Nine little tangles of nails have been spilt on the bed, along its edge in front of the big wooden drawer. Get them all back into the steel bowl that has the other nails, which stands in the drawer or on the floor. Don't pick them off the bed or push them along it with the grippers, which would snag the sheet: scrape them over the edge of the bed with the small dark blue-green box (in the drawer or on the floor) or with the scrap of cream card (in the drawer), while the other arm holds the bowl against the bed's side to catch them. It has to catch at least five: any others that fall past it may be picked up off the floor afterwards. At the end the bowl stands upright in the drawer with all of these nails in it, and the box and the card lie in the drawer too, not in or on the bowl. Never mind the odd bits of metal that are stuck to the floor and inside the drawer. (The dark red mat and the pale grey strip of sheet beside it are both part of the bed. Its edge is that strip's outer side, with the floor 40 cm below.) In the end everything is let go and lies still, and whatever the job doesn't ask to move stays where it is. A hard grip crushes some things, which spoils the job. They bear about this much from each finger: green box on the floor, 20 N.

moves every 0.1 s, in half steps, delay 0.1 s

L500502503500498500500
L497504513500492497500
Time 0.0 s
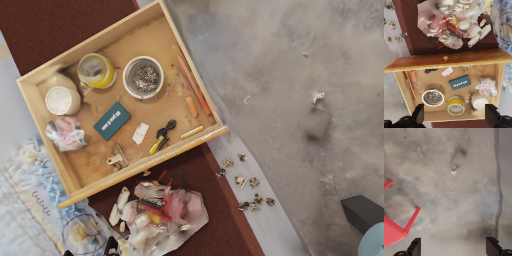C600 R609616254485588544406500467088 L436620194483589543406500465087

L494510526498484493500
L488520545498474487500
L482528564497462482500
L475540581497450476500
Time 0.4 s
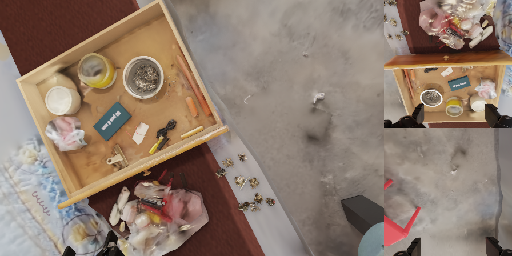C600 R609616254485588544406500467088 L435622197483590540409502458087

L467554598496438473500
L459568613495428469500
L450584623494420466500
L442602630494412466500
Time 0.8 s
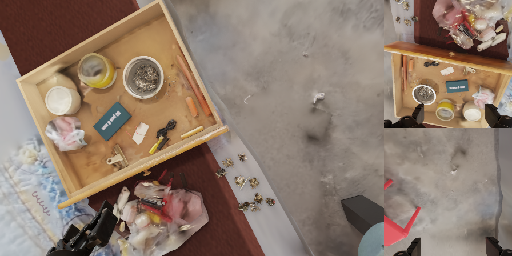C600 R609616254485588544406500467088 L431628209484593534424511435087

L436620634493406465500
L427640635493400465500
L420658631492396467500
L414674626492394467500
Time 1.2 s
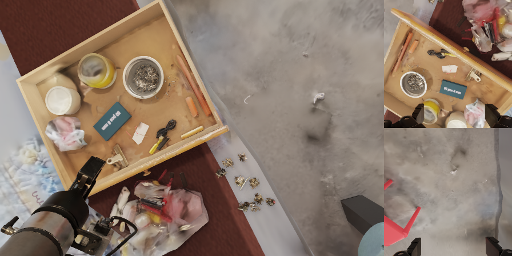C600 R609616254485588544406500467088 L423643225486596525458517411087

L410688618490392468500
L408698605491392471500
L408706593489394472500
L410710578489398475500
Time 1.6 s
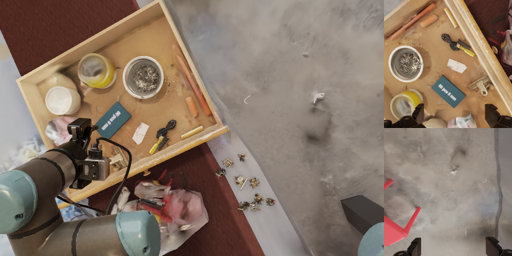C600 R609616254485588544406500467088 L413666239490598515503516401087

L413710565490402478500
L419702549489408482500
L426690537490416484500
L435672527490426487500
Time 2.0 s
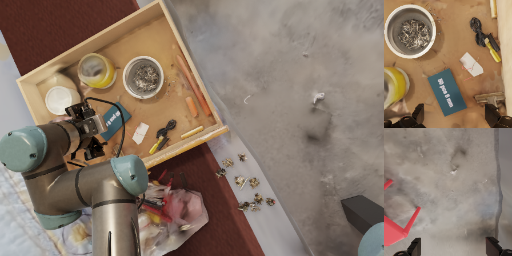C600 R609616254485588544406500467088 L402691246494600507543509410087

L446650517491438489500
L458622512492450491500
L469590508495464493500
L480558504497476495500
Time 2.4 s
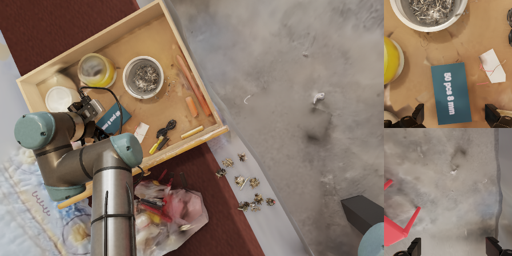C600 R609616254485588544406500467088 L396708248497600502564504423087

L489534504498486499500
L493518502498492499500
L496508502
L497504503
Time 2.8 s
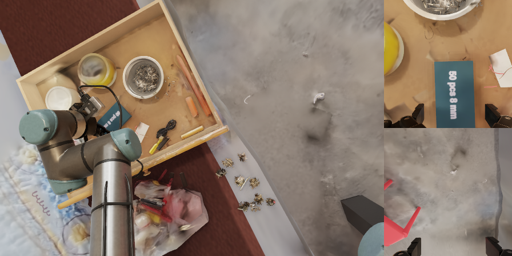C600 R609616254485588544406500467088 L395712248498600501568502427087

hold
hold
hold
hold
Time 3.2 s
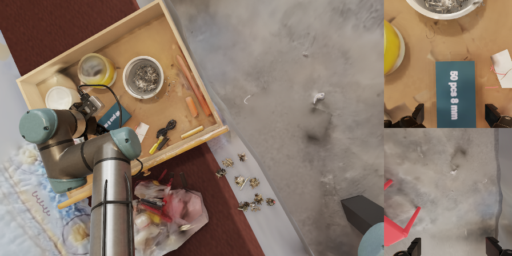C600 R609616254485588544406500467088 L395712249498600501569502427087

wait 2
L501522498
L504566495502496501500
L505586494502494501500
L505578494500494500500
L504556495
L505532497
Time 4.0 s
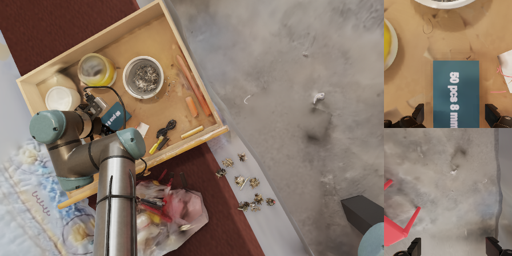C600 R609616254485588544406500467088 L395721248498600501570503429087

L504516498
L503508500
L503504500
hold
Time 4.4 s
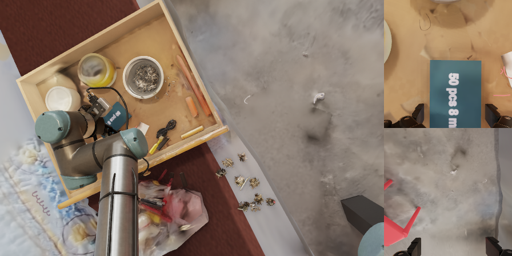C600 R609616254485588544406500467088 L395723248498600501571502429087

hold
hold
hold
L500496500500500500479
L500496500500500500479
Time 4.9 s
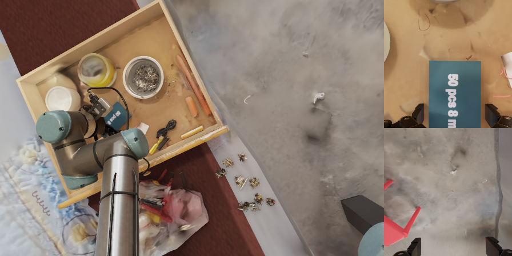C600 R609616254485588544406500467088 L396723248498600501571502429087

L500496500500500500479
hold
L499496502502500501493
hold
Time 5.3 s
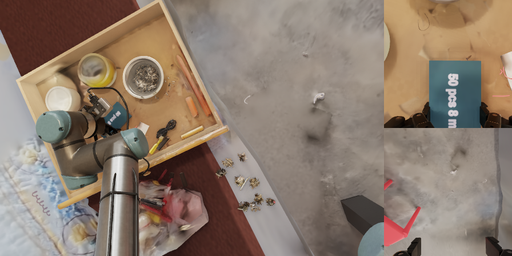C600 R609616254485588544406500467088 L396723248498600501571502429067

hold
hold
hold
hold
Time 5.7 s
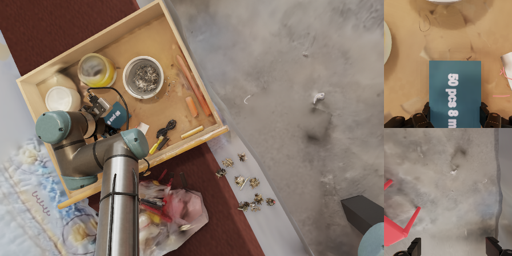C600 R609616254485588544406500467088 L395723248498600502571503429067

L514478502
L547418503498502499500
L592346500496504499500
L631284485496506499500
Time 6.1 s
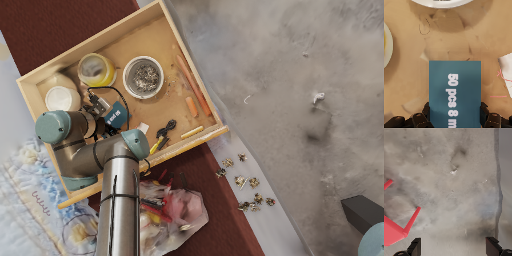C600 R609616254485588544406500467088 L398717248497600501570503429068

L614314484496506499500
L618308472497506500500
L597346467
L571390472
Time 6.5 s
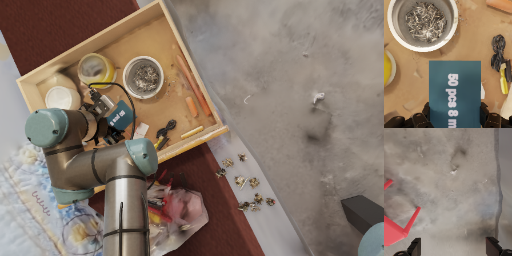C600 R609616254485588544406500467088 L413693247498600500569502427068

L547430479
L526462488
L514482493
L505492497
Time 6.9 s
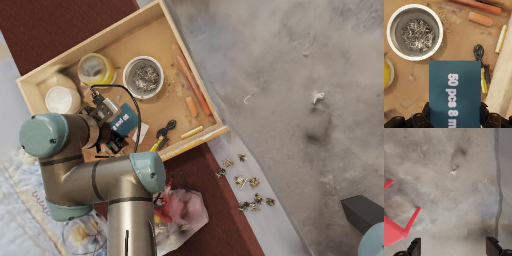C600 R609616254485588544406500467088 L418685244497600500568502427068

hold
hold
hold
hold
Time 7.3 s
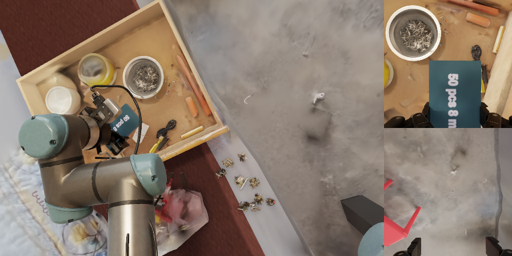C600 R609616254485588544406500467088 L419685244497600500568502427068

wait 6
L518496494497500500500
L566486478496504502500
L632472450493508502500
L701460409492512504500
L751456362489516507500
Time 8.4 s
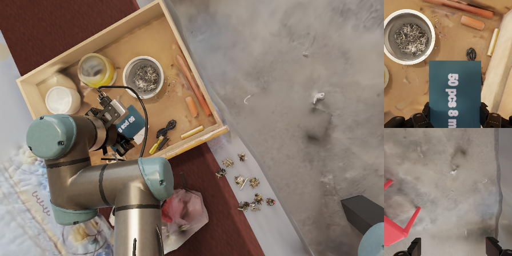C600 R609616254485588544406500467088 L428683241497600498567500425068

L707466377490514505500
L714474341491516508500
L706488307489520509500
L657494340492516509500
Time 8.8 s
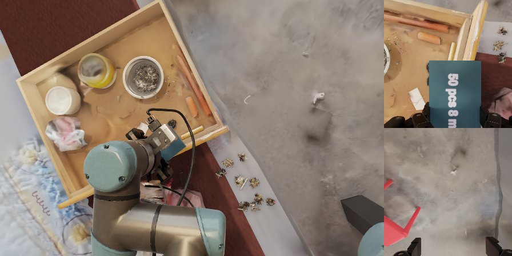C600 R609616254485588544406500467088 L459678221494600494561499421068

L648508314492518509500
L623522303494518510500
L604534297494518513500
L580540313495518512500
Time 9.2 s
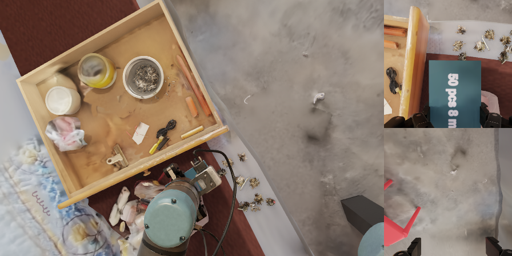C600 R609616254485588544406500467088 L475679202490599492556499417068

L551538354497514510500
L528530403499510507500
L512520442499506504500
L505512470
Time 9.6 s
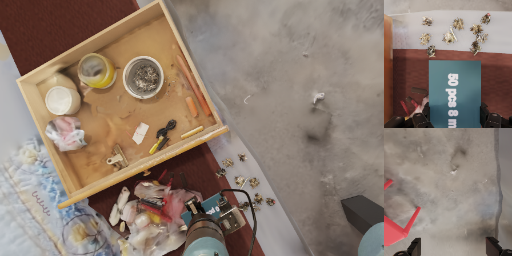C600 R609616254485588544406500467088 L481683186486599491551500414068

L502506486
L499502492
L500502494
hold
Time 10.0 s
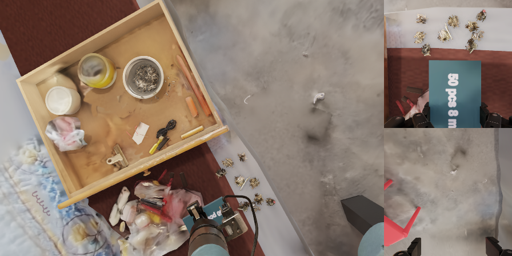C600 R609616254485588544406500467088 L481684184485599491550500414068

hold
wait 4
R497500503
R495498512499502502500
R486496525498504506500
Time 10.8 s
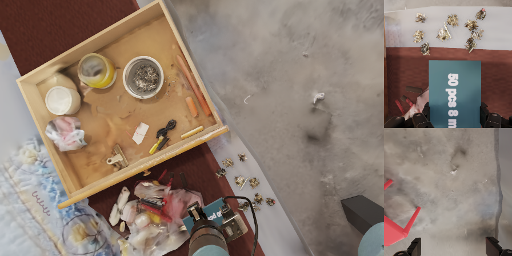C600 R609616254485588544406500467088 L481684183485598491550500414068

R478492544495506509500
R465490562495508512500
R450492583493512515500
R432494602490514518500
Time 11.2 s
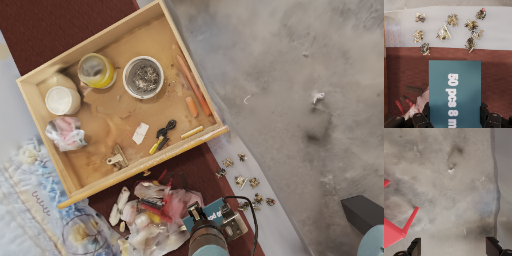C600 R606615259483589543405496470088 L481684183485598491550500414068

R410500618487516521500
R384510633486518522500
R358520642485520524500
R329536649482522524500
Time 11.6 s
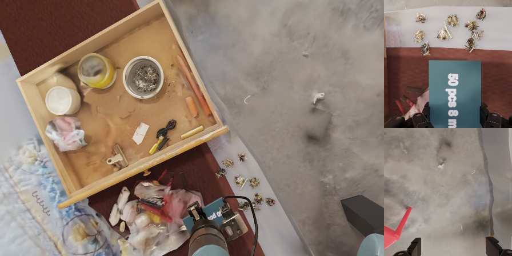C600 R595616274478589540404486477088 L481684184485598491550500414068

R296550650479522524500
R335544614483518520500
R310558609482518519500
R282576598480520520500
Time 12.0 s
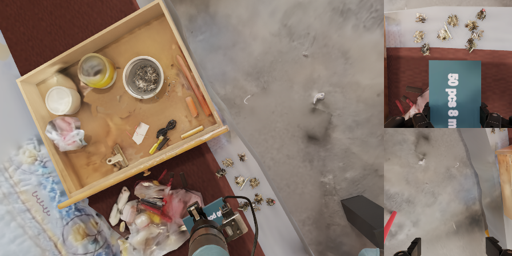C600 R571622292472590534404474488088 L481684184485598491550500414068

R323564575484516515500
R286582570483518517500
R255600557481520516500
R299584542484516513500
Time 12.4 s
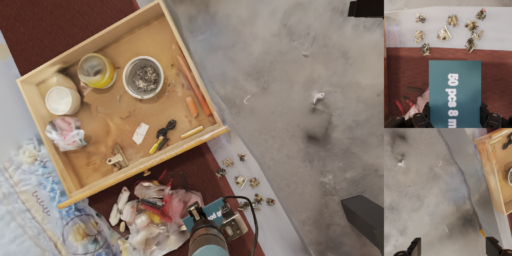C600 R549630300468590531405468496088 L481684184485598491550500414068

R264604530481518513500
R238622511480518514500
R287602503484514510500
R260620485482516511500
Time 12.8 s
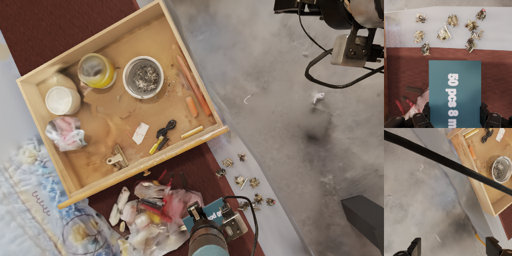C600 R520642304465590526407463506088 L481684184485598491550500414068

R246636465480518512500
R294610467485514508500
R279626448482516509500
R273634430482516509500
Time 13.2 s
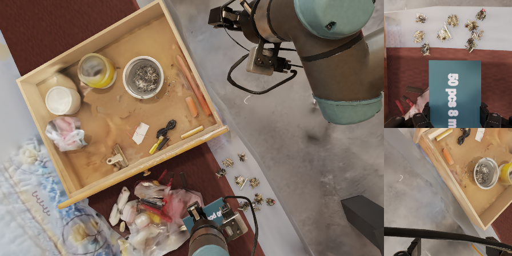C600 R490658300463590521410459516088 L481684184485598491550500414068

R322608441486512507500
R314616426485512505500
R320620415485512505500
R322622407485514505500
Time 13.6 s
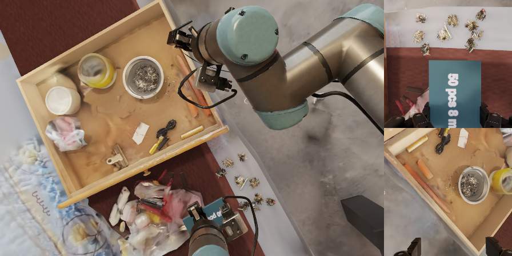C600 R467673291461591517412458523088 L481684184485598491550500414068

R335618404486512504500
R363602415489510504500
R400576433492508504500
R435550456495506503500
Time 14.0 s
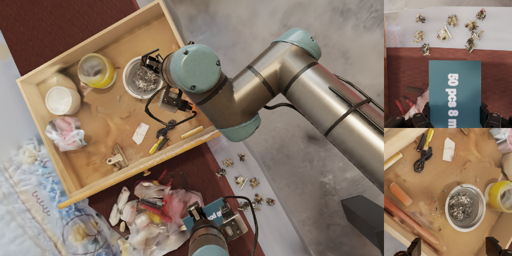C600 R451684282461591515414458529088 L481684184485598491550500414068

R462530473
R480516486
R490508494
R494504498
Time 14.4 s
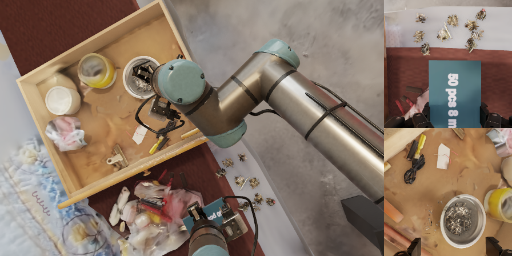C600 R447687279460591514415458531088 L481684184485598491550500414068

hold
hold
hold
hold
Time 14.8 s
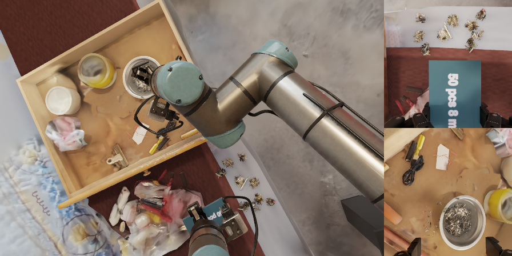C600 R446688278460590514415457531088 L481684184485598491550500414068

hold
R502510501501498498460
R500522503501498498460
R497534503500498500460
R496544505
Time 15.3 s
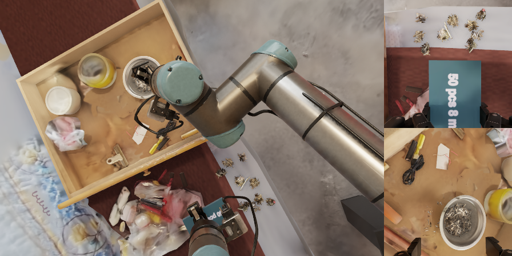C600 R446689279460591514415458530078 L481684184485598491550500414068

R495548503500500500467
R495550503498500499481
R495546503498500499495
R496546505
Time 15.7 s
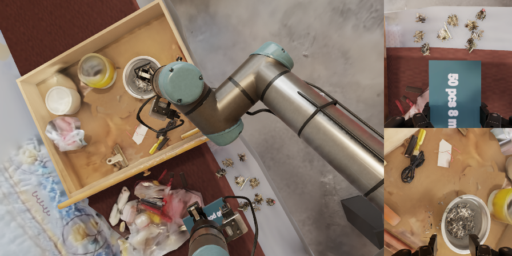C600 R446695279460591514415458530046 L481684184485598491550500414068

R495546503
R493546505
R493546505
R495546503
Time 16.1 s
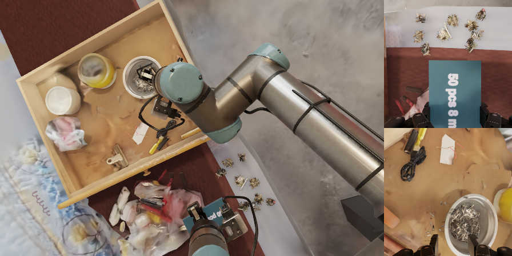C600 R445700280460591514414458531045 L481684184485598491550500414068

R495544503
R495540503
R496534502
R496530502
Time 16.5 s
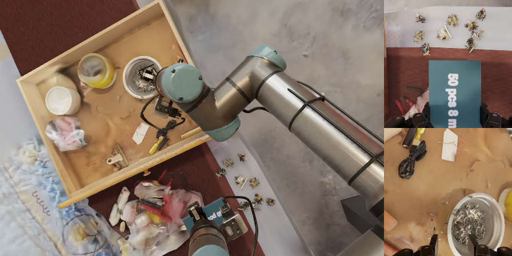C600 R444705280460591514414458531045 L481684184485598491550500414068

R493526502
R492526504
R490522502
R490522502
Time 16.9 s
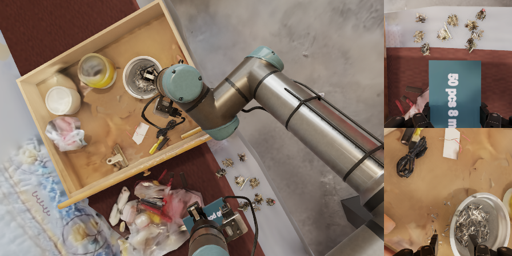C600 R444708281460591514414458531045 L481684184485598491550500414068

R490520502
R493518502
R493516502
R493514502
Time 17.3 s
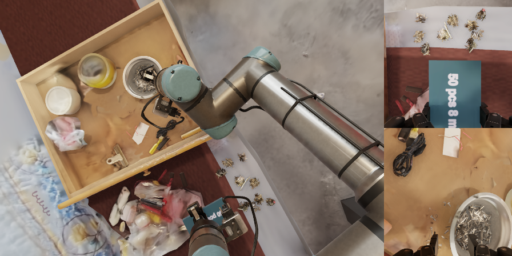C600 R443711281460591514414458531045 L481684184485598491550500414068

R493514502
R494512500
R496510502
R496510502
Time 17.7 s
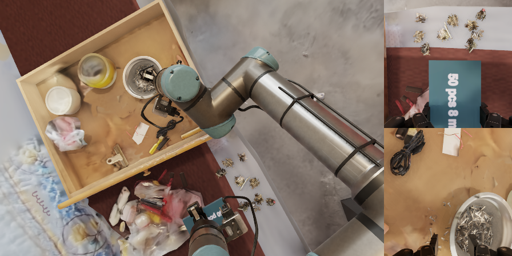C600 R442712281460591514414458531045 L481684184485598491550500414068

R496508502
R496508502
R497508500
R497508500
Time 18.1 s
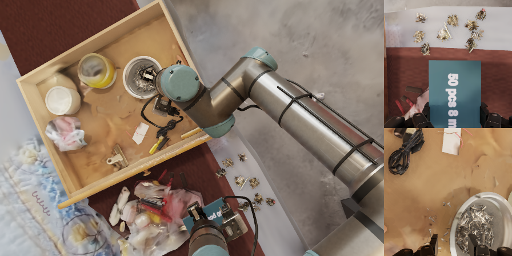C600 R442713281460591514414458531045 L481684184485598491550500414068

R497508500
R497508500
R496508502
R496508502
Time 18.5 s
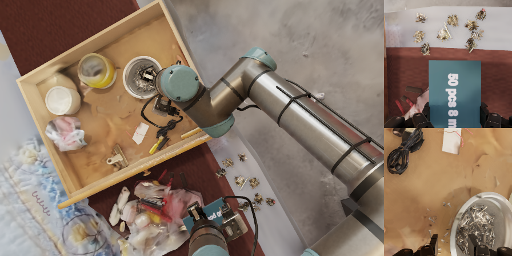C600 R441714281460591514414458531045 L481684184485598491550500414068

R496508502
R497506500
R497504500
hold
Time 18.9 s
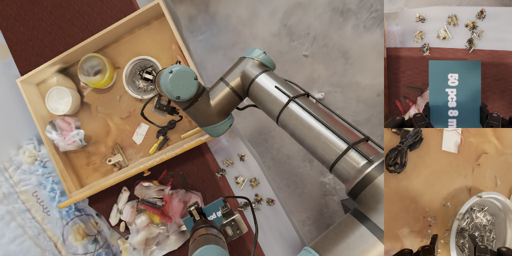C600 R441715282460591514414458531045 L481684184485598491550500414068

hold
hold
R500502500500500500460
R500500500500500500460
R500500500500500500460
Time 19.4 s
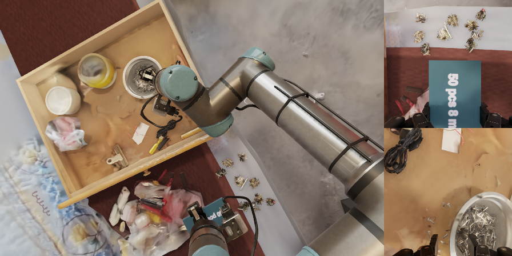C600 R441715282460591514414458531045 L481684184485598491550500414068

hold
R501500498500500500465
R501500498500500500479
R501500498500500500490
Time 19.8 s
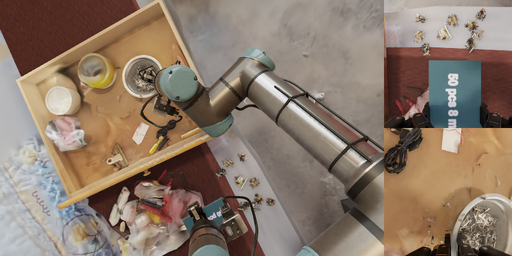C600 R441715282460591514414458531010 L481684184485598491550500414068

R501500498500500500491
R501500498500500500491
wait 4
R503472500
R504446501
R527408505
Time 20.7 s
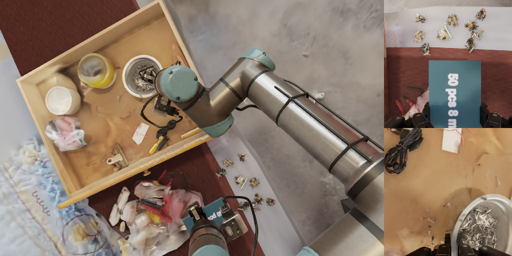C600 R441714281461591513414458531010 L481684184485598491550500414068

R546374510
R581362519
R610362522
R592394518
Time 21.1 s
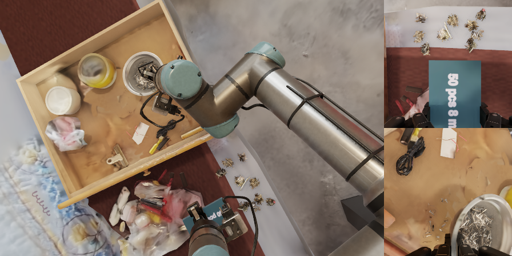C600 R447700283461591514414458531009 L481684184485598491550500414068

R605400521
R615400522
R631394525
R643386527
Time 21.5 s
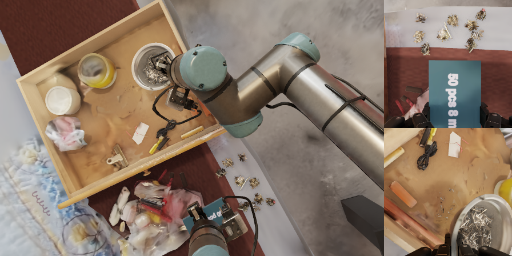C600 R463686286461591514414458531009 L481684184485598491550500414068

R614410521
R617408520
R621406521
R630398524
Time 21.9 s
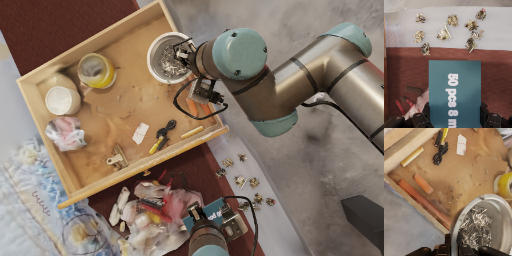C600 R475677288461591514414458531009 L481684184485598491550500414068

R638392526
R625402523
R609414520
R578440514
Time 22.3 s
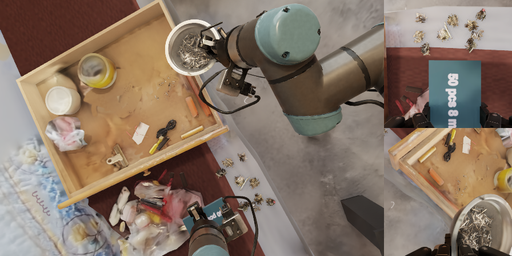C600 R491665291461591514414458531009 L481684184485598491550500414068

R549460507
R527476505
R513486503
R507492501
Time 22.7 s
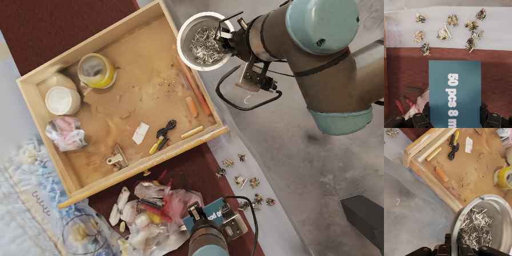C600 R497660292460591514414458531009 L481684184485598491550500414068

R503496500
R500498500
hold
hold
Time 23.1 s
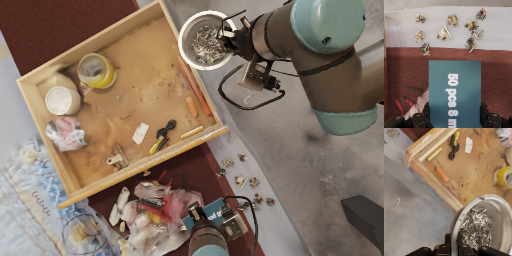C600 R497660292460591514415458530009 L481684184485598491550500414068

hold
R500506500
R507522501501496498491
R520546501500492497491
R534578500500484494491
R551610499498478493491
R566640493496470492491
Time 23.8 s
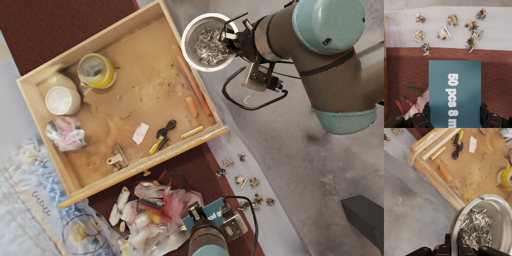C600 R500666292461591512413459527009 L481684184485598491550500414068

R582664483495464490491
R597686472495458490491
R609702459494452492491
R620714442494448495491
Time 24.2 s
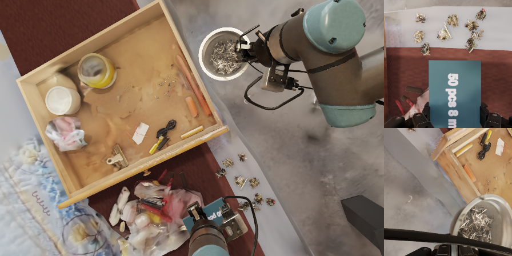C600 R510685290463593505408463513009 L481684184485598491550500414068

R627720424493446496491
R600668435494458498491
R603668422493456502491
R606666403492454504491
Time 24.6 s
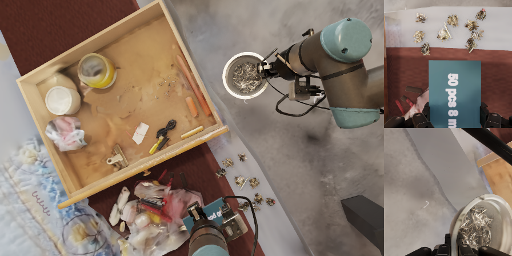C600 R524709282465593495407465495009 L481684184485598491550500414068

R617676381492448506491
R622678357491444511491
R594636383492456509491
R590626369492456512491
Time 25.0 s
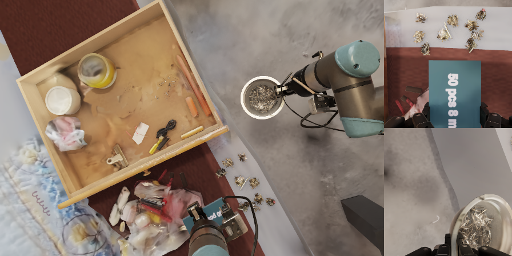C600 R537730268464592484411461477009 L481684184485598491550500414068

R586616358494456516491
R586612340493452520491
R585604326493452523491
R578590319494452526491
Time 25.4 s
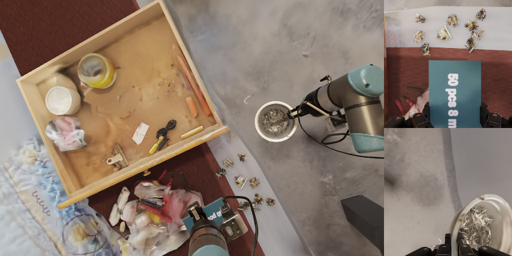C600 R548744251462589475419455462009 L481684184485598491550500414068

R566574320495456527491
R554558328498460527491
R544544340498464527491
R534530358498470524491
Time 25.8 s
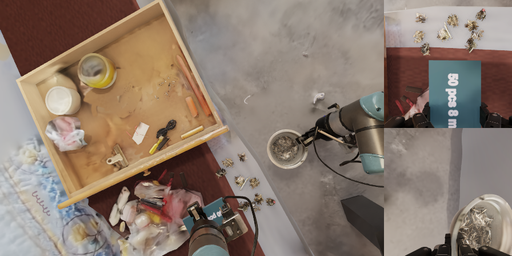C600 R556753228457584465435445448009 L481684184485598491550500414068

R524520379499474520491
R518512402499480517491
R511508428500486513491
R508504454501492508491
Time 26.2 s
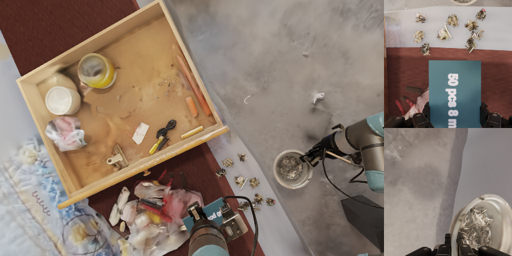C600 R559755217455580461444441443009 L481684184485598491550500414068

R504502474500496506491
R502502486
R501502493
R501502496
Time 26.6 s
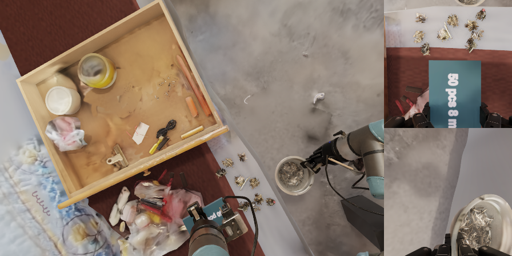C600 R559755214454580461446440441009 L481684184485598491550500414068

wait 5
R497498500
R496498499
R494498498
R493498496
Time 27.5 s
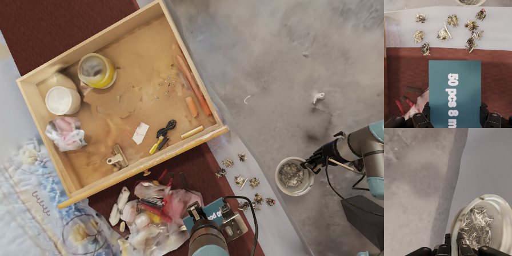C600 R559755213454579461446439442009 L481684184485598491550500414068

R491498498
R491498498
R491498498
R493498496
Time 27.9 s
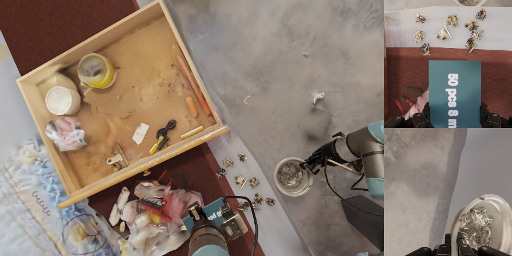C600 R558755213454579461446439442009 L481684184485598491550500414068

R493498496
R493498496
R493498496503500500491
R491498498
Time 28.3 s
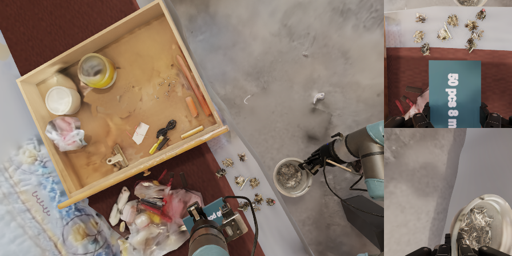C600 R557755212454579461446439442009 L481684184485598491550500414067

R490498497
R490498497
R491500495
R493500496
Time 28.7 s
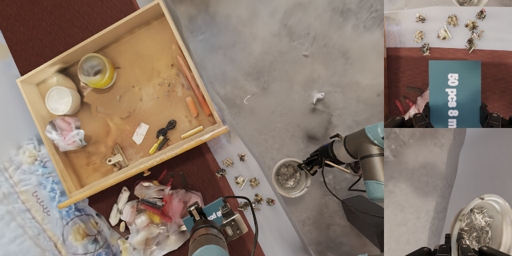C600 R556755212454580461446440441009 L481684184485598491550500414067

R500500500
hold
R503500500
R504500501
R505500504
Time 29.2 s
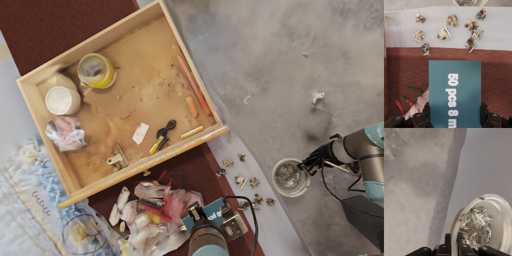C600 R556755212454580462446440441009 L481684184485598491550500414067

R505500504
R503500503
hold
hold
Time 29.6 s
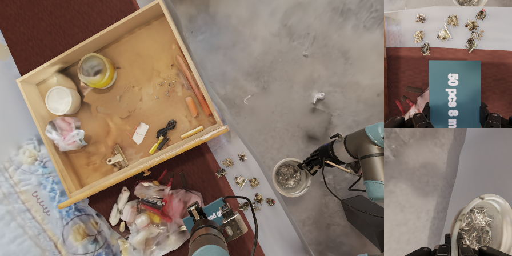C600 R557755212454580461446440441009 L481684184485598491550500413067

hold
L508506496
L518512491
L527518486501500498500
L533522483
L535526480
L535526480503500497500
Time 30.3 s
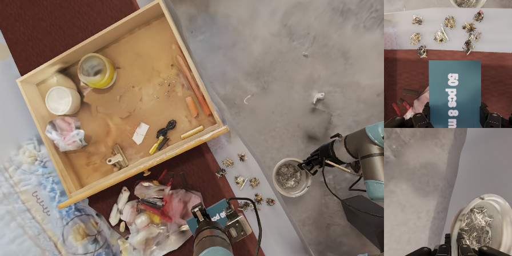C600 R557755213454580461446440441009 L484686182485599491550500413067

L537526479
L538526480
L538526480503500497500
L538528480
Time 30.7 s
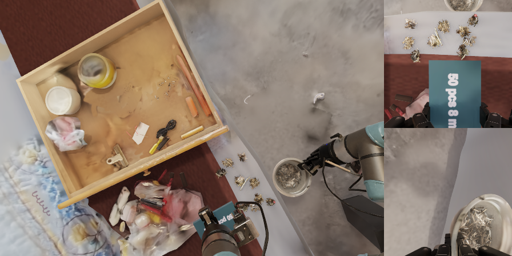C600 R557755213454580462446440441009 L489689180486599492550500413067

L538528480501500496500
L538528480
L538528480501500496500
L538526480
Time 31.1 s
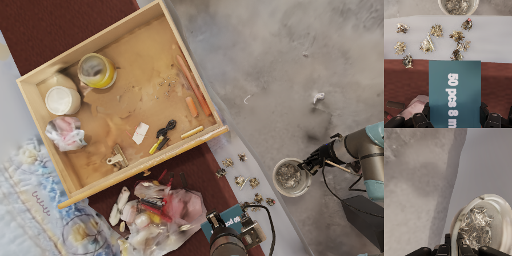C600 R557755213454580462446440441009 L493692177488599493550500413067

L537526479503500497500
L537526479
L537526479503498497500
L537528479
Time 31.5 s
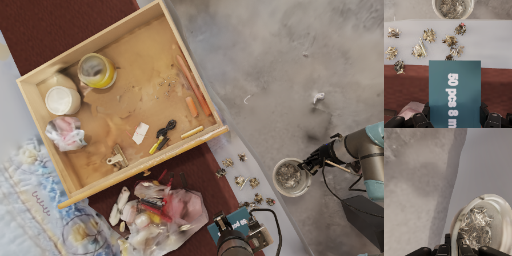C600 R557755213454580462446440441009 L498696175489599494550500413067

L538528480501500496500
L538528480
L538528480501500496500
L538528480
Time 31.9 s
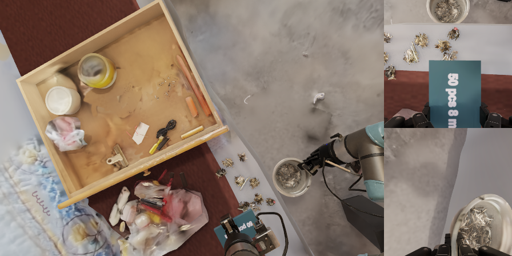C600 R557755213454580462446440441009 L502699172490599494550500413067

L537528479503500497500
L537528479
L537526479
L537526479503500497500
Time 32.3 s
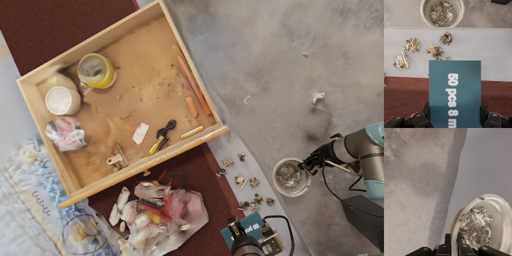C600 R557755213454580462446440441009 L507702170491600495550500413067

L537526479
L538528480
L538528480501500496500
L538528480
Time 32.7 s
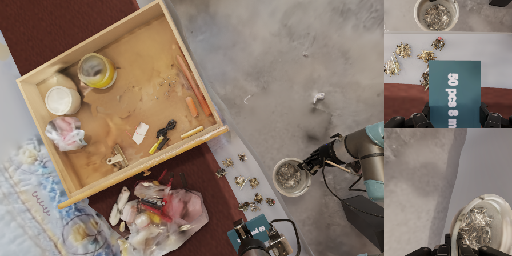C600 R557755213454580462446440441009 L512706167493600496550500413067

L537528479
L537528479501500496500
L531532482
L527536484
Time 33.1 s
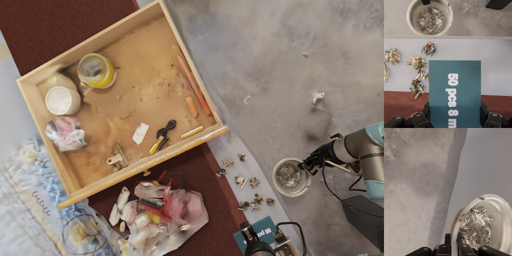C600 R557755213454580462446440441009 L515708165494600497550500413067

L522540487
L520540488
L516538490
L515536492
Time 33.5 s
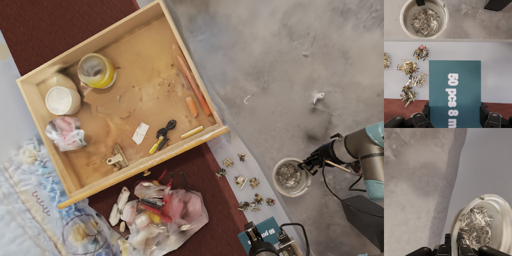C600 R557755213454580462446440441009 L518713164495600497550500413067

L512534492501500498500
L512530492
L511528493
L510524495
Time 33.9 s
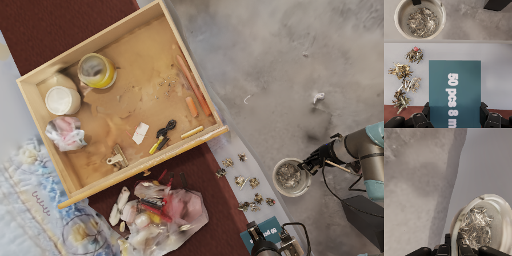C600 R557755213454580462446440441009 L520717163495600497550500413067

L510522495
L507518495
L504516498
L501516498
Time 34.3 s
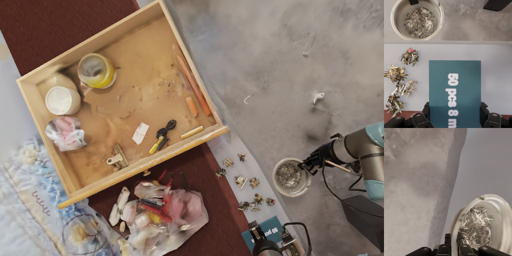C600 R557755213454580462446440441009 L521720162495600497550500413067

L501516498
L500514500
L500514500
L500512500
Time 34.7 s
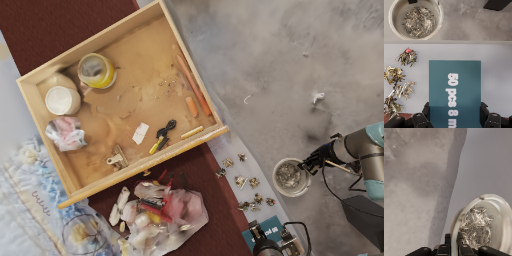C600 R557755213454580462446440441009 L521721162495600497550500413067

L500512500
L500510500
L500510500
L500510500
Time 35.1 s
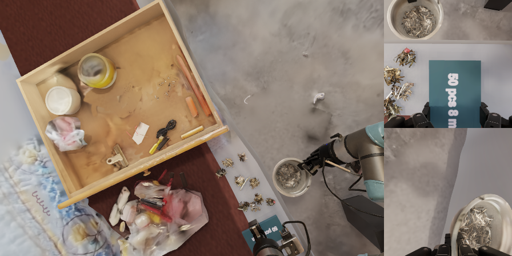C600 R557755213454580462446440441009 L521722162495600497550500413067

L500510500
L498508499
L498508499
L498508499
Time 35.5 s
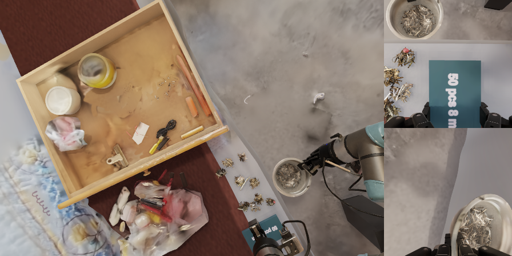C600 R557755213454580462446440441009 L521723162495600497550500413067

L500508500
L500510500
L500508500
L500506500
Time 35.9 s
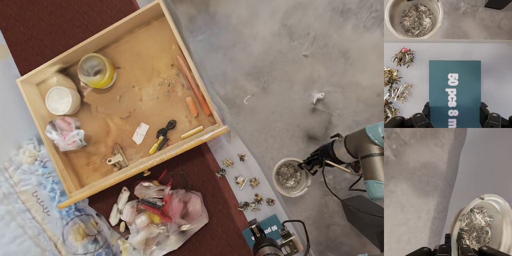C600 R557755213454580462446440441009 L521724162495600497550500413067

L500504500
hold
hold
hold
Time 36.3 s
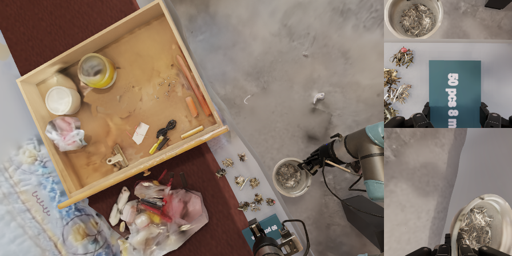C600 R557755213454580462446440441009 L521725162495600497550500413067

L500500500500500500510
L500500500500500500510
L500500500500500500510
L500500500500500500510
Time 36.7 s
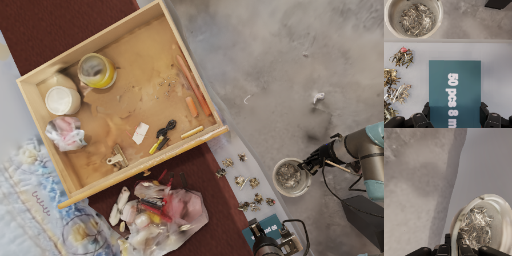C600 R557755213454580462446440441009 L521725162495600497550500413076

hold
hold
hold
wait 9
L500502500500500500489
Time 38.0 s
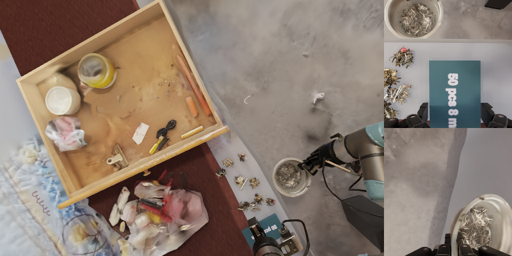C600 R557755213454580462446440441009 L521725162495600497550500413077

L500504500500500500489
L500504500500500500489
hold
hold
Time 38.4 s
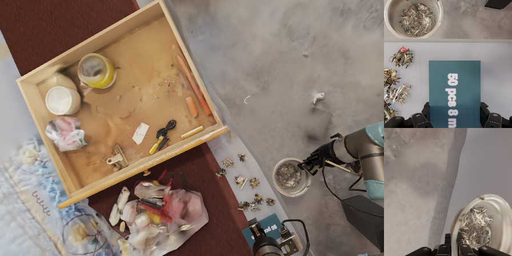C600 R557755213454580462446440441009 L521725162495600497550500413068

L496496499
L497496500
L497496500
hold
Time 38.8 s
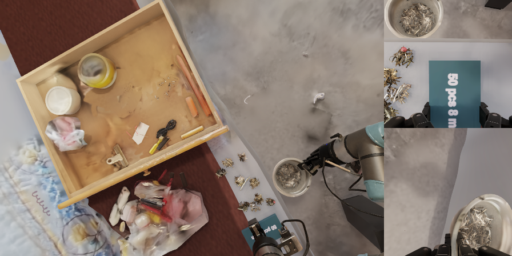C600 R557755213454580462446440441009 L521725162495600497550500413068

hold
hold
hold
hold
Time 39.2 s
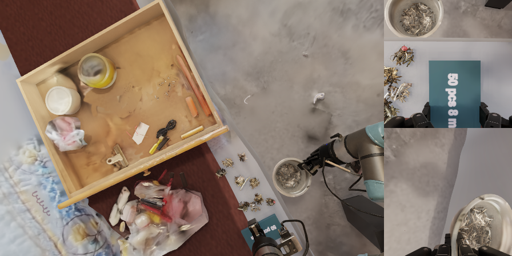C600 R557755213454580462446440441009 L520725162495600497550500413068

hold
L502502501500500500508
L501502498500500500508
L501502498500500500508
L501502498500500500508
hold
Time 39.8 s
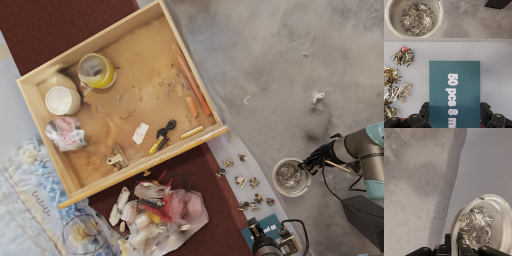C600 R557755213454580462446440441009 L521725162495600497550500413075

hold
hold
hold
L499502502
L499502502
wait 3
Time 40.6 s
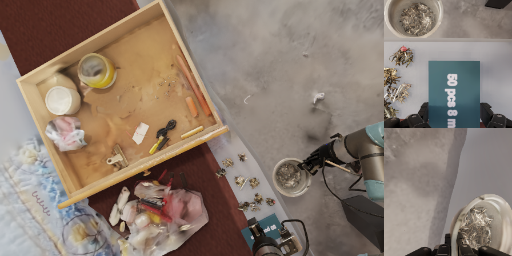C600 R557755213454580462446440441009 L521725162495600497550500413075

hold
L500500500500500500492
L500500500500500500492
L501500498500500500492
hold
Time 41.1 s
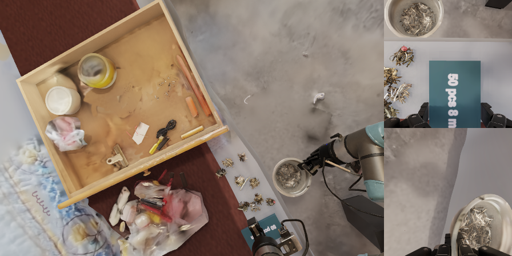C600 R557755213454580462446440441009 L520725162495600497550500413069

hold
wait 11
L491490498499500502500
L484482494498500506500
R498498499 L478474492495500509500
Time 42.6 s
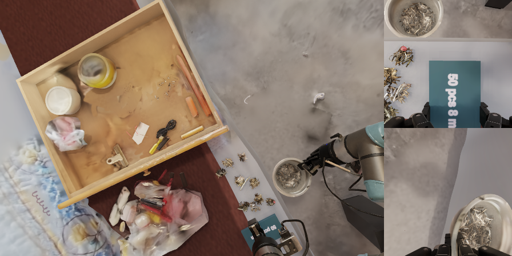C600 R557755213454580462446440441009 L520725162495600497550500413068

R498498499503500500491 L474466491494500510500
L472464489492500512500
L471462491492500512500
R497498500 L472464489492500512500
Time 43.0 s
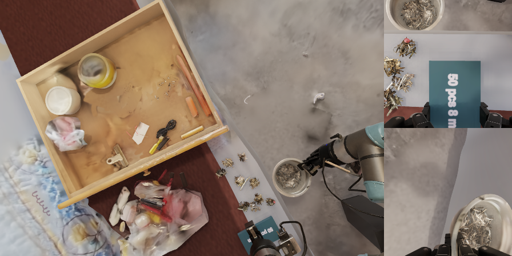C600 R557755212454580462446441440009 L517721161490599494550500413068

L470464493491500513500
L468464494493500515500
L466464497491500516500
L463466497491500516500
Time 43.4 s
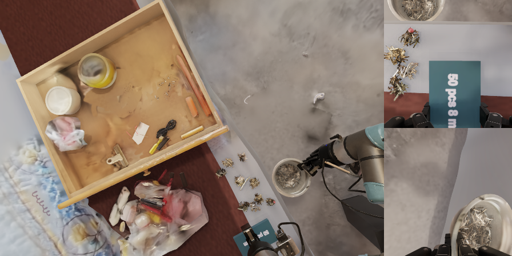C600 R556754212454580463446441440009 L513717159484598491550500413068

L462466499491500516500
L463468500491500516500
L462472504491500516500
L461474509490500518500
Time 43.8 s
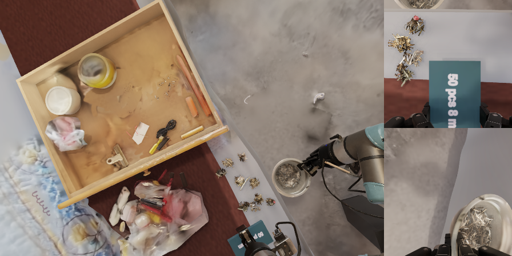C600 R556754212454580463446441440009 L509713159478597487550500413068

L458476512489500519500
L457478513487500521500
L459480515489500519500
L459484518489500519500
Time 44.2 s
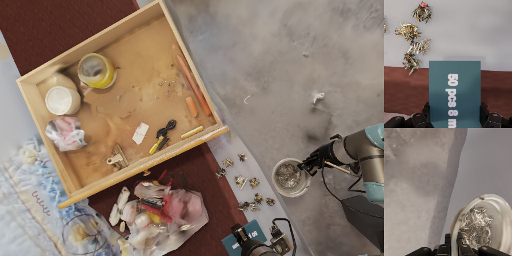C600 R556754212454580462446441440009 L504710160470594483550500413068

L460488519489500519500
L462492520490500518500
L465494520489500517500
L468494520490500515500
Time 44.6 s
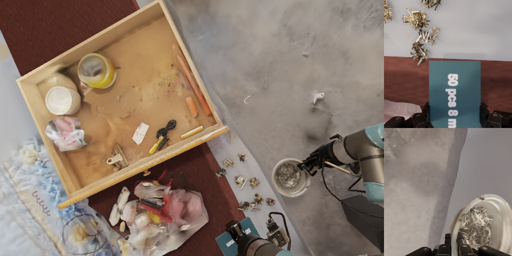C600 R556754212454580462446441440009 L499709162463590479550500413068

L470496519491500513500
L476496516492500512500
L477496515494500510500
L478498513495500509500
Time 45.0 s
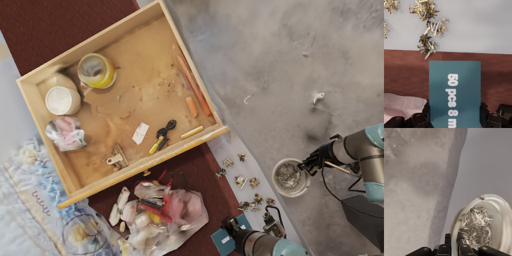C600 R556754212454580462446441440009 L496708164458587475550500413068

L480498514495500509500
L481498513495500509500
L482498511496500507500
L485498511496500507500
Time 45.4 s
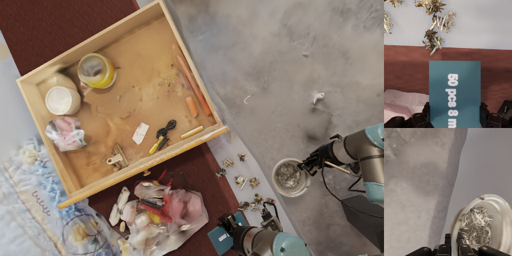C600 R556754212454580462446441440009 L493708166455585474550500414068

L487498510496500507500
L488498508498500506500
L488498508498500506500
L491498508
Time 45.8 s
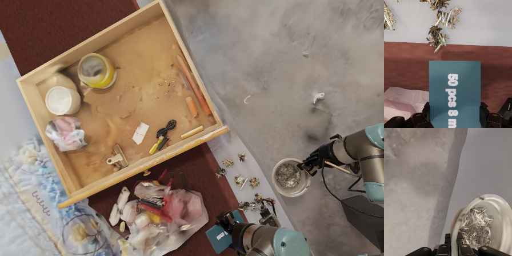C600 R556754212454580463446441440009 L492708167453584472550500414068

L491498508496500505500
L492498506
L492498506
L492498506497500503500
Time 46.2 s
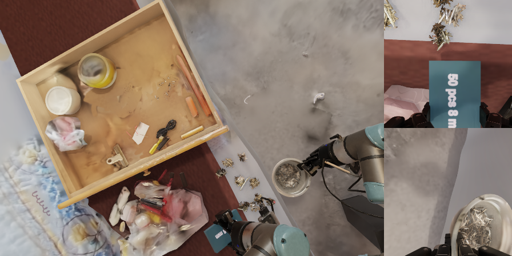C600 R556754212454580463446441440009 L491708167451583471550500414068

L492500506
L492500506499500504500
L492500506
L492498506499500504500
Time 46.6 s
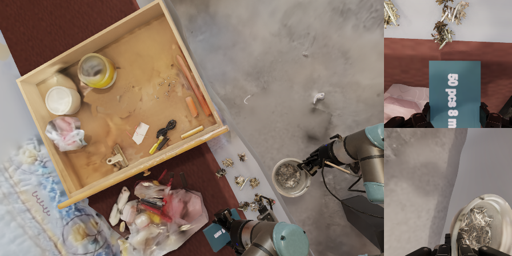C600 R556754212454580462446441440009 L490708168450582471550500414068

L492498506
L492498506498500506500
L493498505
L496500505
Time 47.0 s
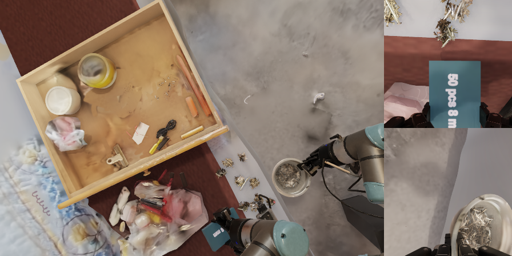C600 R556754212454580462446441440009 L489708168449581470550500414068

hold
hold
hold
hold
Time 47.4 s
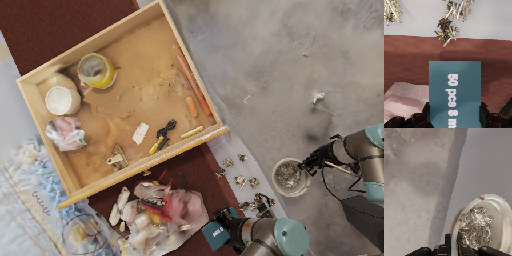C600 R556754212454580462446441440009 L489708169448580470550500414068

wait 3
L502512501
L504524501
L506534502
L504542501
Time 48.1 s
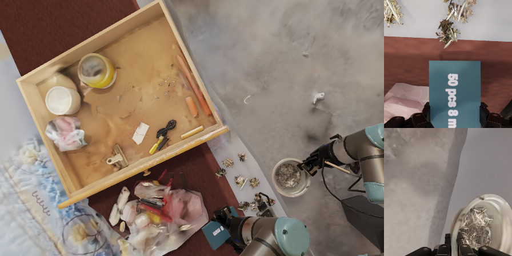C600 R556754212454580462446441440009 L489709169448580470550500414068

L504538501
L513528506
L522520511
L531514516500500497500
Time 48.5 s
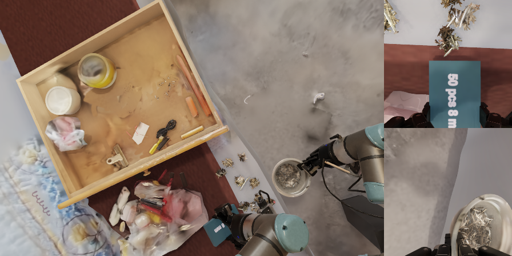C600 R556754212454580462446441440009 L490713170448580470550500414068

L540510521
L543508523502500494500
L542506522
L542506522
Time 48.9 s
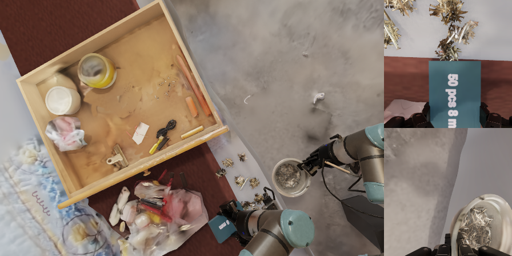C600 R556754212454580462446441440009 L495714173449581470550500414068

L542506522504500495500
L544506522
L544506522502500494500
L546506523
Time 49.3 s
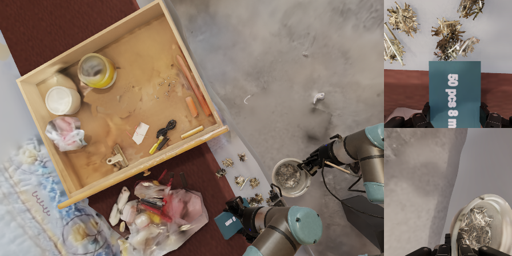C600 R556754212454580462446441440009 L500715175450582471550500414068

L542504522502500494500
L542504522
L542504522
L543506523504500495500
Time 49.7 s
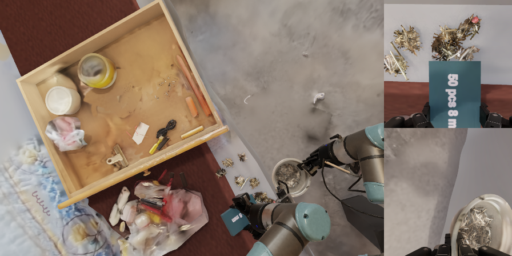C600 R556754212454580462446441440009 L504716178452583472550500413068

L544506522
L546506523504500495500
L542506522
L542506522502500494500
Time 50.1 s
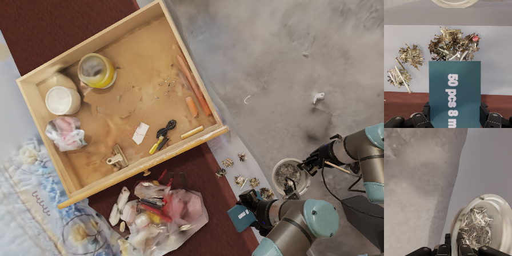C600 R556754212454580462446441440009 L509716181453584473550500413068

L542506522
L542504522
L540504521502500494500
L538504520
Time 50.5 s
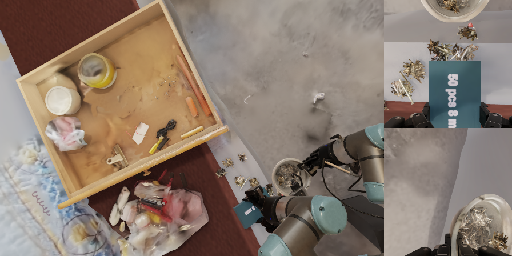C600 R556754212454580462446441440009 L513717184454585474550500413068

L535504517
L532504514
L527504512
L521474510
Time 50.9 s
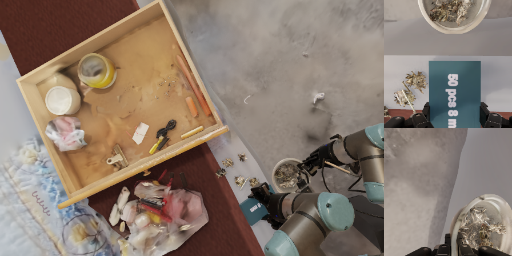C600 R556754212454580462446441440009 L517717186456586474550500413068

L516442506
L510444503
L507452501
L506470500
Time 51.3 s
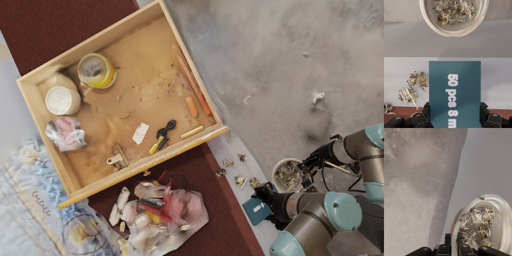C600 R556754212454580462446441440009 L519712187456586474550500413068

L504484498
L504492498
L501496498
hold
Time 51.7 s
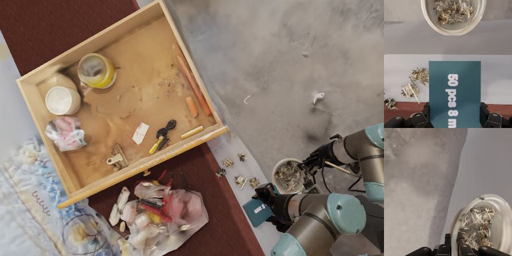C600 R556754212454580462446441440009 L519710187456586474550500413068

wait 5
L457500508500500503500
L361494518495500512500
L269486519489500519500
L288486514490500518500
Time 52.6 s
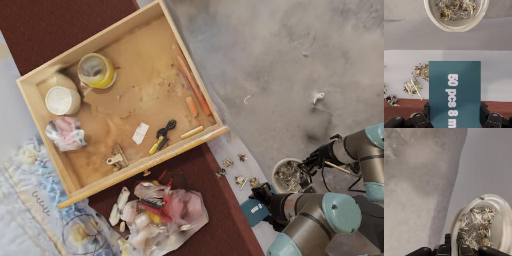C600 R556754212454580462446441440009 L510710188454585474550500413068

L296484505489500517500
L361488497492500512500
L410492497494500508500
L450496497
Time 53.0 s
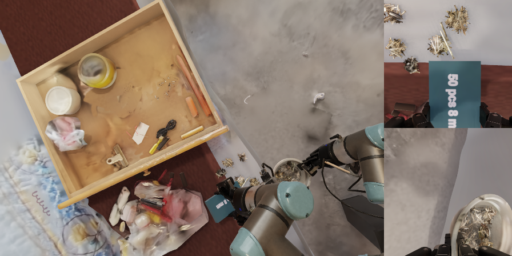C600 R556754212454580462446441440009 L488708189449580470550500414068

L474498499
L487498500
L493498499
L496500499
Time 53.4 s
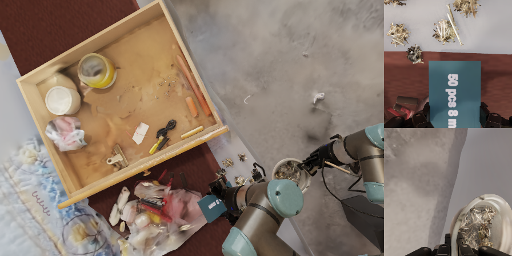C600 R556754212454580462446441440009 L485708189448580469550500414068

L497500500
hold
hold
hold
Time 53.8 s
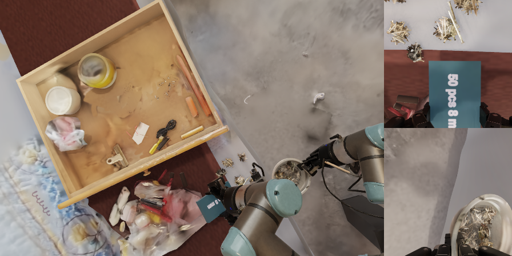C600 R556754212454580462446441440009 L485708189448580469550500414068

hold
R495500509 L504508501
R490500521 L504516501
R484500531 L506524502
R480500538 L506530502
R478500542 L506532502
R478500544 L506534502
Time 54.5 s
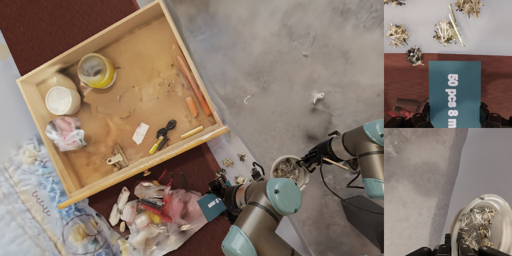C600 R555754216454580463446441440009 L485711189448580469550500413068

R482500537 L504530501
R479500537 L513522506
R479500537 L522516511503500497500
R476500537 L533512517
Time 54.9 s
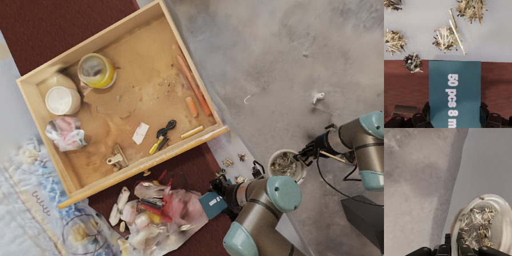C600 R552754222454580463446441440009 L486714190448580470550500413068

R475500539 L540508521504500495500
R473500540 L543508523504500495500
R473502540 L543506523504500495500
R477502536 L537506521
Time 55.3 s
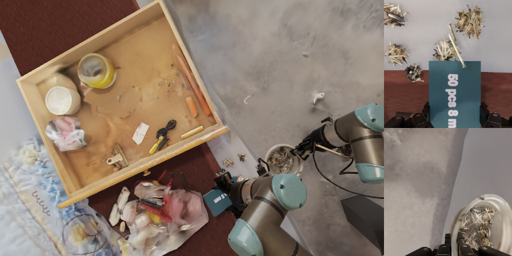C600 R549754226454580463446441440009 L490715192449581471550500413068

R484502525 L537506521502500494500
R489500517 L540506521502500494500
R494500508 L543506523502500494500
R495500503 L545506525502500494500
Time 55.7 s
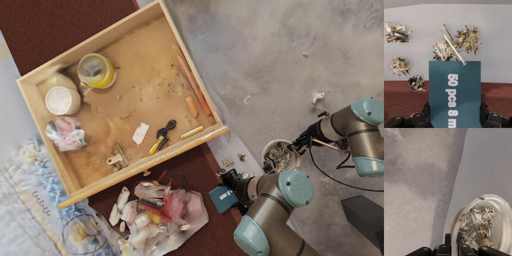C600 R547754229454580463446441440009 L494715194451582472550500413068

L545506525502500494500
L546506526502500494500
L537506521
L537506521504500495500
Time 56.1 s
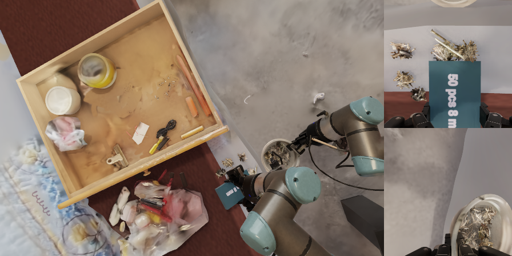C600 R547754229454580463446441440009 L499716197453584472550500413068

L538506520
L540506521504498495500
L540506521504498495500
L540506521
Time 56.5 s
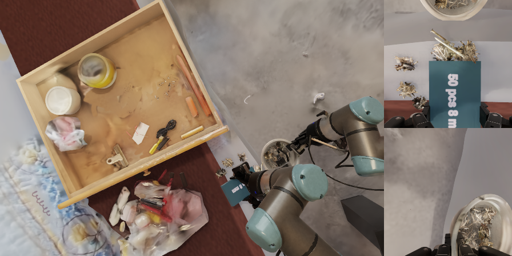C600 R547754229454580462446441440009 L504717200454585474550500414068

L537504521502500494500
L534504519
L530504517
L522498511
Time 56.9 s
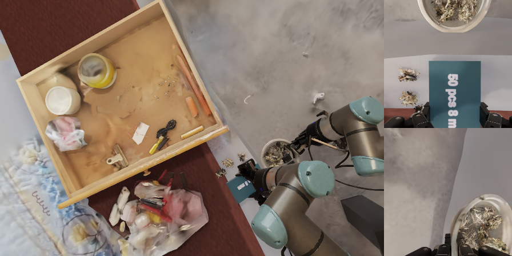C600 R547754229454580462446441440009 L508717202456586474550500414068

L516492509
L512486505
L506484502
L504482501
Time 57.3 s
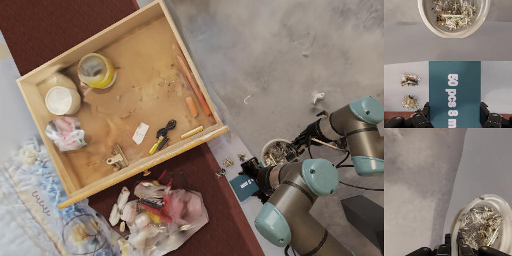C600 R547754229454580462446441440009 L509716203456586474550500414068

L504482501
L504482501
L504484501
L504486501
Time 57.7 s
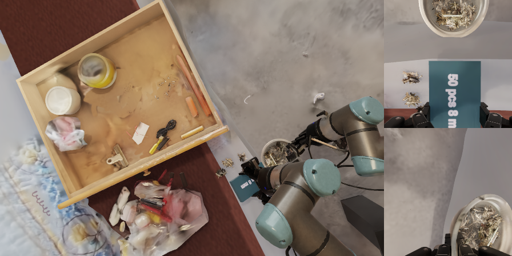C600 R547754229454580462446441440009 L509714203456586474550500414068

L504486501
L503488500
L503488500
L503490500
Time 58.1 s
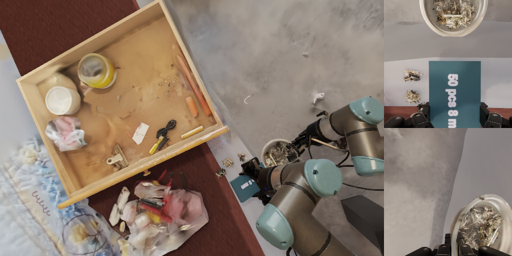C600 R547754229454580462446441440009 L509713203456586474550500414068

L503490500
L504490501
L504490501
L504490501
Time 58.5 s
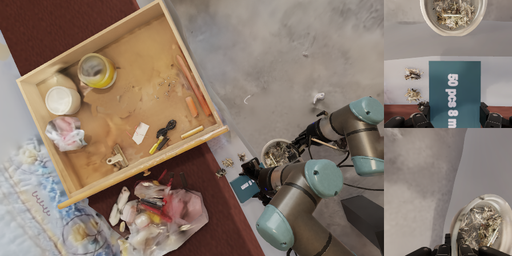C600 R547754229454580462446441440009 L509712203456586474550500414068

L503490500
L503490500
L503490500
L503492500
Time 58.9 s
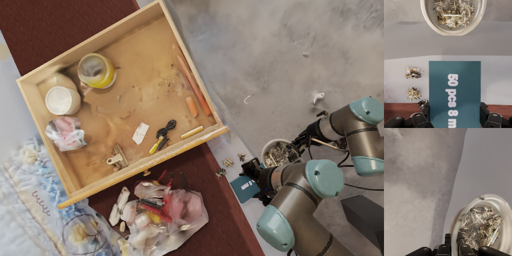C600 R547754229454580462446441440009 L510711203456586474550500414068

L503494500
L504496501
L504496501
L503498500
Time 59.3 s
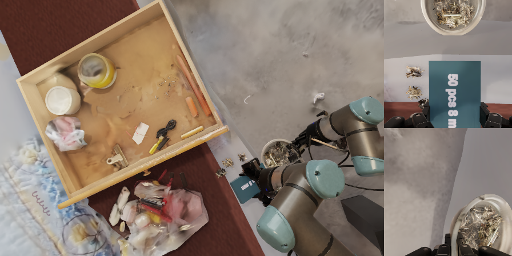C600 R547754229454580462446441440009 L510710203456586474550500414068

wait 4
L445498503500500503500
L327490497495500512500
L213482479490500521500
L237484479490500518500
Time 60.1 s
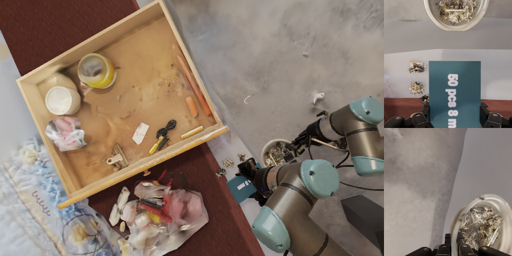C600 R547754229454580462446441440009 L499709204454585474550500414068

L299486476491500513500
L330488468491500513500
L387492475492500509500
L423494482495500506500
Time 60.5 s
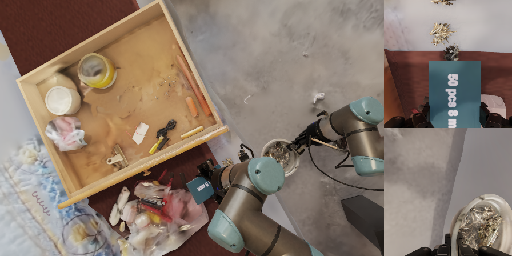C600 R547754229454580462446441440009 L473708201449581471550500414068

L455498488
L477500493
L487500497
L491500498
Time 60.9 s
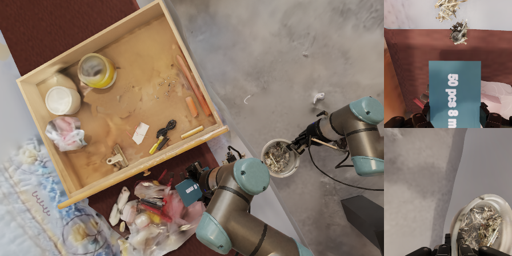C600 R547754229454580462446441440009 L468707199448580470550500414068

L496500499
hold
hold
hold
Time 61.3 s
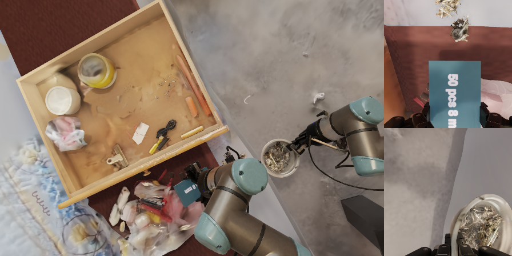C600 R547754229454580462446441440009 L468707199448580469550500414068

hold
R495500509 L502508501
R490500521 L503514503
R484500531 L504522501
R480502536 L504528501
R478502539 L506530502
R476502540497500500491 L506532502
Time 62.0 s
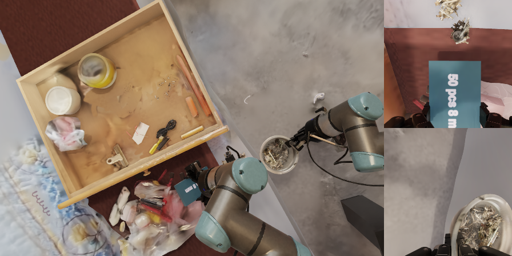C600 R545754233454580463446441440009 L468710199448580470550500414068

R476502540 L506532502
R475502539 L515526507
R470502538 L524520512
R469502537498500499491 L531514516503500497500
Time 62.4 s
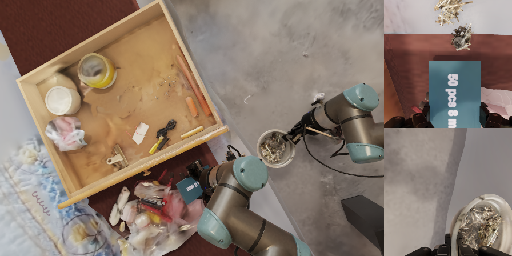C600 R542754238454580462446441441009 L469713200448580469550500414068

R469502537 L537510521
R467502535 L540508524
R467502535497500497491 L540506524504500495500
R470502532 L537506521
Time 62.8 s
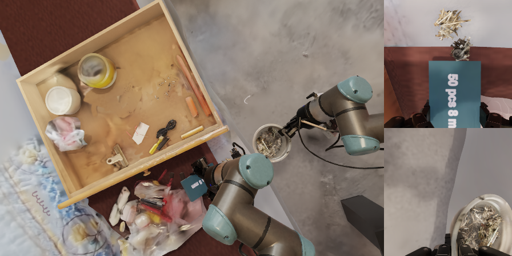C600 R539754243454580462445441441009 L473714202449580470550500413068

R478502523 L539506522
R484502513 L540506524501500496500
R490502505 L543506523
R494500500 L545506525502500494500
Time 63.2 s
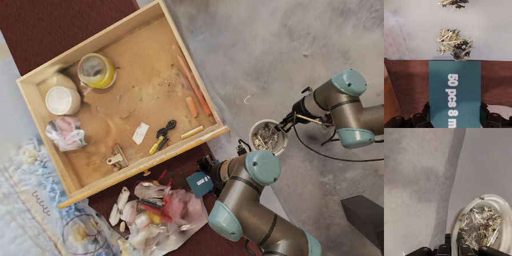C600 R536754246455580461445441441009 L477715205450581471550500413068

R496500499 L546506526
R497500497 L546506526
L536504520
L536504520503500497500
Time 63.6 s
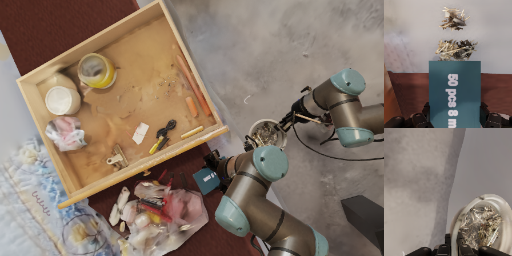C600 R536754246455580461445441441009 L482715208451583472550500413068

L537506521
L539506522502500494500
L543506523
L545506525502500494500
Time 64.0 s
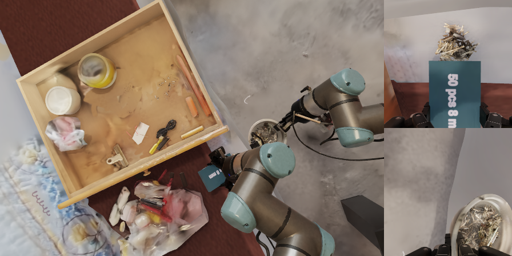C600 R536754246455580461445441441009 L486716210452583472550500413068

L546506526
L536506520
L537506521503498497500
L537506521
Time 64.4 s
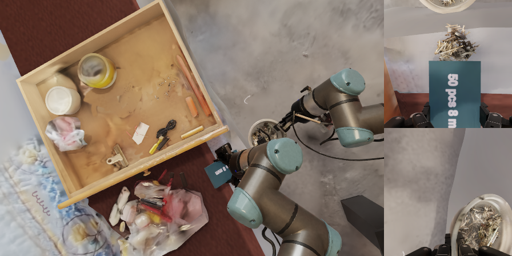C600 R536754246455580461445441441009 L491716213454584473550500413068

L539506522503500497500
L539506522504500495500
L539506522
L537504521
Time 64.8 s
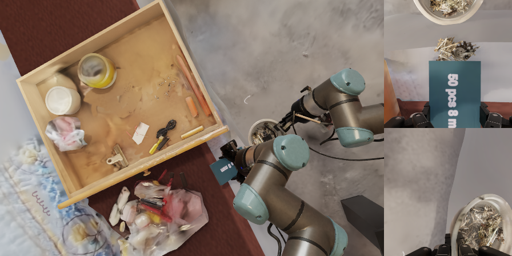C600 R536754246455580461445441441009 L495717215455585474550500414068

L534504519
L530504515501500496500
L522498511
L515492507
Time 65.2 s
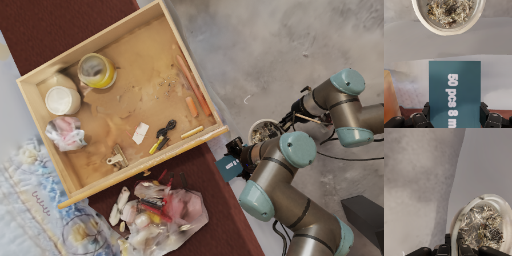C600 R536754246455580461445441441009 L499717217456586475550500414068

L510486506
L507484504
L506482502
L506482502
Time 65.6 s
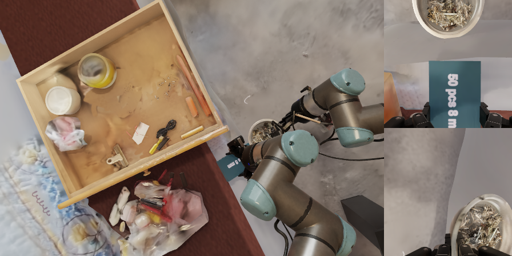C600 R536754246455580461445441441009 L499716218456586475550500414068

L504482501
L504484501
L504486501
L504488501
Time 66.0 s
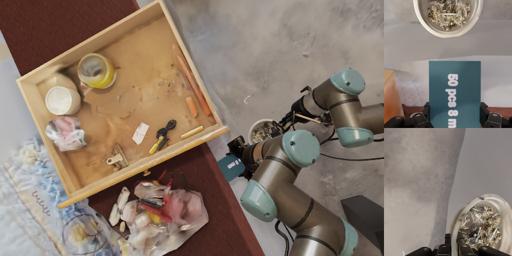C600 R536754246455580461445441441009 L500714218457586475550500414068

L504488501
L504490501
L504490501
L504490501
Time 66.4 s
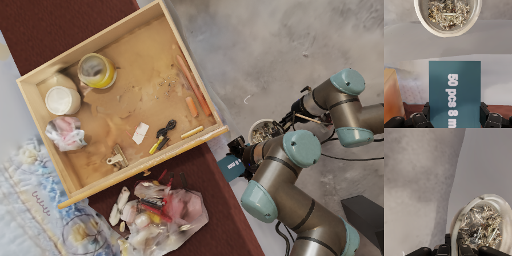C600 R536754246455580461445441441009 L500713218457586475550500413068

L504490501
L504490501
L504490501
L504490501
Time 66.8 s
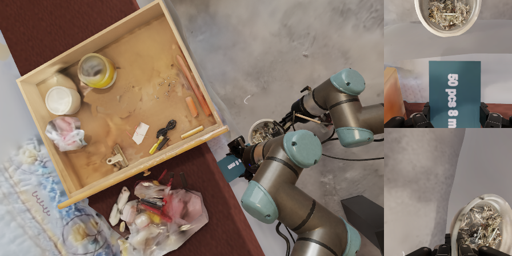C600 R536754246455580461445441441009 L500712218457586475550500413068

L504490501
L503490503
L503492503
L502494501
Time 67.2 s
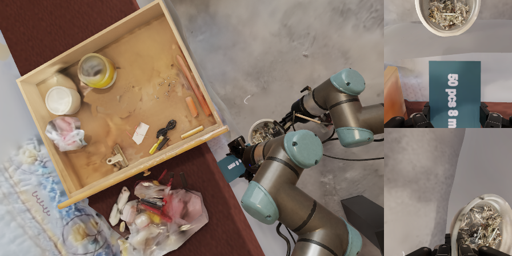C600 R536754246455580461445441441009 L500711218457586475550500413068

L503496500
hold
hold
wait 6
L485456493
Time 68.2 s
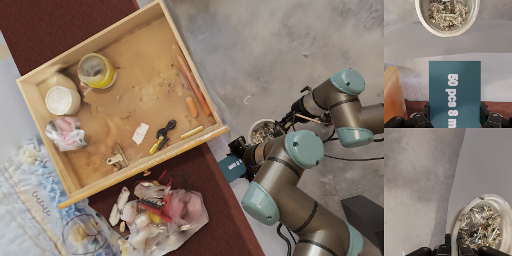C600 R536754246455580461445441441009 L500710218457587475550500413068

L470412485
L449374483504500495500
L432350481505500491500
L411344490513500479500
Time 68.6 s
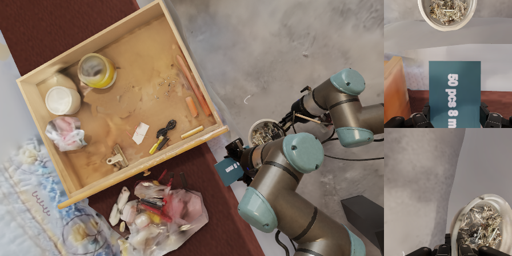C600 R536754246455580461445441441009 L497699216458587475550500414068

L427380493510500482500
L416384500516500475500
L407392505519500469500
L394388510522500461500
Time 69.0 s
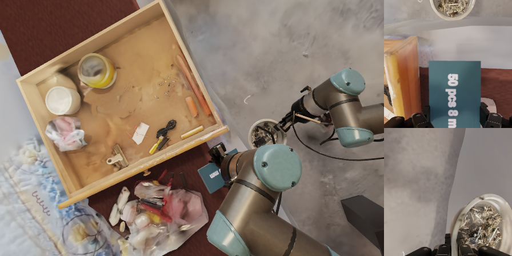C600 R536754246455580461445441441009 L486682216468593481550500414068

L400398512522500461500
L409408512523500464500
L435436508516500475500
L458458506511500483500
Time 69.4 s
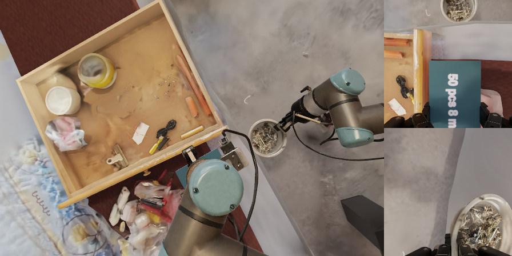C600 R536754246455580461445441441009 L476672217481598489550500414068

L476476503505500491500
L487488502
L493494502
L496498502
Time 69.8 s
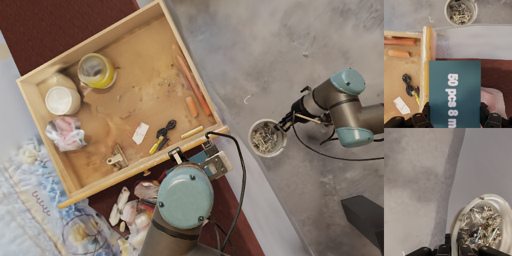C600 R536754246455580461445441441009 L473669218485598491550500414068

hold
hold
hold
hold
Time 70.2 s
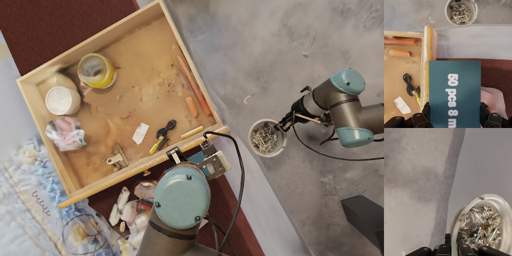C600 R536754246455580461445441441009 L472669218485598491550500414068

hold
L491508511501498498500
L463524547503494497500
L415550593505486491500
L354584641508478488500
L290620670512472486500
L317604638509476489500
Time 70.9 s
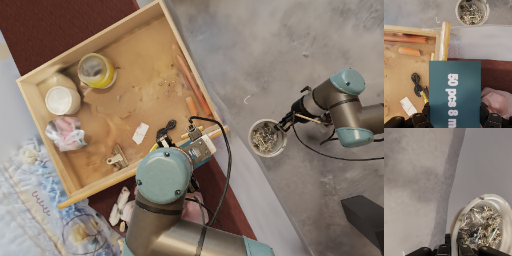C600 R536754246455580461445441441009 L461676230489599492556499417068

L275626632512474489500
L330596589509482492500
L298612580511480493500
L292616565511482493500
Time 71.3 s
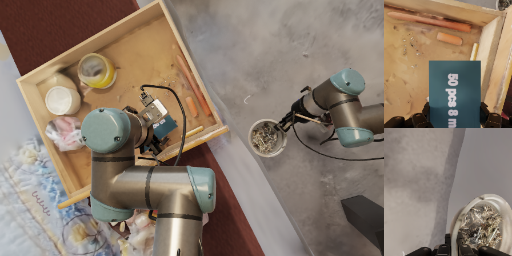C600 R536754246455580461445441441009 L437689245494600495564500423068

L311606549510484495500
L359578533508488496500
L411550519505492497500
L453526510
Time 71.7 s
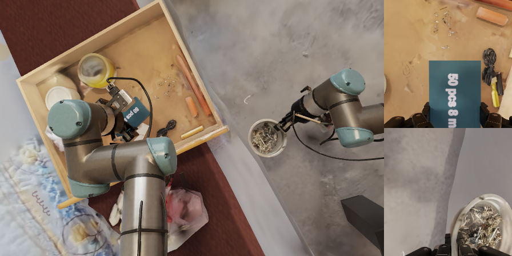C600 R536754246455580461445441441009 L417701250496600498568501427068

L478512505
L489506504
L496502502
hold
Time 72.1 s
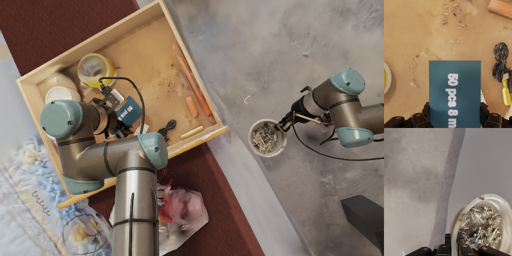C600 R536754246455580461445441441009 L414703251497600499569502428068

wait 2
L461530496
L391586483503496500500
L355616473
L372602475
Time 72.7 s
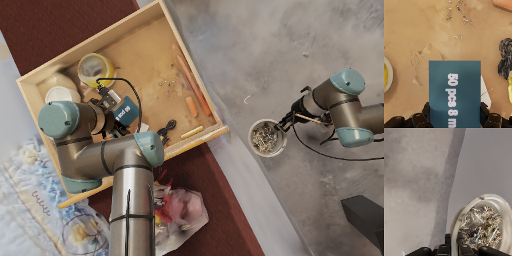C600 R536754246455580461445441441009 L407708250497600500570502428068

L409574480
L448544487
L475522492
L490508497
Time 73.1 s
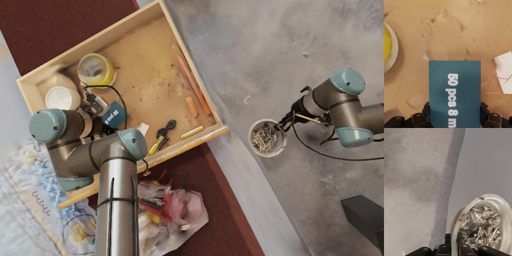C600 R536754246455580461445441441009 L395718248497600501571502429068

hold
L509494502
L510492503
L510492503
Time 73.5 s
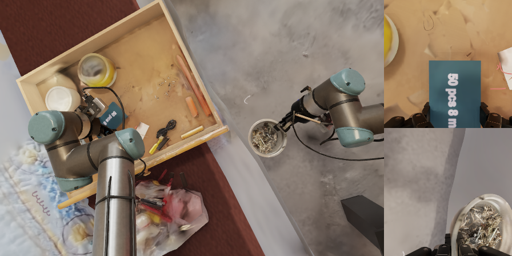C600 R536754246455580461445441441009 L394718247497600501571502429068

L510492503
L506492502
L504496501
hold
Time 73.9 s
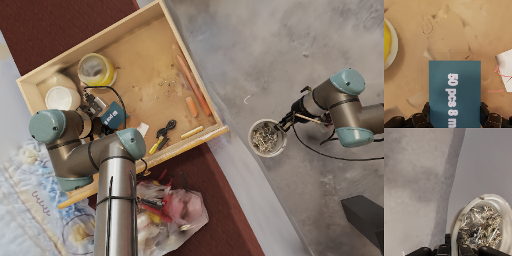C600 R536754246455580461445441441009 L395717248497600500570502429068

hold
hold
L497502497
L497502497
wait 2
L497506500
L497510500
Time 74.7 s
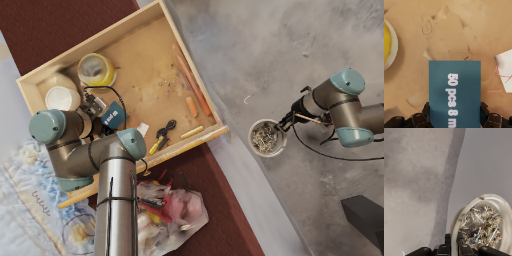C600 R536754246455580461445441441009 L395717248497600501570503429068

L500514500
L500516500
L500516500501500498500
L500514500
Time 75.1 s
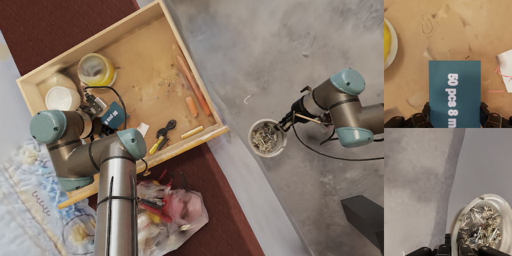C600 R536754246455580461445441441009 L395719248497600501570503429068

L503514500
L503514500
L503512500
L503512500
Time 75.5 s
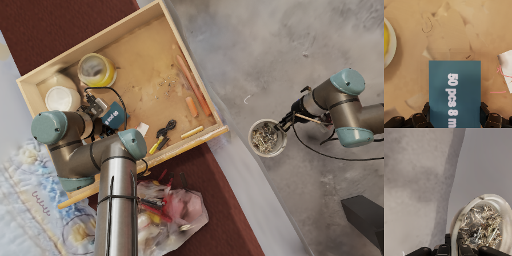C600 R536754246455580461445441441009 L395720248497600501571503429068

L503512500
L503512500
L503510500
L503510500
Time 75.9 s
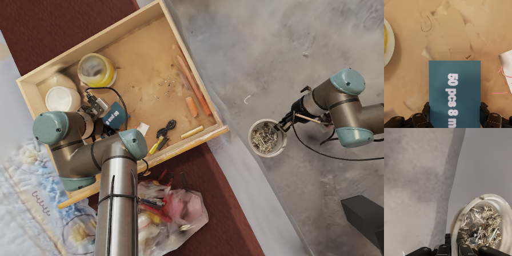C600 R536754246455580461445441441009 L395721248497600501571503429068

L502510501501500498500
L502510501
L502510501
L503510500
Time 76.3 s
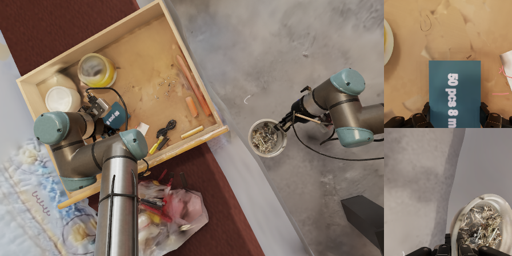C600 R536754246455580461445441441009 L395722248498600502571503429068

L503508500
L503506500
L503506500
L503504500
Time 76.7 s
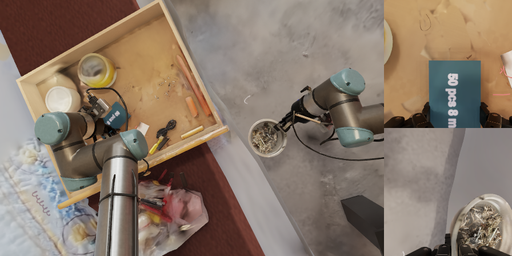C600 R536754246455580461445441441009 L395723248498600502571503429068

hold
hold
hold
hold
L500500500500500500519
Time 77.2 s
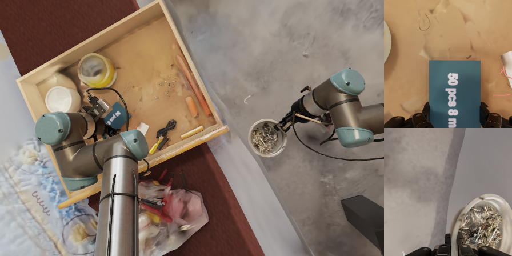C600 R536754246455580461445441441009 L395723248498600502571503429068

L500498500500500500519
L500498500500500500519
L500498500500500500519
L500474500500500500507
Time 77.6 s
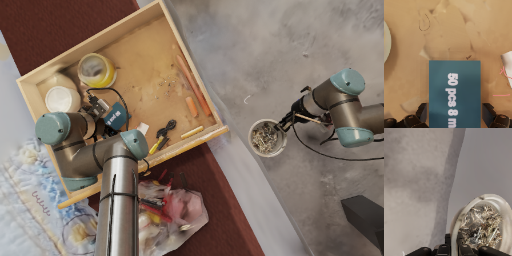C600 R536754246455580461445441441009 L395723248498600502571503429087

L500450500
L500408500
L499372502
L500350482
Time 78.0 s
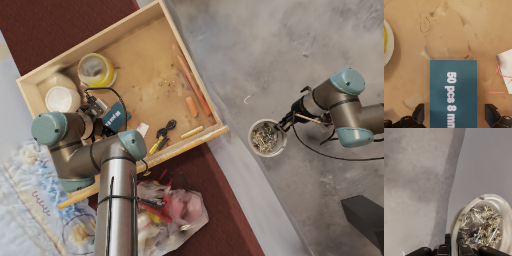C600 R536754246455580461445441441009 L395717247498600502571502429087

L500336463
L501344430
L502354402
L503370376
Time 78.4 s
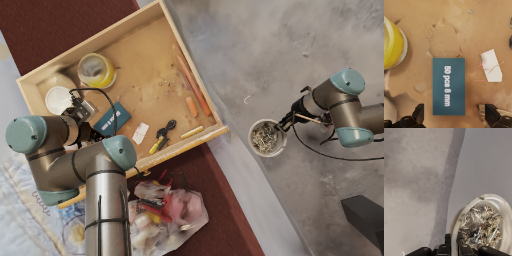C600 R536754246455580461445441441009 L396696241498600502571503429087

L504382359
L504414388
L505420383
L506420379
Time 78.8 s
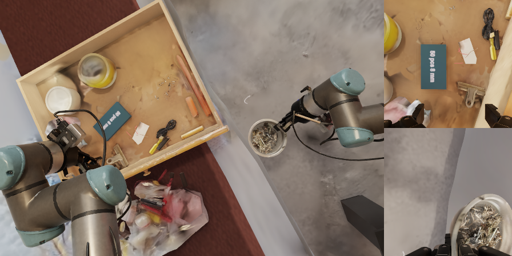C600 R536754246455580461445441441009 L396684226498600502571503429087

L506412366
L507406353
L506404351
L506406351
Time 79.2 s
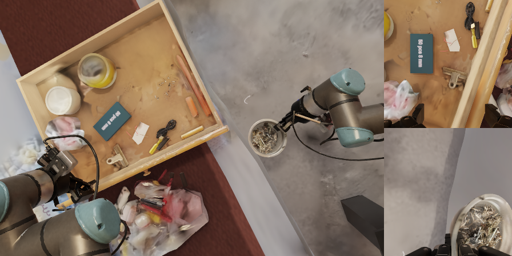C600 R536754246455580461445441441009 L397675211498600502571503429087

L505418370
L505430389
L504452422
L503468450
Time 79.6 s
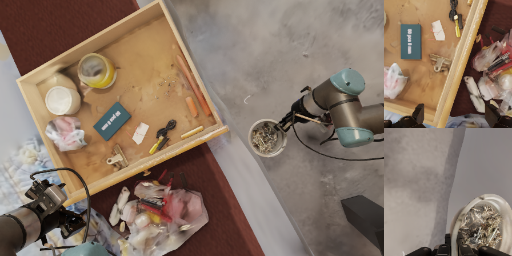C600 R536754246455580461445441441009 L398665196498600502571503429087

L501482472
L499490486
L498494493
L498496496
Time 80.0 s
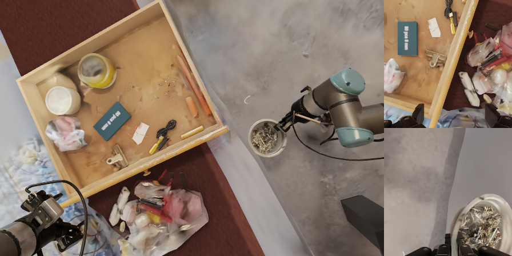C600 R536754246455580461445441441009 L398663193498600502571503429087

hold
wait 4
R496494505
R489470528500506497491
R478432560502514491491
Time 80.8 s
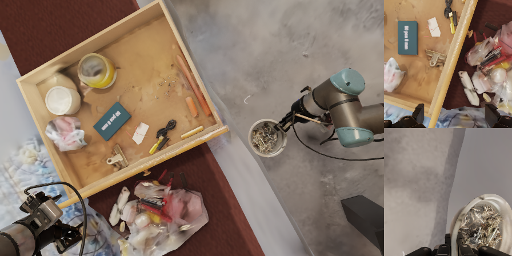C600 R536754246455580461445441442009 L398663193498600502571503429087

R464384595504526485491
R452330624507536480491
R445280639507546477491
R454314610506538481491
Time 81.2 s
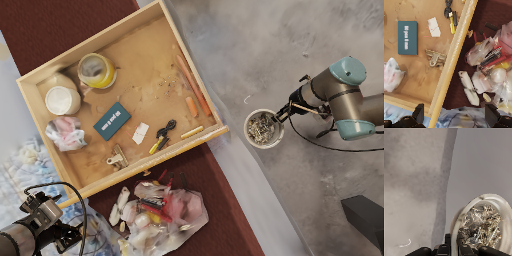C600 R531740258456584467435445448009 L398663193498600502571503429087

R450280605507542482491
R449250593509546484491
R460296571508538488491
R458266562508542488491
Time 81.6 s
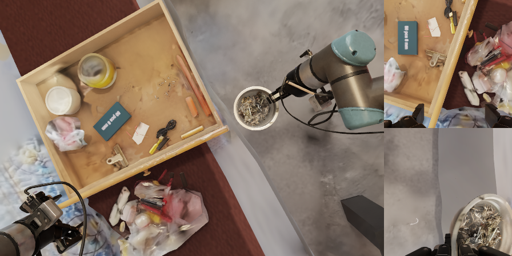C600 R524710272458588478421453461009 L398663193498600502571503429087

R461254546508544491491
R470302532506534492491
R473298522507536495491
R480316512507532495491
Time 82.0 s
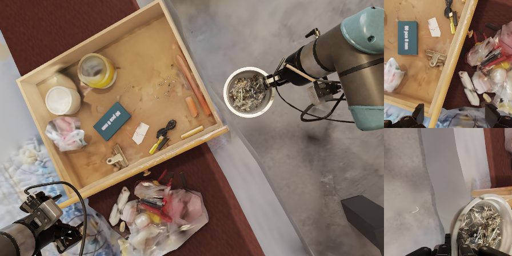C600 R520687276458590486415456471009 L398663193498600502571503429087

R485348505505526497491
R490390502504518498491
R494432500503512500491
R500462500501506498491
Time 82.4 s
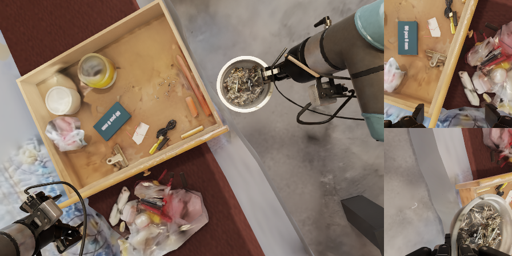C600 R518671277458590492412457480009 L398663193498600502571503429087

R500480500
R502490501
R502494501
R502496501
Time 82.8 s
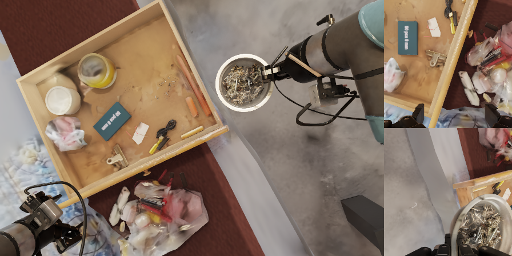C600 R518668277458591493411458481009 L398663193498600502571503429087

hold
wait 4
R490504502
R462510504500504500491
R418518507500510497491
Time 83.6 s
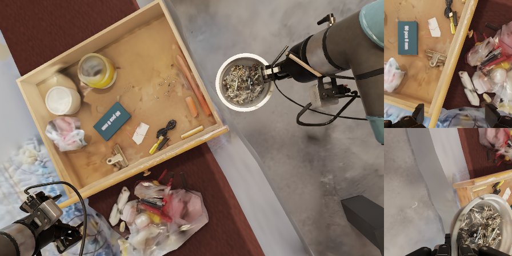C600 R517668277459591493411458481009 L398663193498600502571503429087

R367532505500516494491
R314544499500522494491
R270556486501528496491
R238566469503532497491
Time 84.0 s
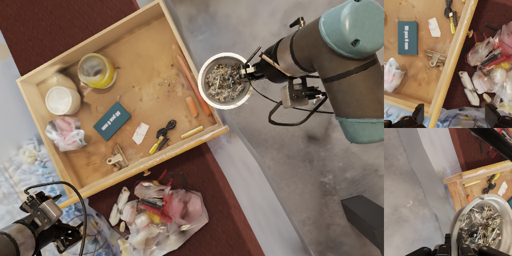C600 R501672278460592496409460487009 L398663193498600502571503429087

R290554469501526498491
R282558451502526501491
R282560435500526503491
R281564421500526506491
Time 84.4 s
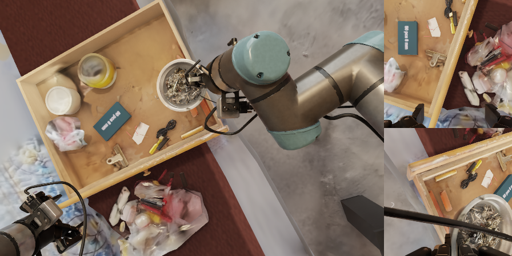C600 R474678273460592502408460497009 L398663193498600502571503429087

R297560417499524507491
R340550429500520506491
R392534448499514504491
R435522468499508502491
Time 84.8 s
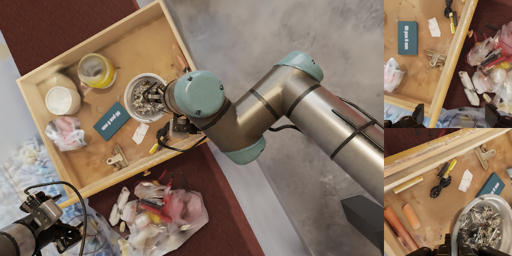C600 R451685264458591505409458506009 L398663193498600502571503429087

R467514483
R484508491
R493506496
R496504499
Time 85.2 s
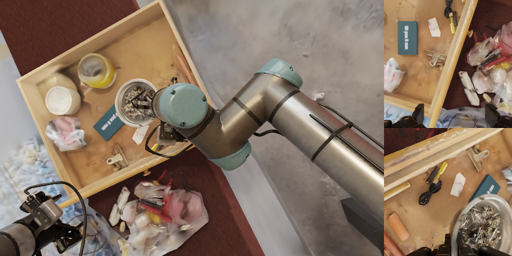C600 R447686262458591506410458507009 L398663193498600502571503429087

hold
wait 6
R497512513502506501491
R486540541502520501491
R472580579503538503491
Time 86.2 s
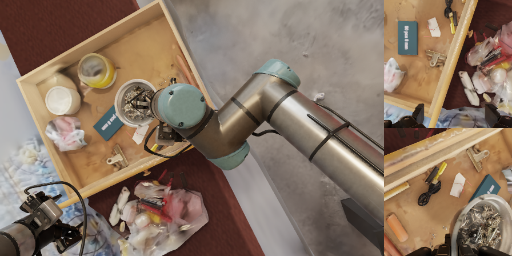C600 R446687263458591506410458509009 L398663193498600502571503429087

R462614609502554504491
R460630621503562505491
R466616605503556505491
R478584576502540504491
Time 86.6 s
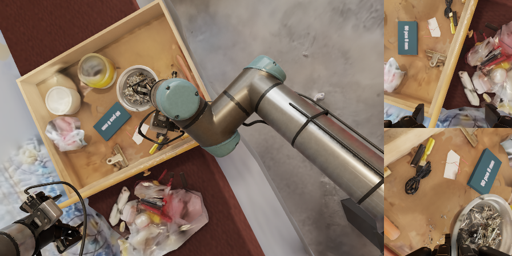C600 R442701275460590516414457527009 L398663193498600502571503429087

R487552546500524503491
R492528525500514503491
R497514513500506503491
R499506507
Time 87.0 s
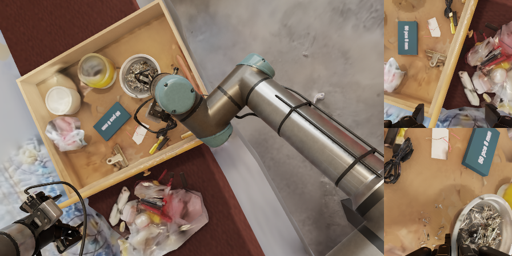C600 R440707280461590520418456536009 L398663193498600502571503429087

R499502504
hold
hold
hold
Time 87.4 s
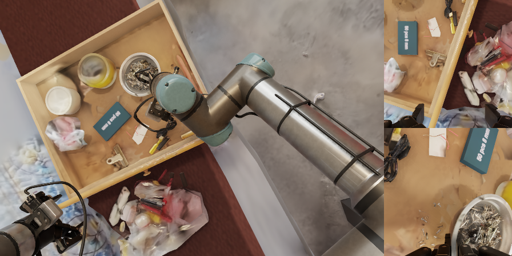C600 R440707281460589521419455536009 L398663193498600502571503429087

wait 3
R500504500
R500508500
R500512500
R500516500
R500516500
R500516500
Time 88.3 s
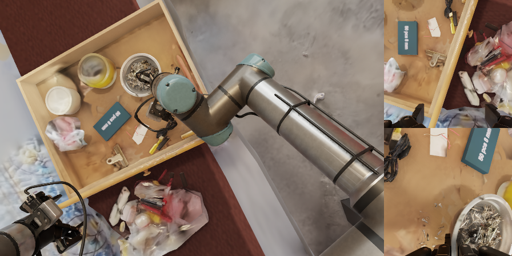C600 R440709281460589521418455536009 L398663193498600502571503429087

R500514500
R500514500
R500512500
R500510500
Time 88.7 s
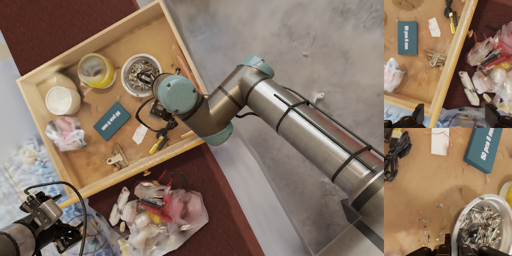C600 R440710281460589521418455536009 L398663193498600502571503429087

R500510500
R499510502
R499510502
R499510502
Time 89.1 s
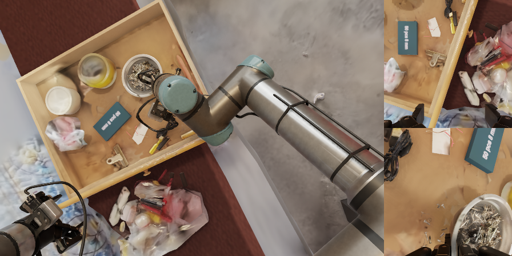C600 R440712281460589521418455536009 L398663193498600502571503429087

R499508502
R499508502
R500508500
R500508500
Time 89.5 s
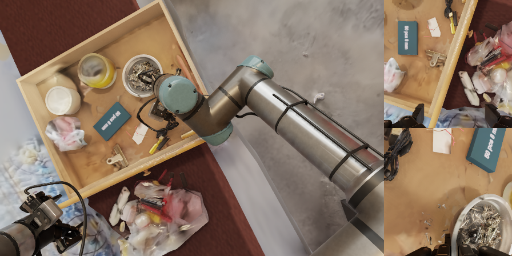C600 R440713281460589521418455536009 L398663193498600502571503429087

R500508500
R500506500
R500504500
hold
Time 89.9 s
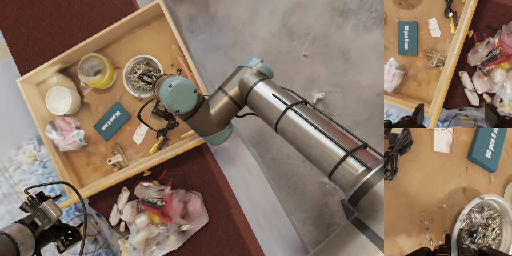C600 R440713281460589521418455536009 L398663193498600502571503429087

hold
hold
R499500502502500501523
R499500502502500501523
R500498500502500501523
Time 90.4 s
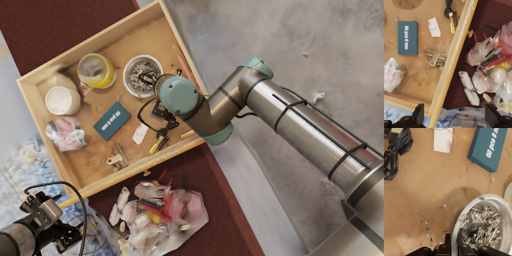C600 R440714281460589521419454536012 L398663193498600502571503429087

R500498500502500501523
R500498500500500500517
hold
R514472493
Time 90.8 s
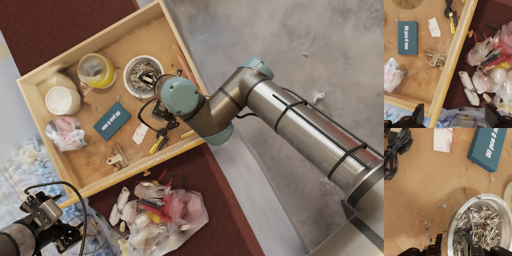C600 R440714281459589521419454536032 L398663193498600502571503429087

R524446487
R529400485
R527364486
R519336490
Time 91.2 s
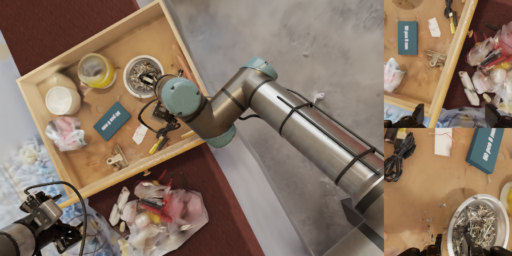C600 R443706279460589521419454536032 L398663193498600502571503429087

R514320493
R508358496
R504398498
R501440498
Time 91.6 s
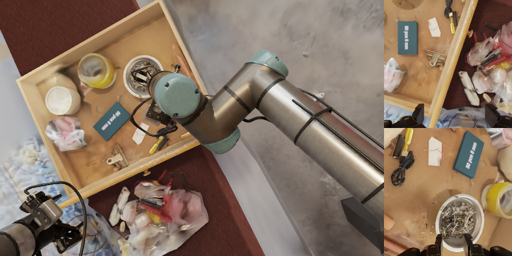C600 R444686279460589521419454536032 L398663193498600502571503429087

R500468500
R499486502
hold
R499506502
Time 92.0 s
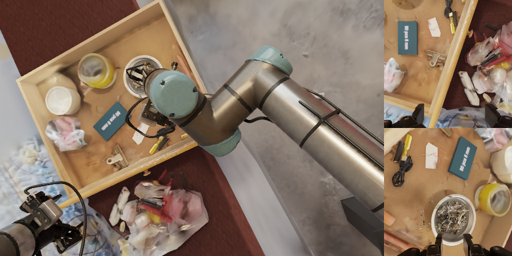C600 R444682279459589521419454536032 L398663193498600502571503429087

R500510500
R500512500
R500512500
R500512500
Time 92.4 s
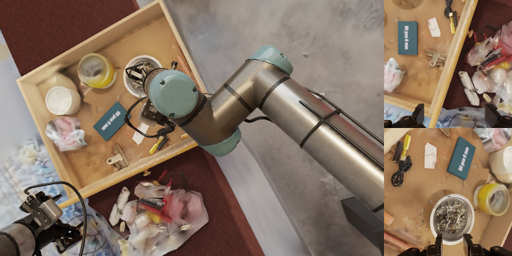C600 R444682279459589522419454536032 L398663193498600502571503429087

R501510498
R501506498
hold
hold
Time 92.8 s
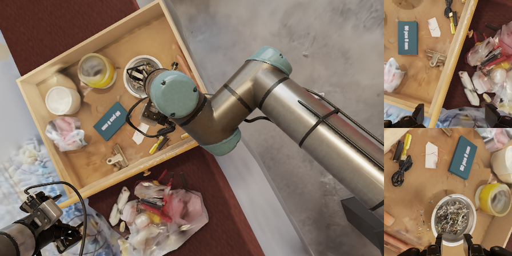C600 R444684279459589521419454536032 L398663193498600502571503429087

hold
hold
R500496500
hold
R499496502
R499496502
R499496502
R499496502
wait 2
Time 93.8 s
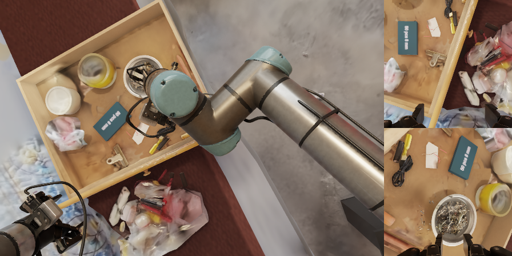C600 R444684279459589521419454536032 L398663193498600502571503429087

hold
hold
hold
hold
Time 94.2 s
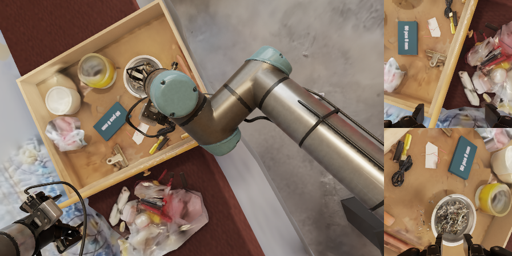C600 R444683279459589521419454536032 L398663193498600502571503429087

hold
hold
hold
hold
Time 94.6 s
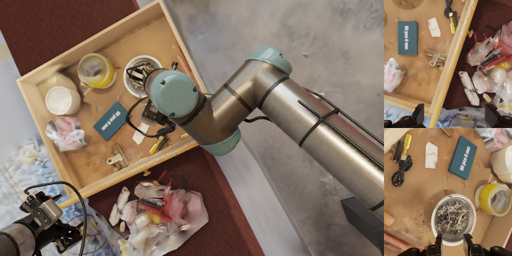C600 R444683279459589521419454536032 L398663193498600502571503429087

hold
hold
hold
hold
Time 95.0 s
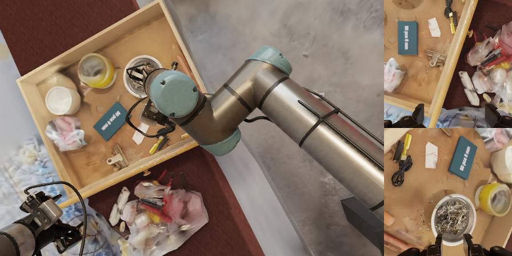C600 R444683279459589521419454536032 L398663193498600502571503429087

done
